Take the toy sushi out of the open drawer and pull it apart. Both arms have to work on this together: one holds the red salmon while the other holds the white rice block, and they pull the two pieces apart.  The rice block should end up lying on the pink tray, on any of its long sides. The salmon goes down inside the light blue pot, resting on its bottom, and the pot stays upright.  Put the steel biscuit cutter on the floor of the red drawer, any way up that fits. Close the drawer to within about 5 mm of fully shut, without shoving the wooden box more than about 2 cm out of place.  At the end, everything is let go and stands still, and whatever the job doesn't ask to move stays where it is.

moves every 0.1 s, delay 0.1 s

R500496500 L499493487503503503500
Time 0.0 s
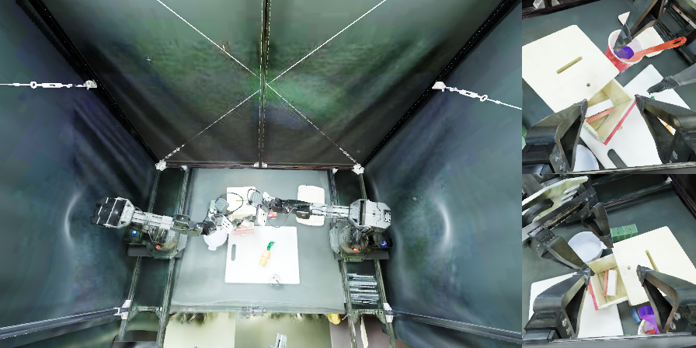C565 R484760324419558506517514597063 L476768321564563544573469439063

R500491500 L498486474507506506500
R499487499 L500478463508508506500
R496485497500498497492 L501473461508508505500
R494485496500496492492 L501471462508507505500
R493489495500495489495 L501471463508507505500
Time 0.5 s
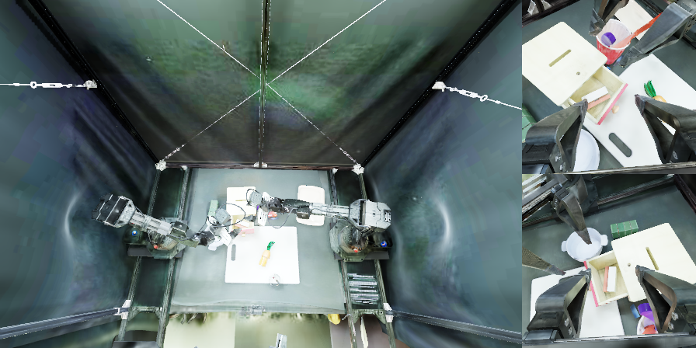C565 R485760324422563504517514598058 L474763309561565545569484429063

R493493494501495487491 L501472463509507506500
R493495493501495487491 L501473462509507506500
R492496491500494487495 L501473462508508506500
R492496489500494487491 L500475463508508506500
R492496488499494487492 L500474463509507506500
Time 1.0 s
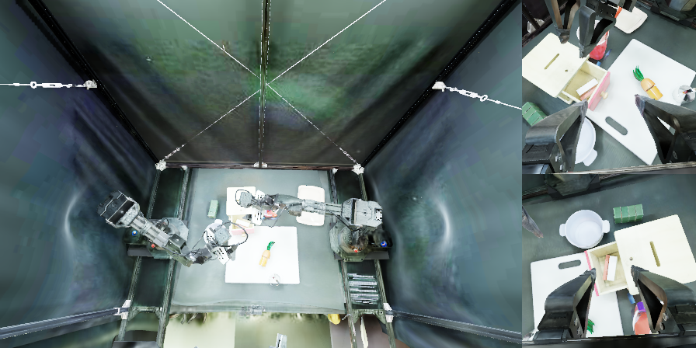C565 R483760322438578499512511599045 L474754293559566547560502420063

R491494488500494488495 L501475464509507506500
R492499488500493485491 L501474464509508507500
R493503488500493483492 L500474464510510508500
R494501490499495488495 L500481475507507505500
R495506491499495488493 L500483479507507505500
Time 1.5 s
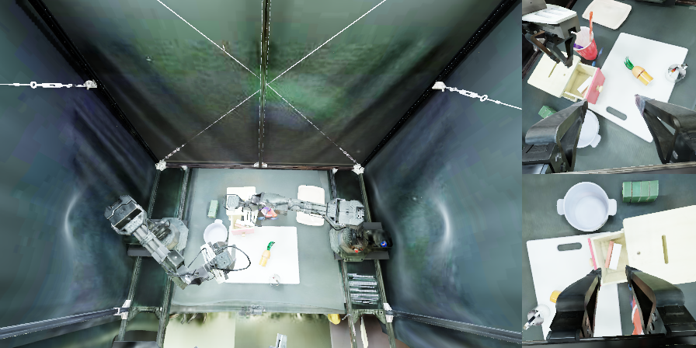C565 R482765319462592493505510599031 L473745277557566549546525415063

R496512493499494485494 L501482481509508507500
R497521493500492481491 L501484483511510509493
R498525493500491480494 L501486485512511509494
R499527494500491481491 L501488489512511509493
R499527495499492482494 L501488490511510509500
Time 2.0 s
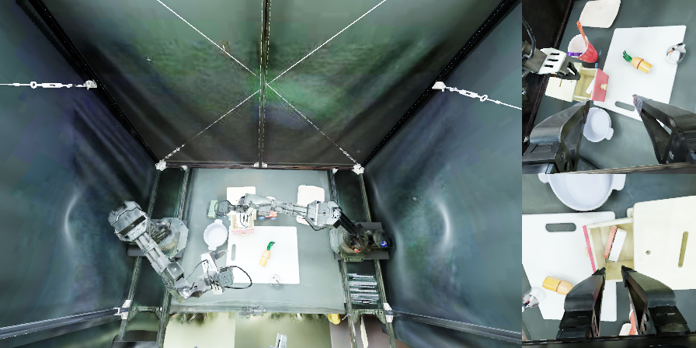C565 R482776318489599489500511599019 L473742271554565553529545415057

R498526495500494490500 L501487491511510508495
R498523495500497497500 L501488491511511508500
R496519495 L501488491512511509495
R498519495 L502487492511510507500
R498512495 L502488494507507504500
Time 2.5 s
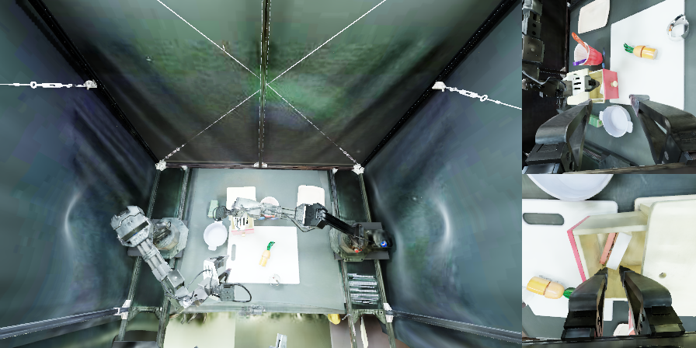C565 R482790318502599488497512599015 L472740267553564556504564424050

R499506490 L502489494507507504500
R500502486 L501488493509509506500
R499498484501499502509 L501487492511511508494
R499492485501499502509 L501487491511511508494
R498487488500499503522 L501487491511511508493
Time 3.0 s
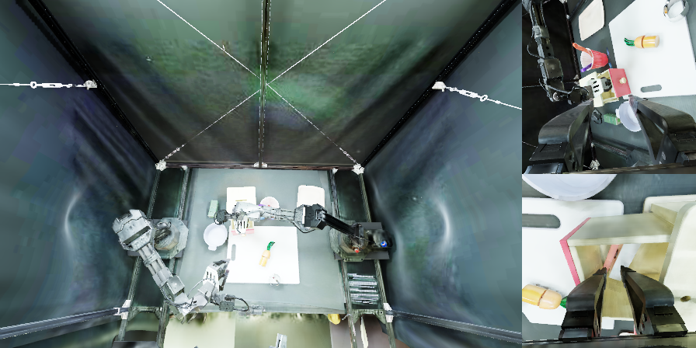C565 R482797316503599488496512599022 L473738265552561559480576439044

R497485488500499503518 L501486491511511508500
R497486489500499502526 L501487492511510508495
R497484492500499503518 L501486492511510507500
R497486493500499502512 L501488494506506503500
R497486493500500502512 L501490496501503500500
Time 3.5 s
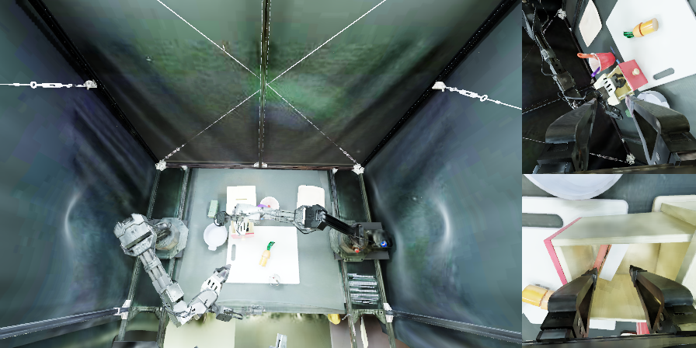C565 R483797315504599489496512599043 L473736261553558562459581459038

R497486493500500503512 L501491499
R496486495500500503500 L501491499498500497500
R497490498500500502496 L501492500498500497500
R499496500500500501471 L501491499498500497500
R498498501500499501473 L500492500498499497500
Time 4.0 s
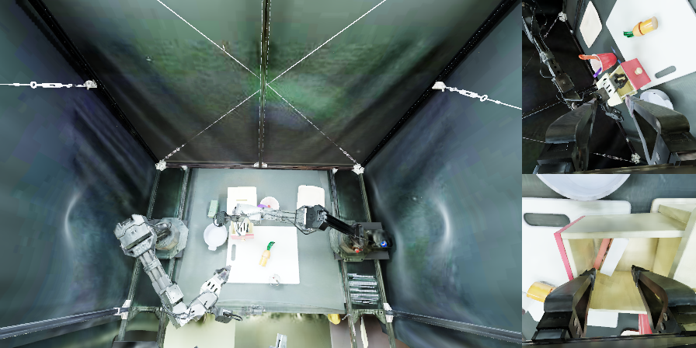C565 R482794313502599488495512599034 L473736261553558562459582460038

R499499504500500501487 L500494500
R499499505 L500496500
R499499505 L500497501
R500502507 L499497501
R500501507 L500498501
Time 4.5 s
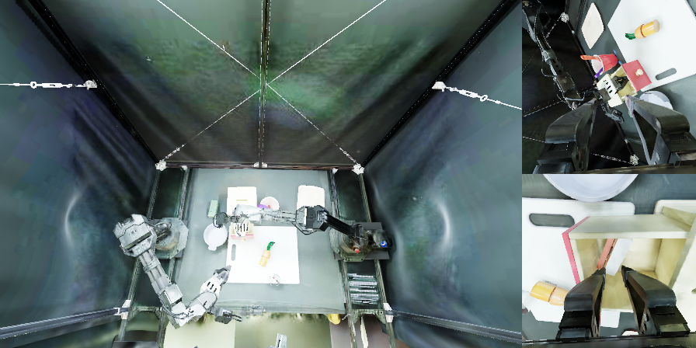C565 R482794312502599488495512599021 L473734261554558562460582458038

R500501505
R500501505
R501501505
R500501503
hold
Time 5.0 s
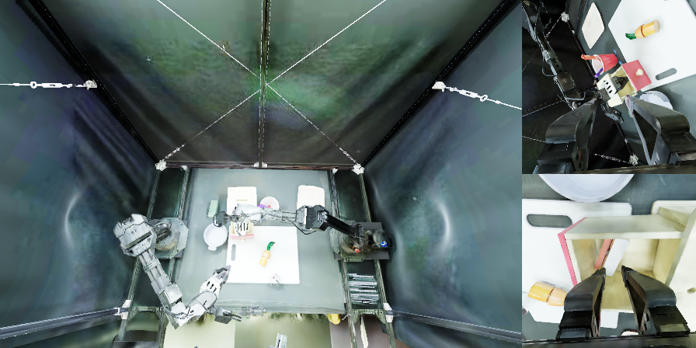C565 R482794313501599488495512599021 L473734261554558562461582458038

hold
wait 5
R498505499499501500509
R496509498498503500509
R496513499497503499508
R497515499497503499500
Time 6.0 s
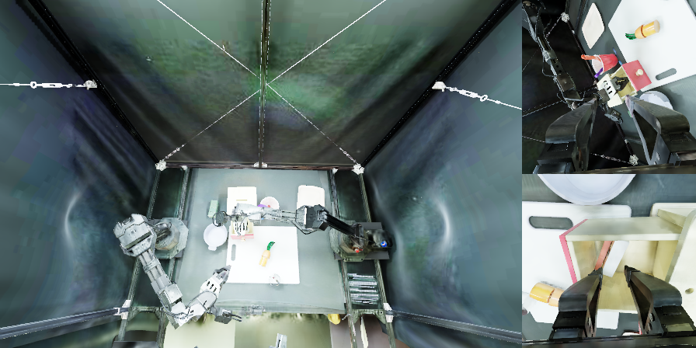C565 R481794313500599487495513599029 L473734261554558562461582458038

R499514500498503498500
R500513500
R501514499
R501513499
R502515499
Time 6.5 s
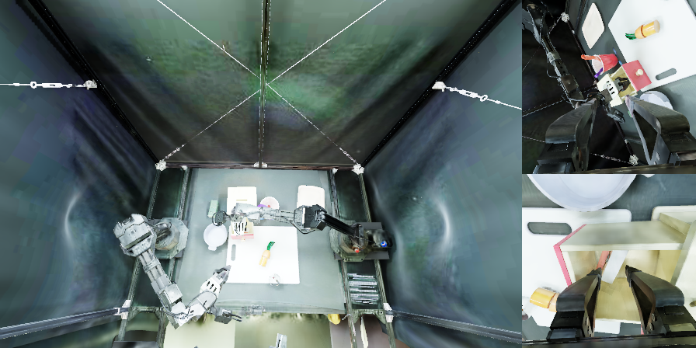C565 R479796313499599486497514599032 L473734261554558562461582458038

R503517499
R504516499
R504514499
R504512499
R504512498
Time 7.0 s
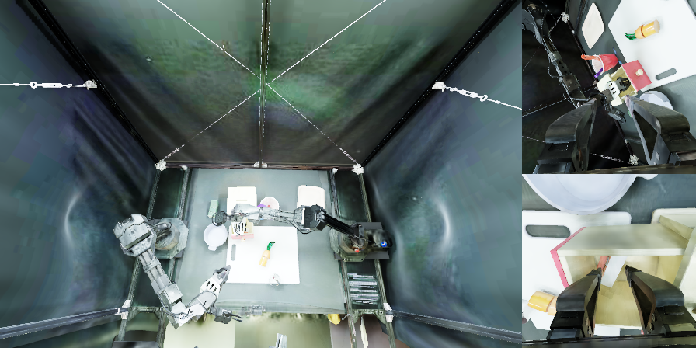C565 R479798313499599486498514599032 L473734261554558562461582458038

R504510500
R504510499
R504509498
R503505499
R501503500
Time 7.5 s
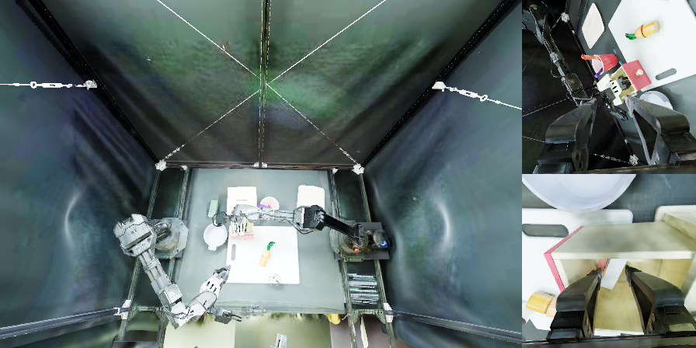C565 R480800313501599485498515599032 L473734261554558562461582458038

hold
hold
hold
hold
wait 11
R500500501500500501469
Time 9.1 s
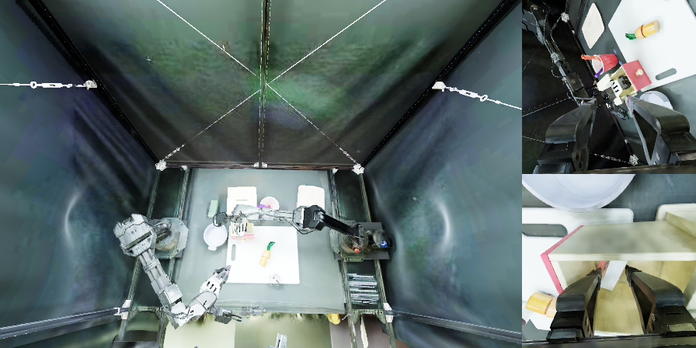C565 R480800313501599485499515599032 L473734261554558562461582458038

R501500500500500500469
R501500499500499500479
R502501500500499500480
R501500500500499500480
R501487501
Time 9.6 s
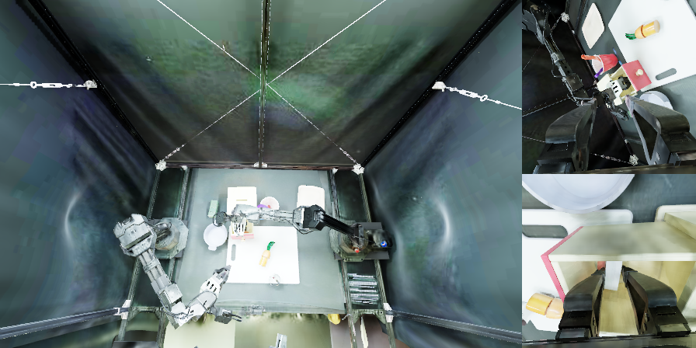C565 R480800313501599485499515599021 L473734261554558562461582458038

R501472502
R500460503
R497453503
R496448502498503504490
R497447502496505505490
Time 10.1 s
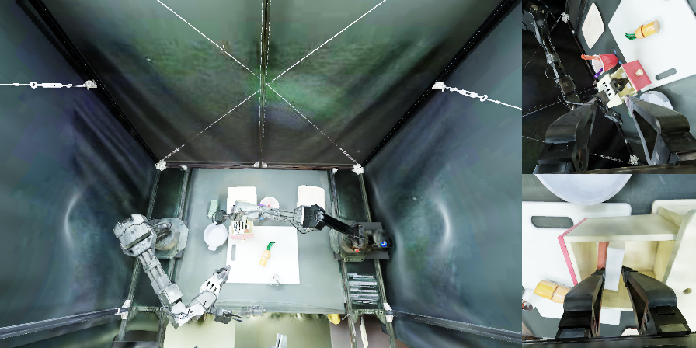C565 R481791313503599484498516599021 L473734261554558562461582458038

R497456501496505505490
R498454499493507506490
R498451494490509508490
R498450494490509508490
R499453484490509508490
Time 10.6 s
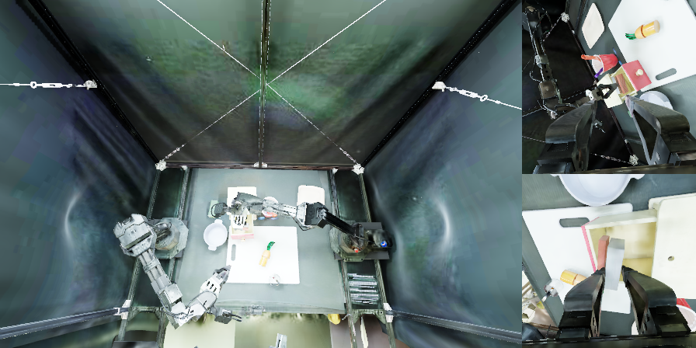C565 R481776313496597474507526596021 L473734261554558562461582458038

R501457476489510508490
R502459470489509508490
R504462467489509508490
R506466463489509507490
R506467461489508507490
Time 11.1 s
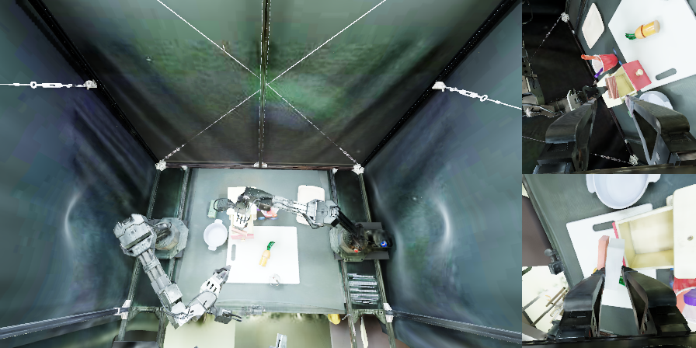C565 R481761305482591462519542589021 L473734261554558562461582458038

R513472459489508507490 L501501501
R519477458488509508490 L502502502
R520480463489509507490 L501502502
R524485464489508507490 L503504505
R527491465488508506490 L504506507
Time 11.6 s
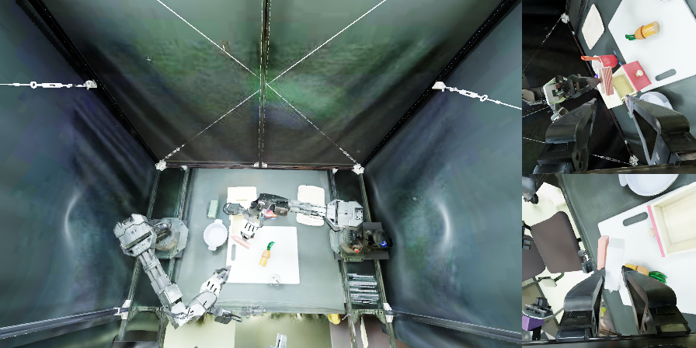C565 R488753290467581452527557578021 L473734261554558561461582458038

R530492465488509506490 L505507510
R520494474492505504490 L509510515
R510497484496501502490 L512512519
R503499491 L514513522
R500500493 L513512521
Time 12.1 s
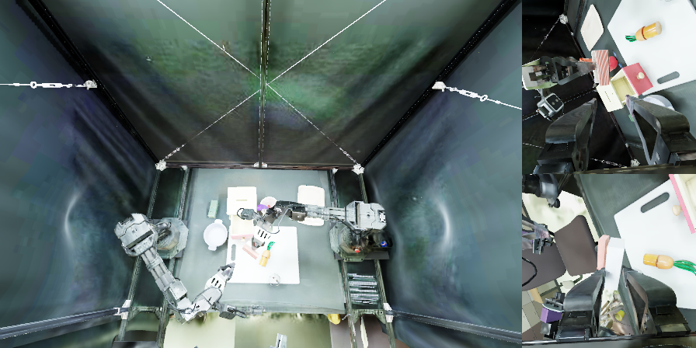C565 R496750282458573447530567568021 L477738264554558561460581458038

R500499494 L511509518
R500498493 L506506512
R500499494 L504504511
R500500496 L504505510
L505505511
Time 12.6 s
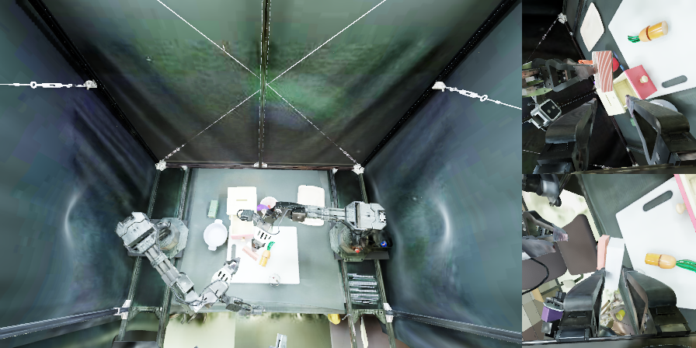C565 R496750280458573446529568568021 L481742269554558561460581458038

L505504511
L504504511
L504505510
L504504510
L502503508
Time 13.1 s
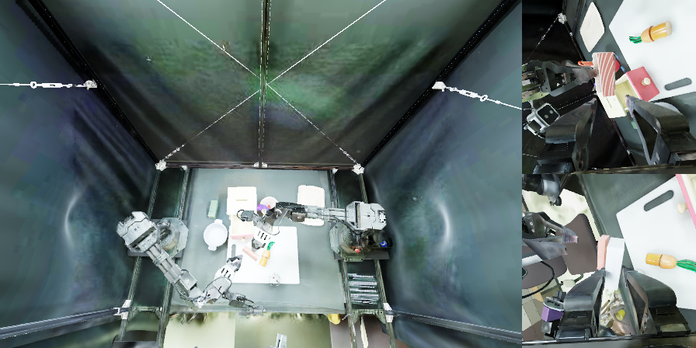C565 R496750280458573445529568568021 L483744272554558561460581458038

L500502507
L499501505
L499501505
L499500505
L499500505
L499500504
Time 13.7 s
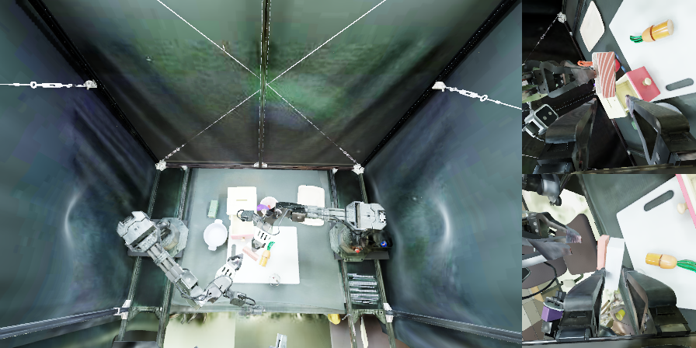C565 R496750280458573445529568568021 L484744272554558561460582458038

L500500502
hold
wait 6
L504503503501497502500
L507507507502494503500
L506507506502494503500
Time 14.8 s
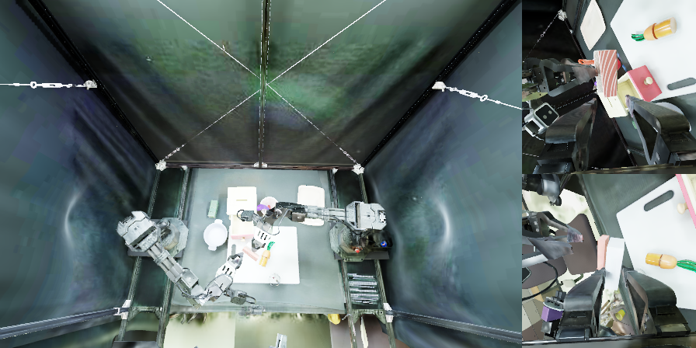C565 R496750280458573445529568568021 L484744274552558563461582457038

L507508505502495503500
L507507504501495503500
L507507503501496503500
L506506503
L505507503
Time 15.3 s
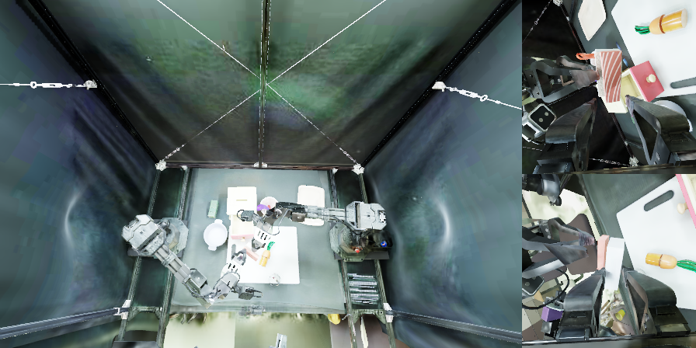C565 R496750280458573445529568568021 L486746277545558568462582456038

L505507501
L505506502
L505508503
L504509503
L502508502
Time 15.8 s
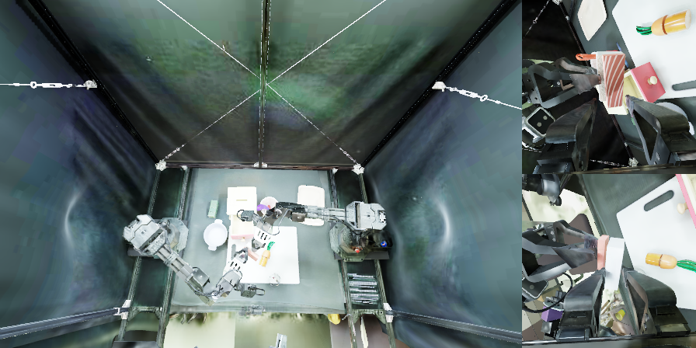C565 R496750280458573445529568568021 L488747279545558568463581455038

L501507501
L500506500
L500506500
L500505500
L500503499
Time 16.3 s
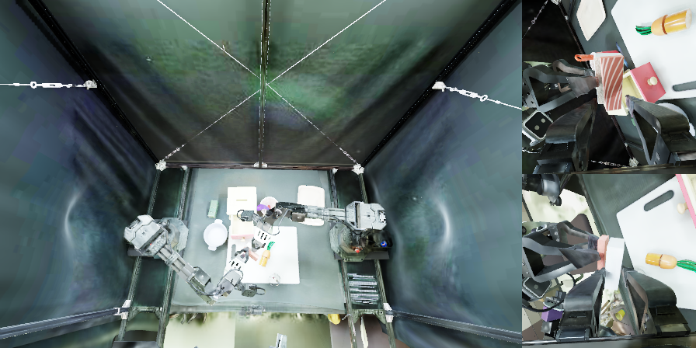C565 R496750280458573445529568568021 L488749279545558568462581456038

hold
hold
L500499499500500500462
L500499500500500500462
L500500500499500500477
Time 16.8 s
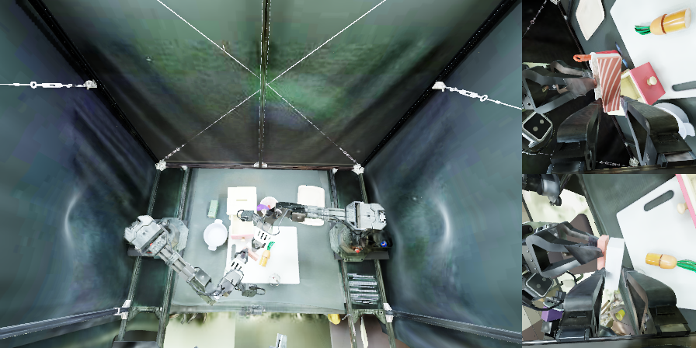C565 R496750280458573445529568568021 L488749279544558568461581456022

L500500500500500500478
L500498500500500500478
L500499500500500500478
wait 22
R502501502 L495493493
R503503505 L490488485
R505506507 L487483479
R507508509 L485480474
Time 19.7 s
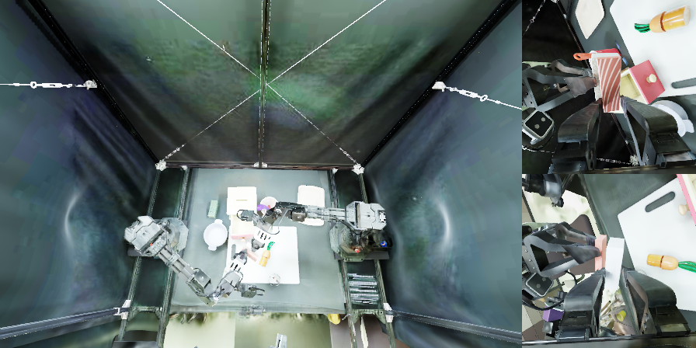C565 R496751280459572445529568568021 L486747277543558569461581457022

R515506509501501499490 L483486480497502500490
R523505507502501499490 L480493488496502502490
R532502505504501499490 L478501502493503503490
R538503502505500498490 L476509512491503505490
R540504500506500498490 L477513516491503506490
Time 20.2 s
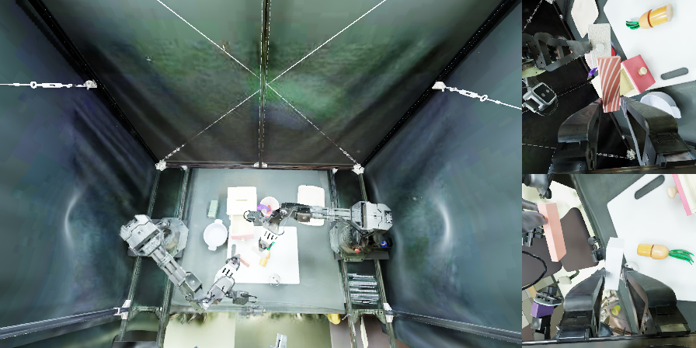C565 R507755281462576447531564570021 L479745274543563564457577453022

R539506507506500498490 L477515519491503507490
R539508512506500497490 L477517521491503507490
R535508516505500496490 L478517520491503506490
R532509524505500496490 L479517520492502506490
R530510531505501497490 L478518519492502507490
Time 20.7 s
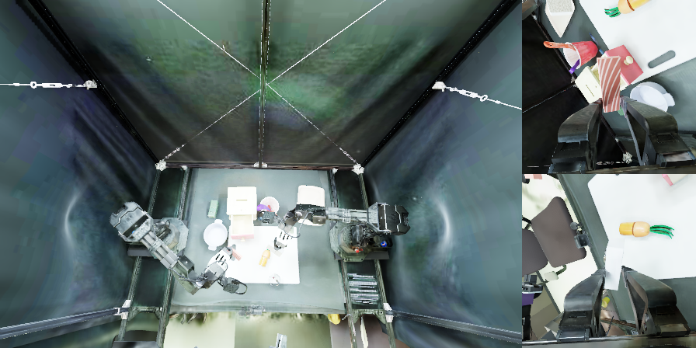C565 R521758284466581452533558575021 L471751281539574555449567447022

R530511534505501497490 L478519519492502507490
R521508524504501497490 L484513513494502505490
R521508523504501497490 L485514513494502505490
R525510526504500496490 L482517514493502506490
R529512532504500496490 L479518518492502506490
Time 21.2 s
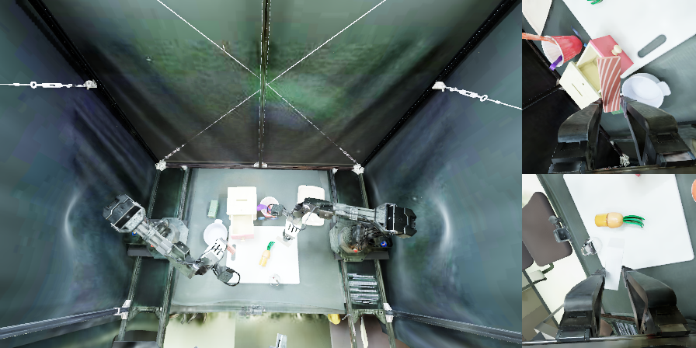C565 R533763295470586458534551579021 L464758289534583545441556442022

R522509525503501497490 L484514512494501505490
R522509524504501497490 L484515511494501505490
R525510526504500496490 L482518513493502506490
R529512531505501496490 L479521517492502507490
R521510523503501497490 L485516511494501505490
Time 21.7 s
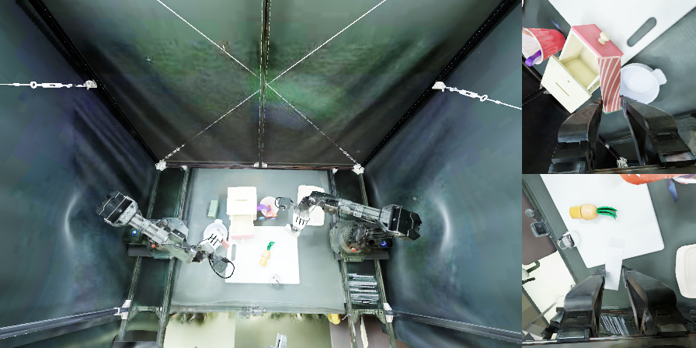C565 R542766305473589462536545582021 L458763295530588537436547439022

R521509522503501497490 L486518510494501505490
R526511525504500496490 L484522509493503507490
R530513531504501495490 L482525514491502507490
R522509523503502496490 L487519509493501505490
R523510522503501496490 L487521507494501505490
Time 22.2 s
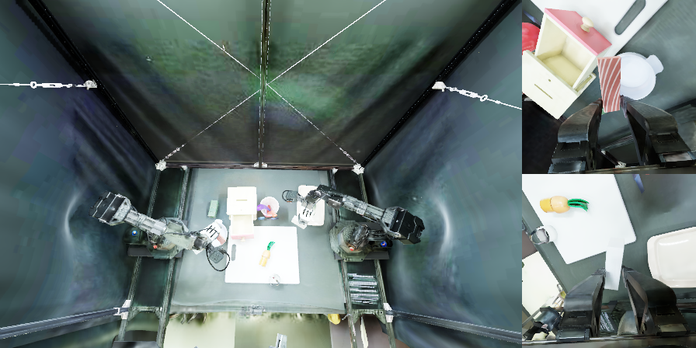C565 R552771317477592468538538584021 L452770302524593526431535437022

R525511524503500496490 L486525506493502506490
R530513531504501495490 L484530509491502508490
R523509522503501496490 L488522506493500506490
R523511521503501496490 L489523505493500506490
R525512524503500495490 L487528505492502507490
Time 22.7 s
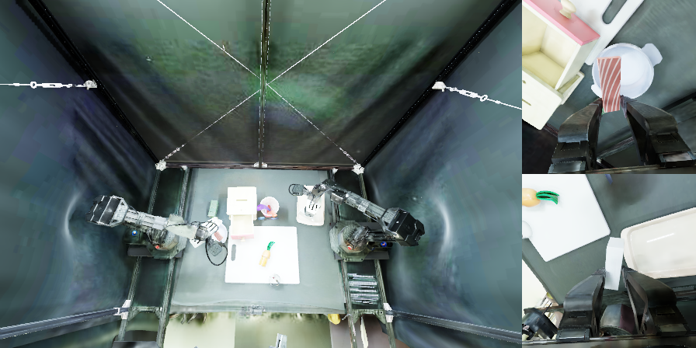C565 R561774326481594473538532587021 L448777306519597518427526437022

R529515530504501495490 L485533508491502508490
R526519533504502494490 L488523505494500506490
R521521532504502494490 L492514500496499503490
R517520529504501495490 L495509496498499502490
R512515519502500496490 L496507497
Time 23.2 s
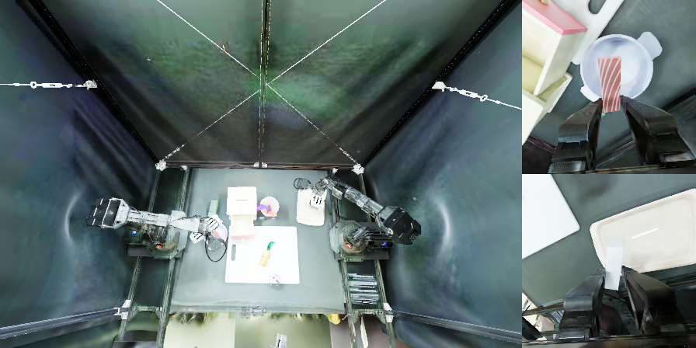C565 R570781340487597481540523589021 L445784309514598511424518437022

R509514515501501496490 L497506496
R506513514501501497490 L497505496
R505513515502501497490 L497505497
R504510515502501498490 L498503498
R503508512 L499502498
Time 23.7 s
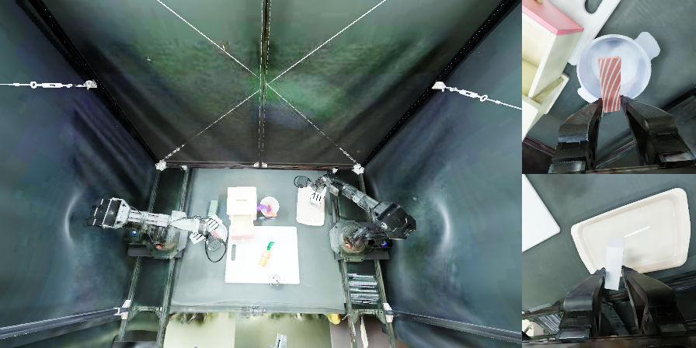C565 R572785344491598483540519590021 L444786309512599510424516436022

R503507512501501498490
R503506512
R503506512
R503505512501501498490
R503504510
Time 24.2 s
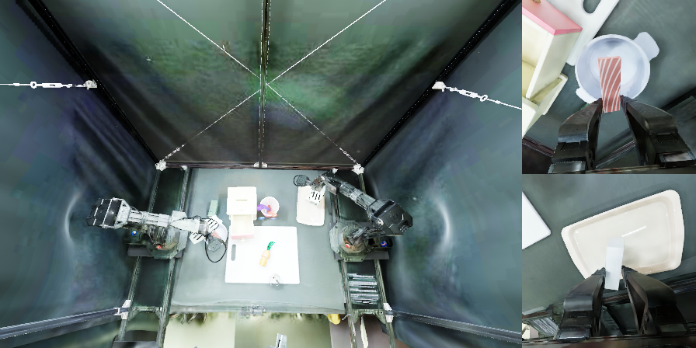C565 R573788347492598484540518590021 L444786308512599510425516436022

R502502507
R502501505
R502500505
R501500505
R502500505
R501500504
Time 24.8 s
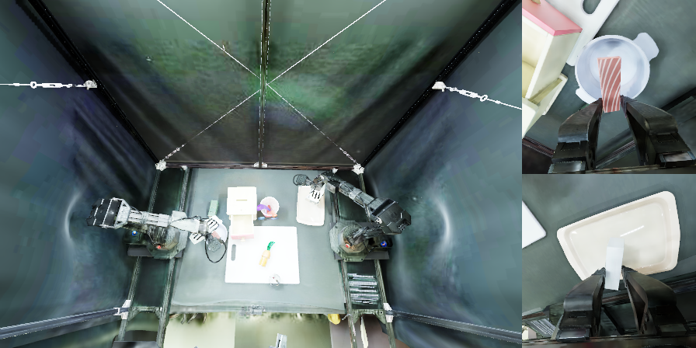C565 R573789349493599485540517590021 L444786308512599510425516436022

R501500502
hold
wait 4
R501507498 L500509503
R502514497 L500518505
R504520495 L500526504
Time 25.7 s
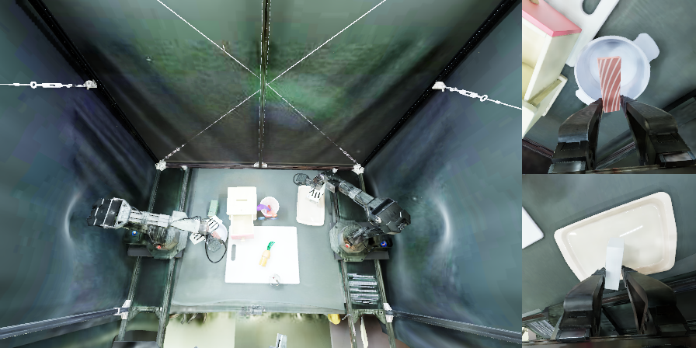C565 R573789350493599486541516590021 L444788308512599510424516436022

R505522493 L500528504
R504517493 L500520504
R504515493 L499517503
R504514493 L499517503
R504514493 L499518503
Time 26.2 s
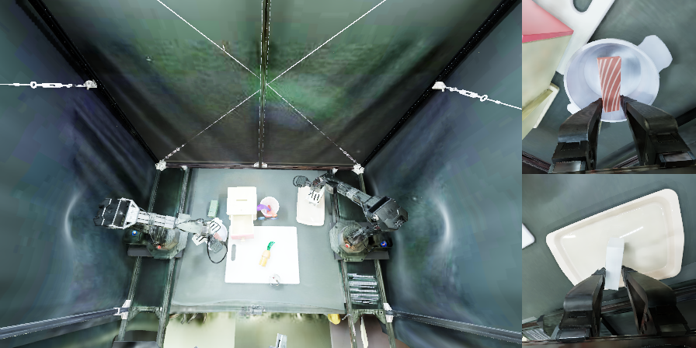C565 R574796350493599486542515590021 L444797308512599510424516437022

R504510494 L499512503
R503509494 L499510503
R503510494 L498509503
R503510495 L498509503
R503508494 L499507503
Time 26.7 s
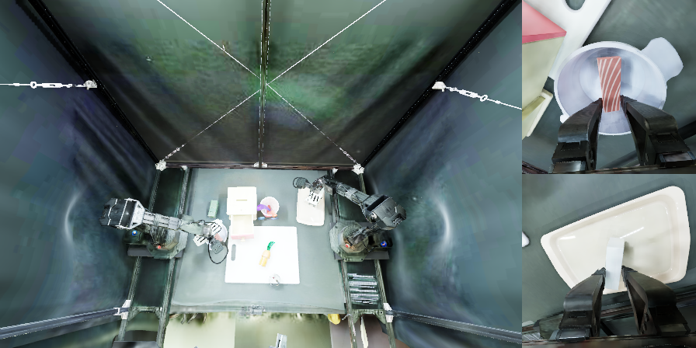C565 R574800349493599486542515590021 L444803308512599510424516437022

R504508494 L498507503
R503510494 L498508503
R503510495 L498508503
R503507494 L499505503
R503504495 L498502503
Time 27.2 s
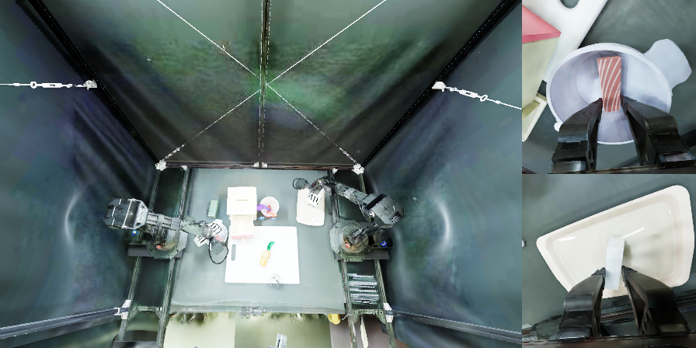C565 R574802349493599486542515590021 L444806308512599510424516437022

R504504494 L499501503
R503504494 L498501503
R503503494 L497501503
R502502496 L499500503
R501501497
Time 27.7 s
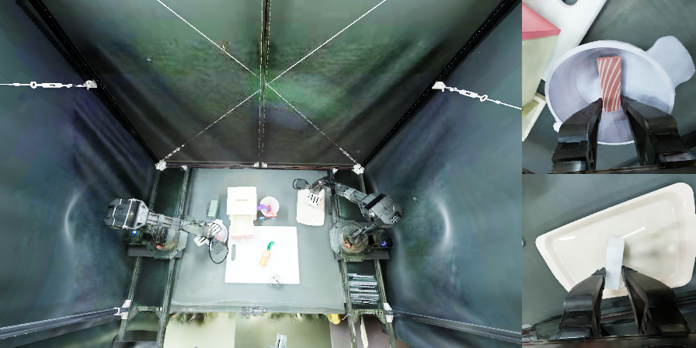C565 R574802349493599486541516590021 L444806309512599510424516436022

R501502497
R502502498
R502501498
R501501498
R502501497
R502501498500500500514 L500500499500501500514
R501501498
R501501498
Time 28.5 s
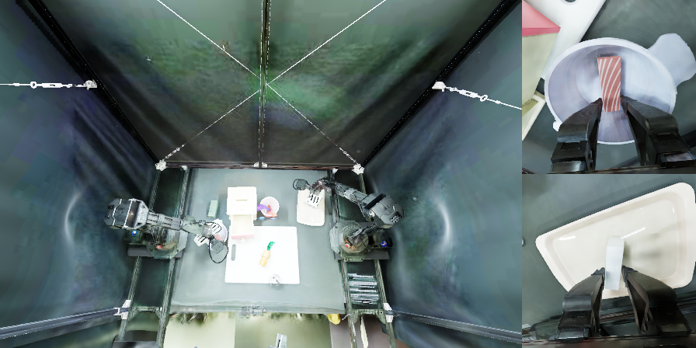C565 R575803348493599485541516590032 L444806309512599510425516436034

R499499501500500500492 L501500500500500500490
R499498502501500500490 L500499500500500500488
R498498502501500500494 L501499500500500500493
R498499502
R499499502
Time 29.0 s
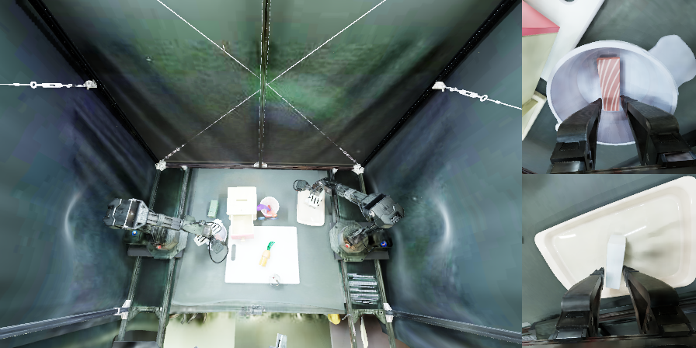C565 R575803347494599485541516590024 L444806309512599510424515436024

R499499502
R498498501501500501512 L501500499500500500512
R499498502501500501512 L501499500500500500512
R498484500500500501507 L501486500500500500507
R498471499 L501473500
R492462488501501501500 L503462500
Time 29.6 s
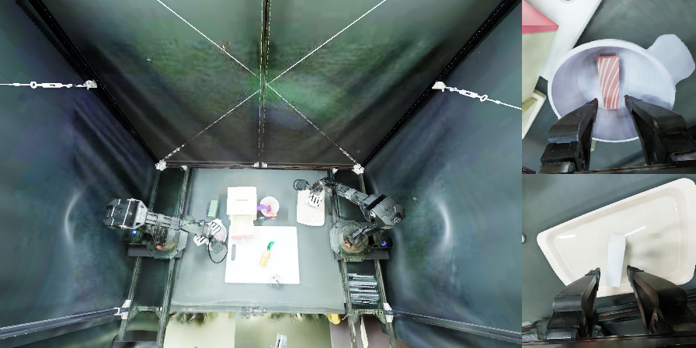C565 R575800347493599485541516590036 L443804309511599510424515437035

R486460478502502501500 L503458500
R478459466504501501500 L502460502499500499500
R473459459504501501500 L501462505499502499500
R475465461503501501500 L497473510500504499500
R479471465503500501500 L495481515500506499500
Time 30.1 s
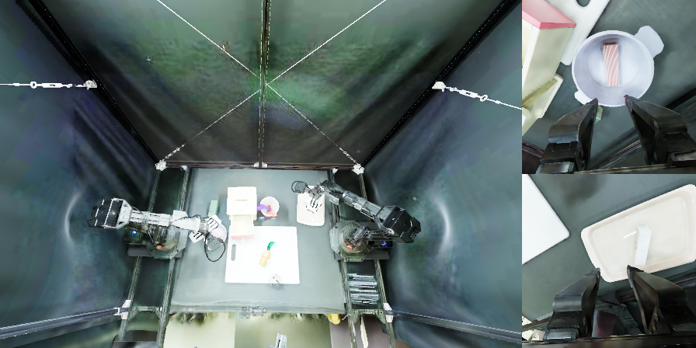C565 R566782333491599489546514588036 L442787311511599509422514440035

R482475470503501501500 L494486517500507499500
R487483481 L497491513500504499500
R486486479 L496492512500504499500
R483486475502501501500 L494492515500506499500
R480484468502501501500 L491491519499507499500
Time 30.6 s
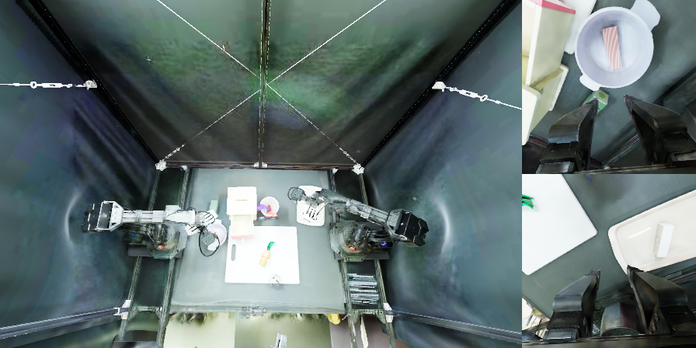C565 R560774322490599492549512586036 L439783317513599508415515449035

R478486466503500501500 L490491520499507499500
R478489466503501501500 L488492519500507500500
R478492465503501501500 L489492519500507500500
R485496478 L493495511499504500500
R484499477502499501500 L493495512499503500500
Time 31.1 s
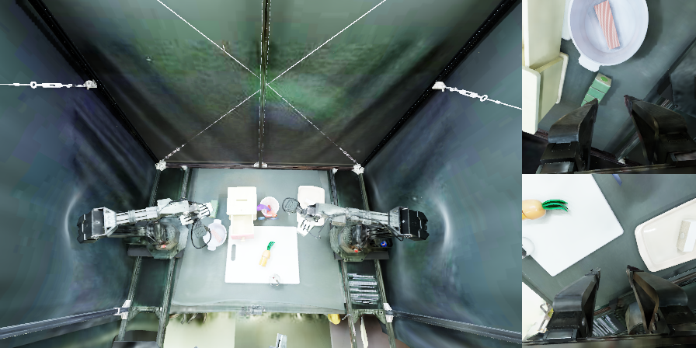C565 R551769307488599496551510586036 L434780325514599507410515459035

R480500474502501501500 L493494514500506500500
R476500465503500501500 L492492518500507500500
R483501475 L496492514500504499500
R483500475502500500500 L496491514500504499500
R480501473503502500500 L494491515499506499500
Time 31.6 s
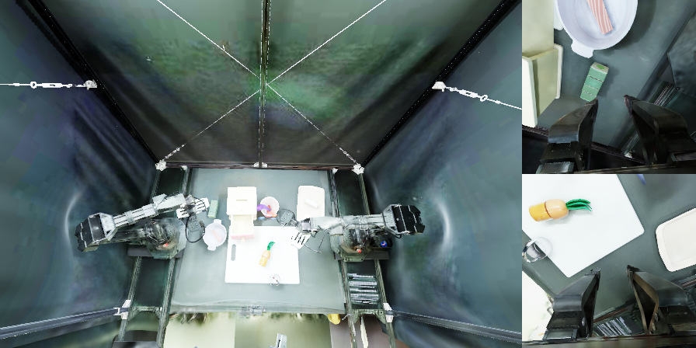C565 R545769297487599498553509584036 L431778330514599505406515468035

R477500465503501501500 L492490519499506499500
R484501474 L495493515499503499500
R482501475502500501500 L495492515500504500500
R479502473503501501500 L494491516500506500500
R477503465503501501500 L491490519499507500500
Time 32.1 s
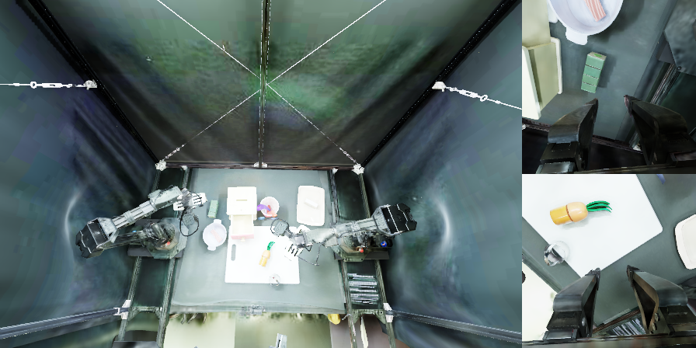C565 R537769285487599501556507582036 L427775336515599504404516479035

R484501474 L494494514499504500500
R484504477503500501500 L499497508
R481507474503502501500 L502498503
R480509469503501501500 L503498501
R480512467503500502500 L503499501
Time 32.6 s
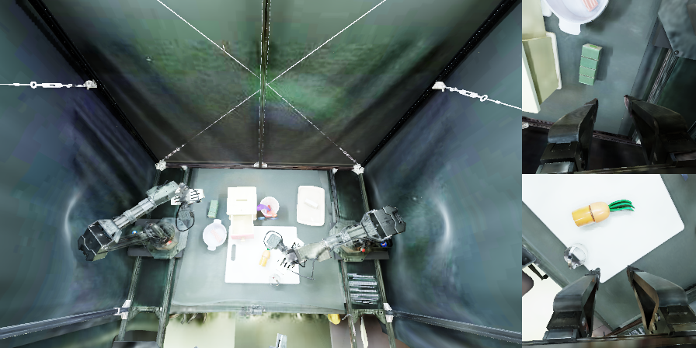C565 R530771273486599505559504581036 L425773340515599503403515483035

R480514469503501502500 L503499502
R482513472503501502500 L502499501
R487508482
R489507486
R490507487502500501500
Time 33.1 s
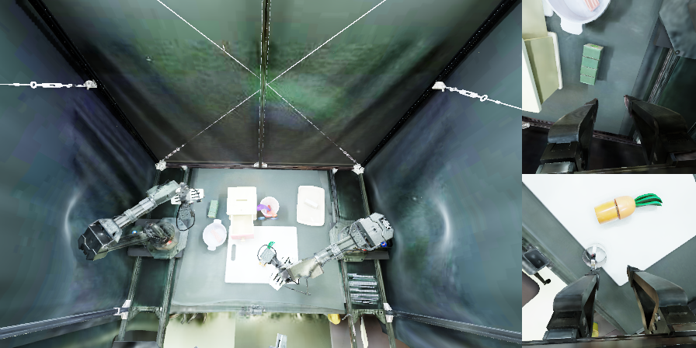C565 R523777262485599508561502579036 L425773340515599502403516483035

R490507487502501502500
R492505487
R493504490
R493503491
R493502492501500501500
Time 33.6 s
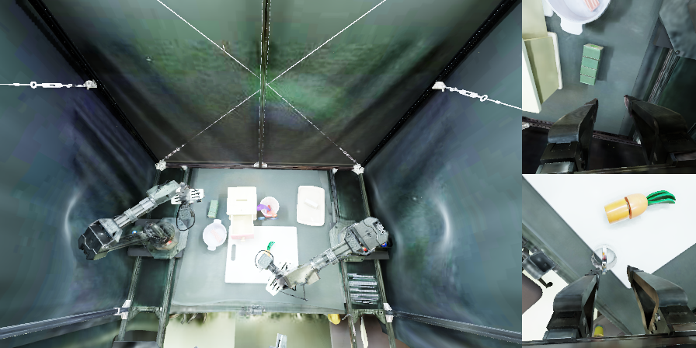C565 R520780257485598510562502578036 L425773340515599502403515483035

R494502492
R495502492
R496501494
R497499496
R498498497
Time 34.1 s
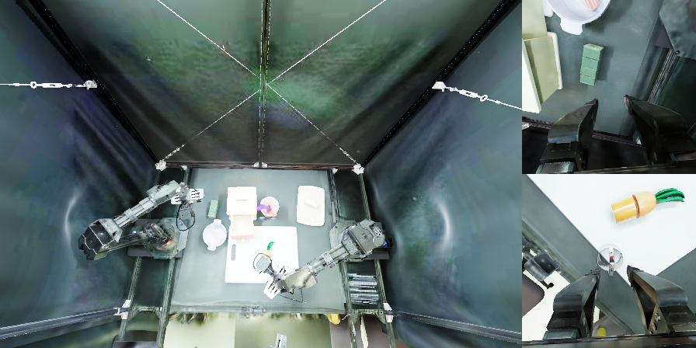C565 R519782255485598510563502578036 L425773340515599502403515483035

R498497498
R498497498
R498497498
hold
hold
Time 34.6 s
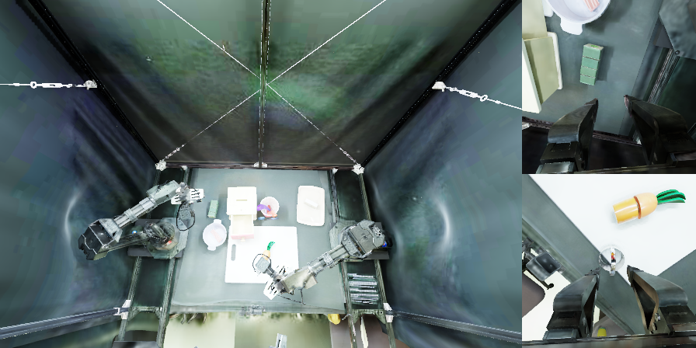C565 R518781255484598510562502578036 L425773340515599502403515483035

hold
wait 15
R503508499501503500500
R506515497501505500500
R509522496501505500500
R510523497501504499500
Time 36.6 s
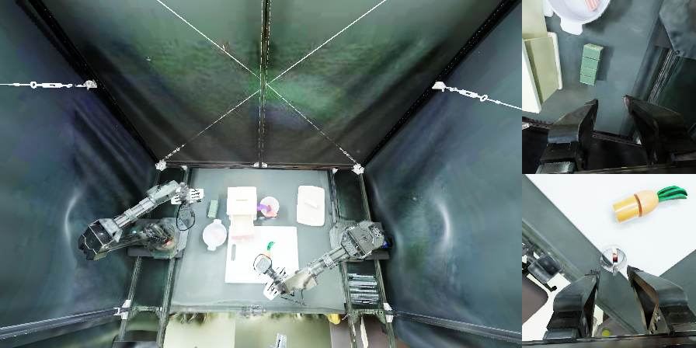C565 R519783254483598511566503575036 L425773340515599502403515483035

R508517499501503499500
R506517501
R506515501
R506516502
R506512502
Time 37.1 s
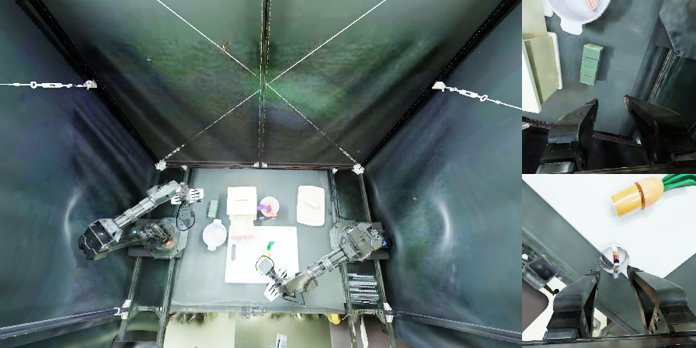C565 R520789253483598512568503573036 L425773340515599502403515483035

R504511502
R504512501
R505513502
R504512501
R504508502
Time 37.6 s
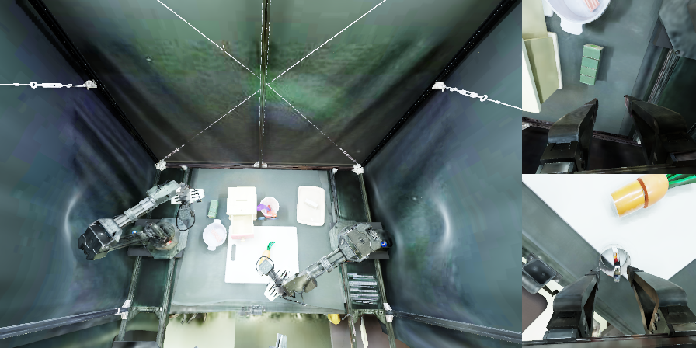C565 R520792252483598512568503573036 L425773340515599502403515483035

R504506502
R505505502
R505505502
R505505502
R503504502
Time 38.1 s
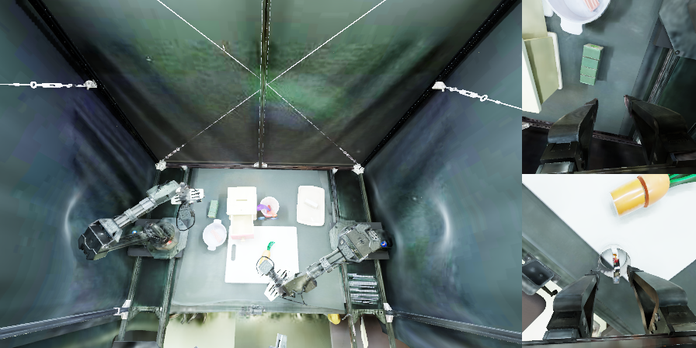C565 R520793253484598512568502573036 L425773340515599502403515483035

R501501501
R501502500
hold
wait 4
R500499500500500500465
R500499500500500500465
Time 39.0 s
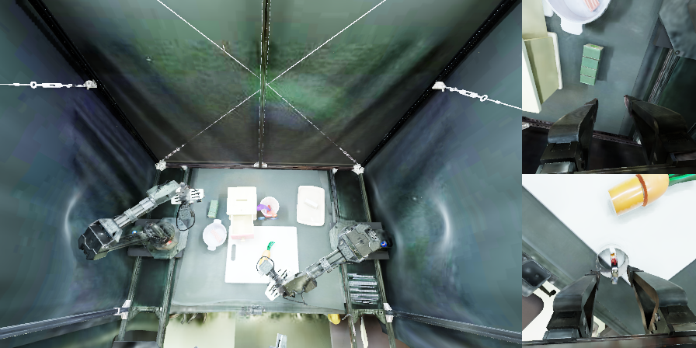C565 R521794253485598513568501573029 L425773340515599502403515483035

R500499500500500500479
R501500501500500500493
R500499500500500500493
R500500501500500500493
R499486501
R498474504
R489463514499495501493
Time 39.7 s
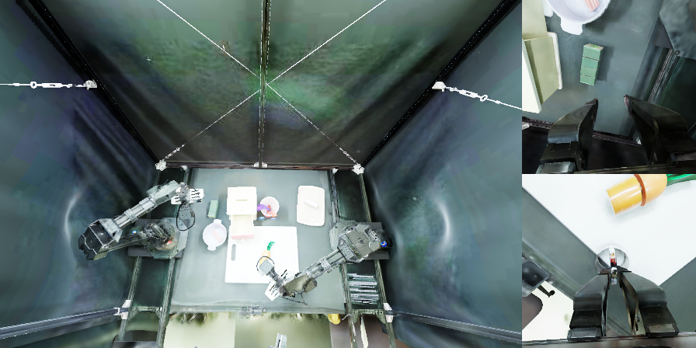C565 R522793253486598514568499573008 L425773340515599502403515483035

R478457524498490502493
R470457536498488502493
R465458544498488503493
R465457545498487503493
R466458545498487503493
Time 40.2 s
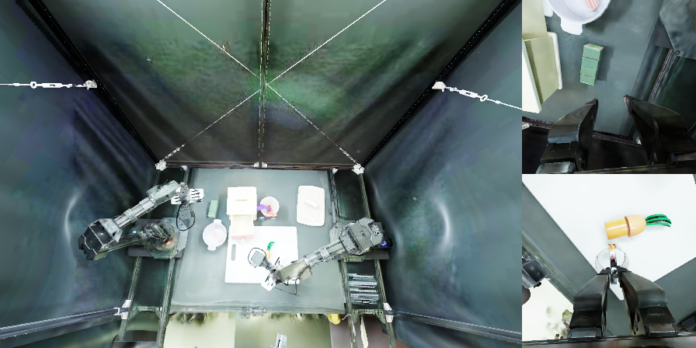C565 R514780265486598511552498586008 L425773340515599502403515483035

R469461540498489503493
R472465537498490504493
R475469531498491503493
R475474531498491503493
R474480534498491502493
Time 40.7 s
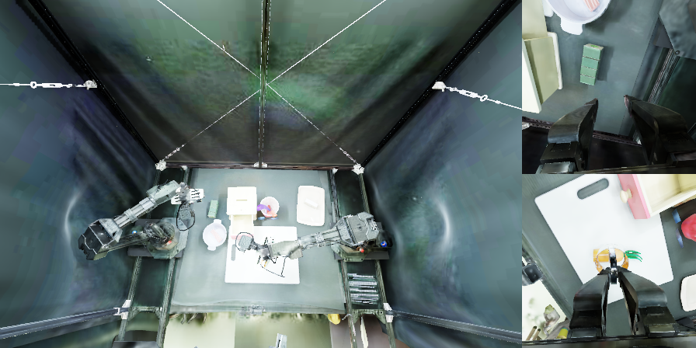C565 R503768281483598507533499594008 L425773340515599502403515483035

R475483533498492502493
R475486534499492502493
R474488536499491502493
R474491535499491502493
R474492536498491502493
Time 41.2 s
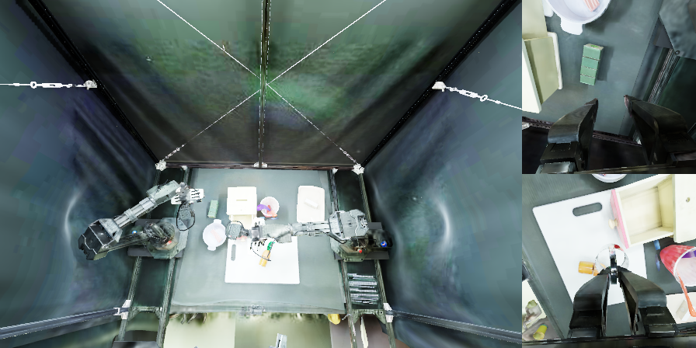C565 R494764294482598504517500599008 L425773340515599502403515483035

R475492536499491503493
R477492534499493503493
R482493525499495503493
R485494521499496502493
R486495517499495502493
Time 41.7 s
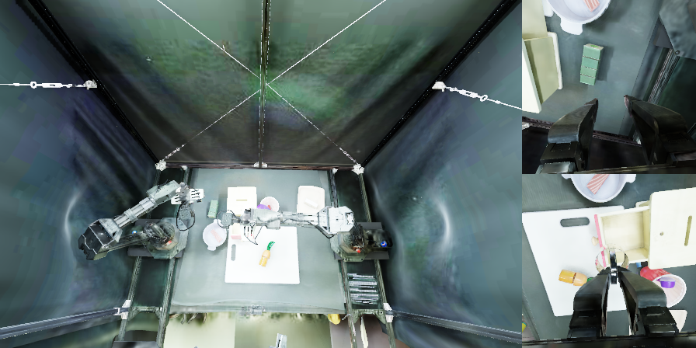C565 R485764307482598501503500600008 L425773340515599502403515483035

R487495517499496503493
R489495516499497503493
R491493515499498503493
R491492511499499503493
R492493512499499503493
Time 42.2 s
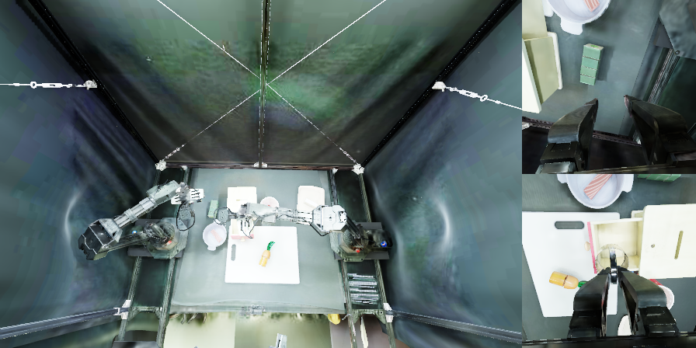C565 R482765311482598499497500600008 L425773340515599502403515483035

R492494512499498503493
R492493512499498503493
R494492511
R496492507
R497491505
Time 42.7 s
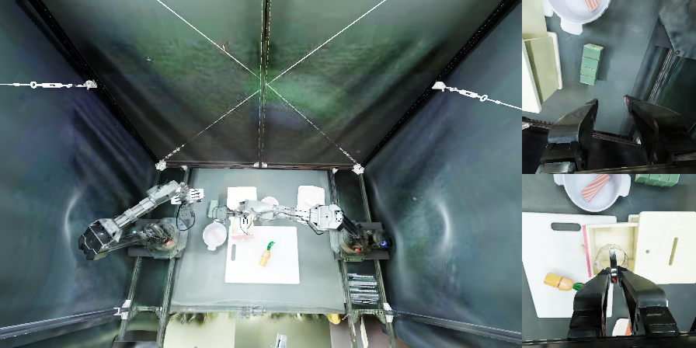C565 R481766314482598498494501600008 L425773340515599502403515483035

R496491505
R496491504
R497491504
R498492505
R498493503
R499496502
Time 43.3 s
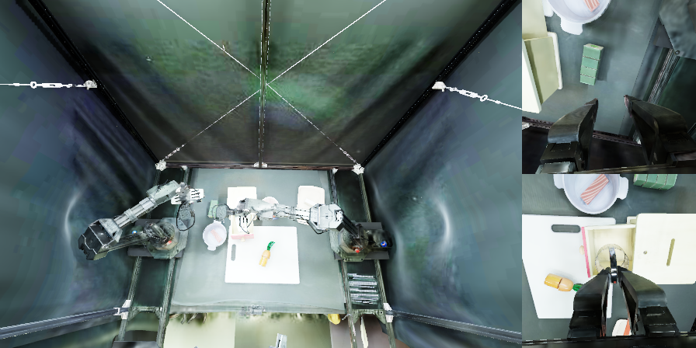C565 R480765315481598498494501600008 L425773340515599502403515483035

R499497500
R500497499
R500497499
R500498500
R500498500
R500498500
R500498500
hold
R500498500
R500498500
R500498500
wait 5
R501510499
R501519499
R502531498
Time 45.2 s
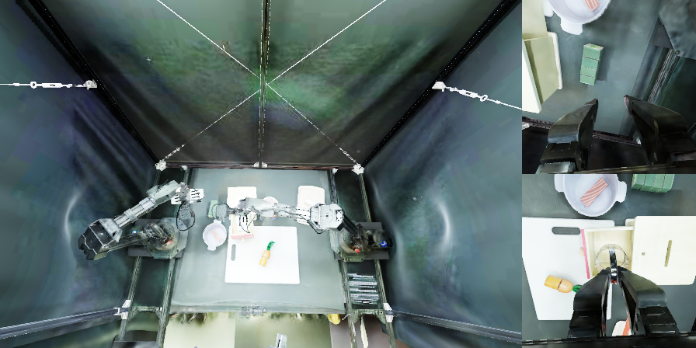C565 R479765315479598498494501600008 L425773340515599502403515483035

R502539499
R502542500
R503541498
R503531499
R503529499
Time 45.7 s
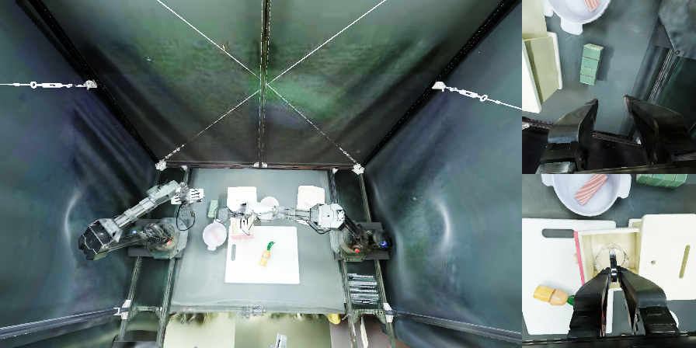C565 R479777315478598498495501600008 L425773340515599502403515483035

R503529499
R504530499500499497493
R504527499500499497493
R504526499500500496493
R504526498499500496493
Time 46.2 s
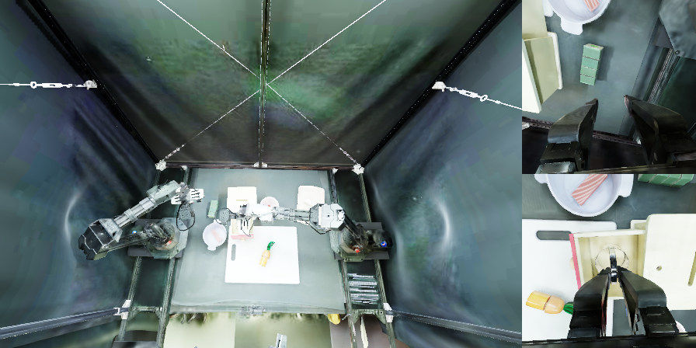C565 R479782316477597498495500600008 L425773340515599502403515483035

R505528499499500496493
R505524499500500496493
R505524498499500496493
R505526498499499496493
R505527498500499496493
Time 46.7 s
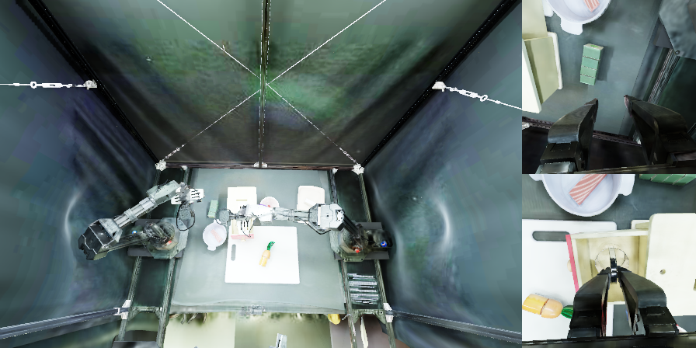C565 R479785316477597498495500600008 L425773340515599502403515483035

R505525499500500496493
R505522498499500496493
R505520499499500496493
R506518498499500496493
R506519498499500496493
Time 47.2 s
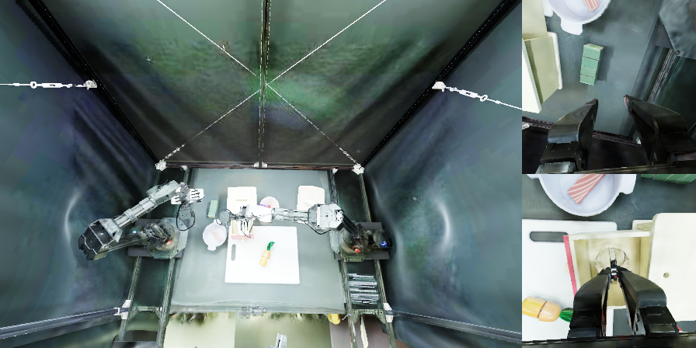C565 R478787316477597498494500600008 L425773340515599502403515483035

R506518498499500496493
R503513499
R503508499
R502505499
R501502500
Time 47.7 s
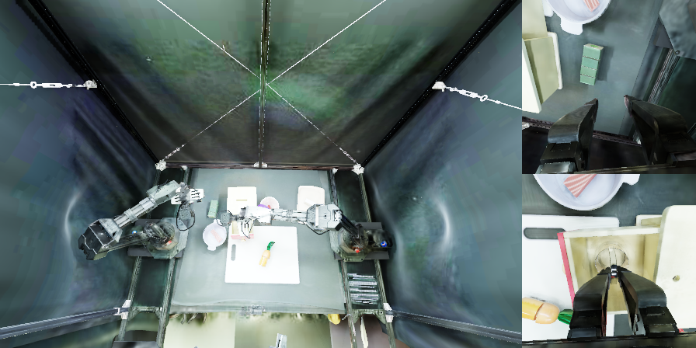C565 R480791315480598498495501600008 L425773340515599502403515483035

hold
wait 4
R500500500500500500514
R500500500500500500509
R499499500500500500506
hold
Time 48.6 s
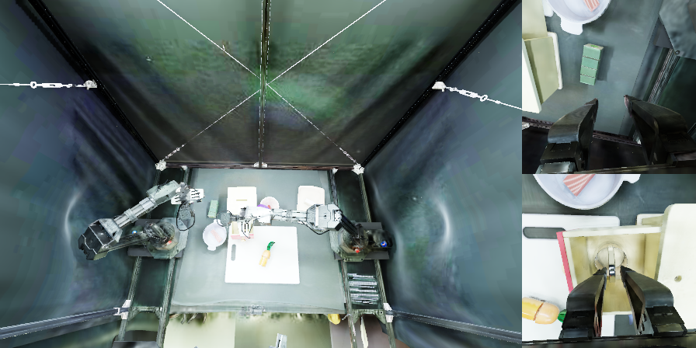C565 R480792315480598498495501600017 L425773340515599502403515483035

hold
hold
R499498500500500501507
R499498500501500500507
R499484499501500501505
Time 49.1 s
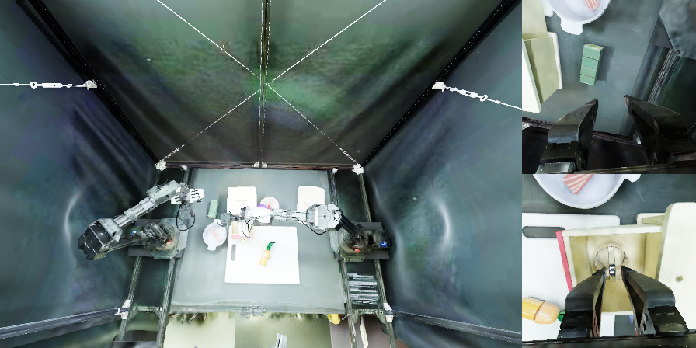C565 R480792315480598498495501600021 L425773340515599502403515483035

R499471501
R498467492503500501500
R496465484507501502500
R493473469512502503493
R492481458515502503493
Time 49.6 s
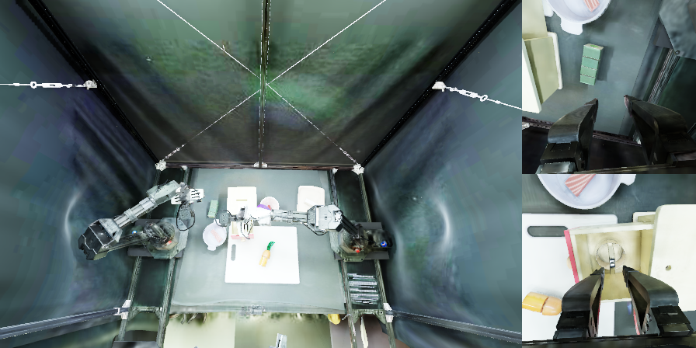C565 R480786314482598503497496600023 L425773340515599502403515483035

R493487463513500503495
R494494466514500503493
R495501469517503503494
R496514477519504502493
R497524478520502501495
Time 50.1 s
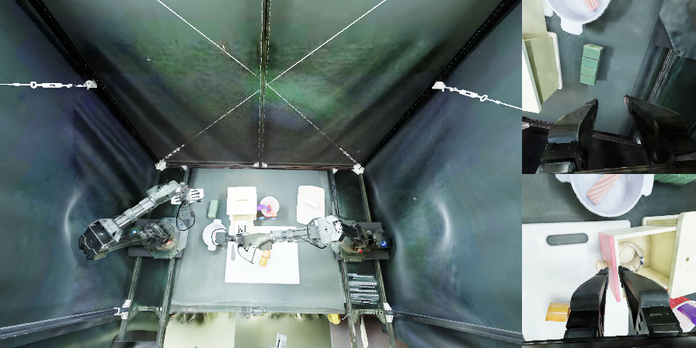C565 R478784299480595525502475597011 L425773340515599502403515483035

R497523493521503501492
R499519505521504501495
R498509516520504502500
R497502521520504502500
R498499526513502502500
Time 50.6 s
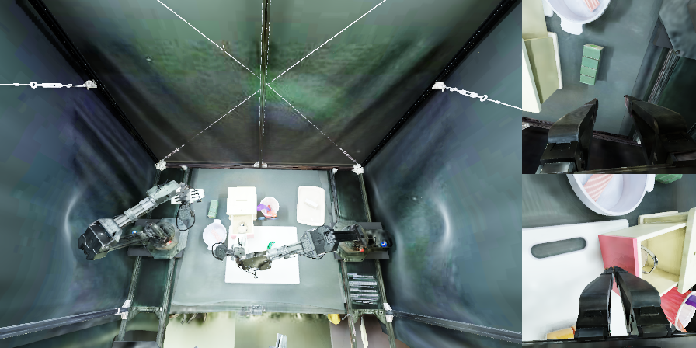C565 R477793300483582555507446584000 L425773340515599502403515483035

R497497528507501501500
R498497532503501501500
R499496542502502501500
R500496547502502501500
R500492547502503501500
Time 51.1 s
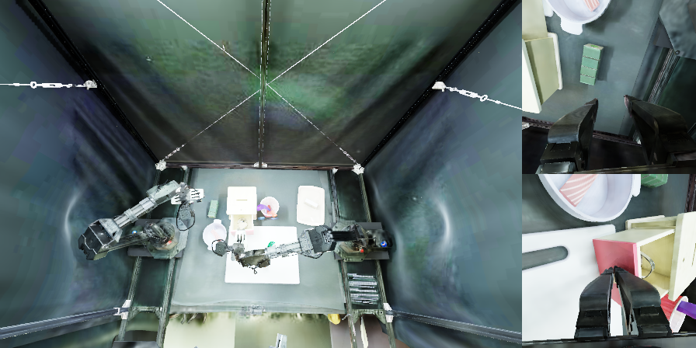C565 R476795308482579558506442581000 L425773340515599502403515483035

R501490543502503501500
R501489536
R500488531
R501489524
R501489520
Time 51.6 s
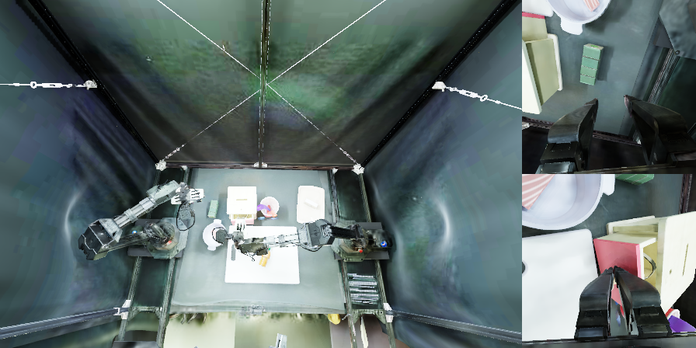C565 R476795320483579559507441581000 L425773340515599502403515483035

R502489516
R501490516
R501490516
R501490517
R501489518
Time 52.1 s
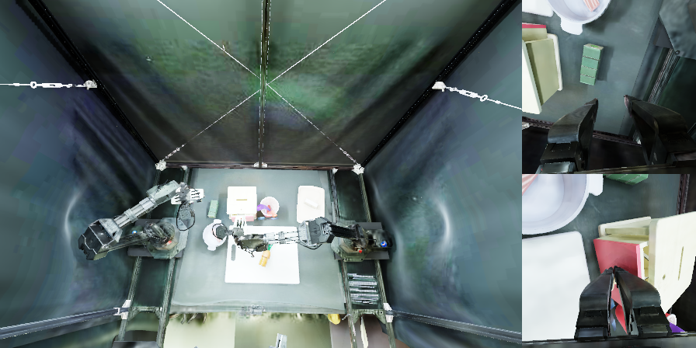C565 R476795323483579559507441581000 L425773340515599502403515483035

R501489516
R502489512
R501489509
R501489509
R502489508
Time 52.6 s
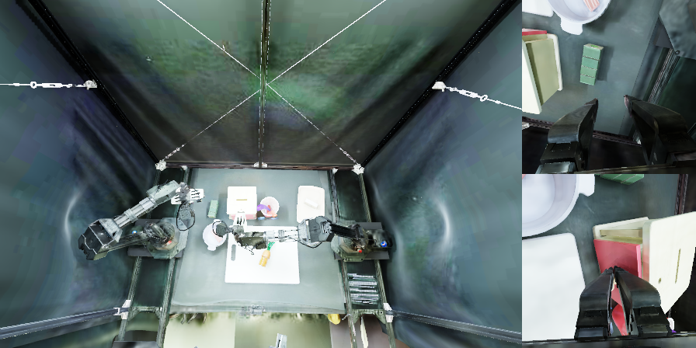C565 R475795325483579559507441581000 L425773340515599502403515483035

R502490508
R502489508
R501491507
R501495505
R500497502
R500497501
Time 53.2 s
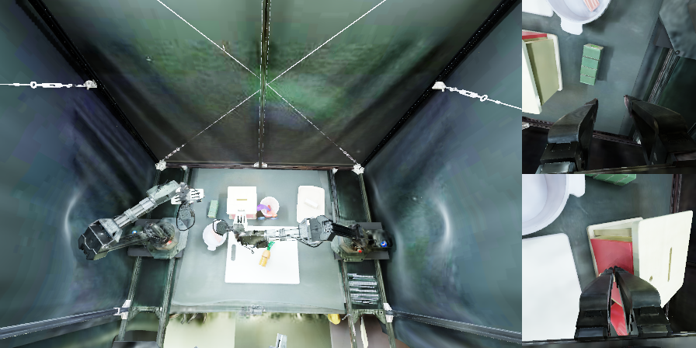C565 R476793327482578560508441580000 L425773340515599502403515483035

R500500502
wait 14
R501494489
R501488477
R500476466500499501517
R498466459499497501517
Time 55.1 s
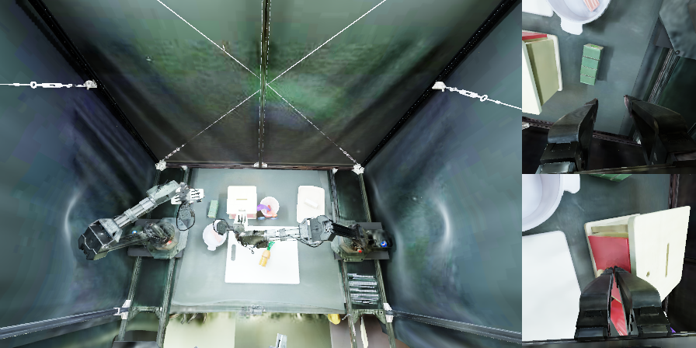C565 R477791327485578561510440579002 L425773340515599502403515483035

R496457453499496501536
R496453453499496501525
R497468463499496501513
R497483472499495501500
R497495479499496500500
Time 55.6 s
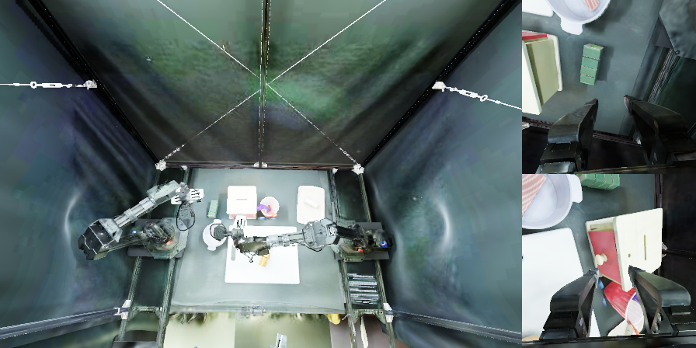C565 R477776318484577561511440579040 L425773340515599502403515483035

R497498481499496500500
R497499481499496500500
R497500481499495500500
R497500483499496500500
R499499489
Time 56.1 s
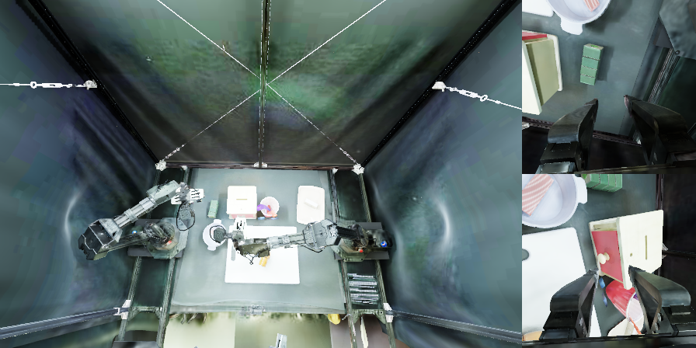C565 R477775315483578560510440580040 L425773340515599502403515483035

R499499495
hold
hold
hold
hold
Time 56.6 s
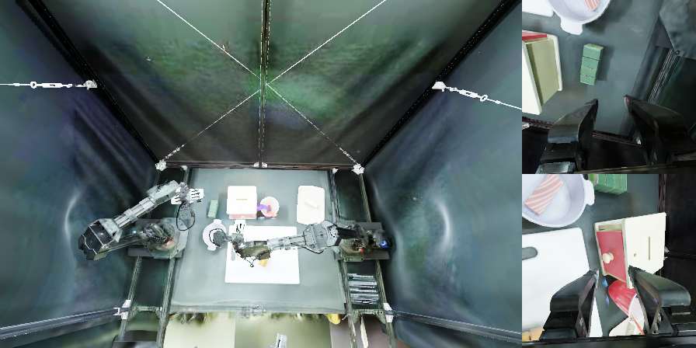C565 R476775313482578560508441580040 L425773340515599502403515483035

hold
hold
hold
hold
hold
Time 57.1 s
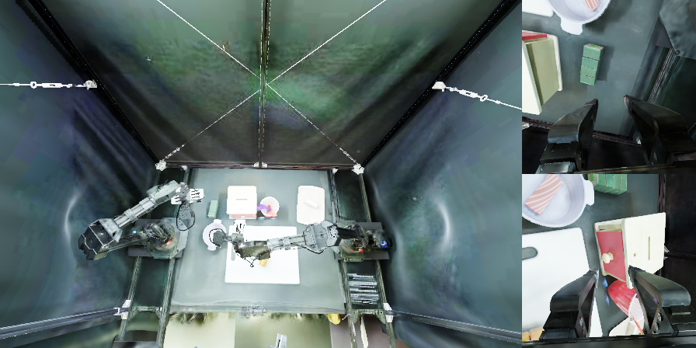C565 R476775313482578560508441580040 L425773340515599502403515483035

hold
hold
hold
hold
hold
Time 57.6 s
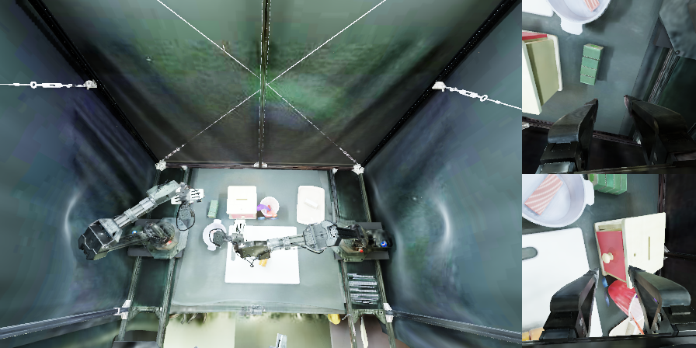C565 R476775313482578560508441580040 L425773340515599502403515483035

done
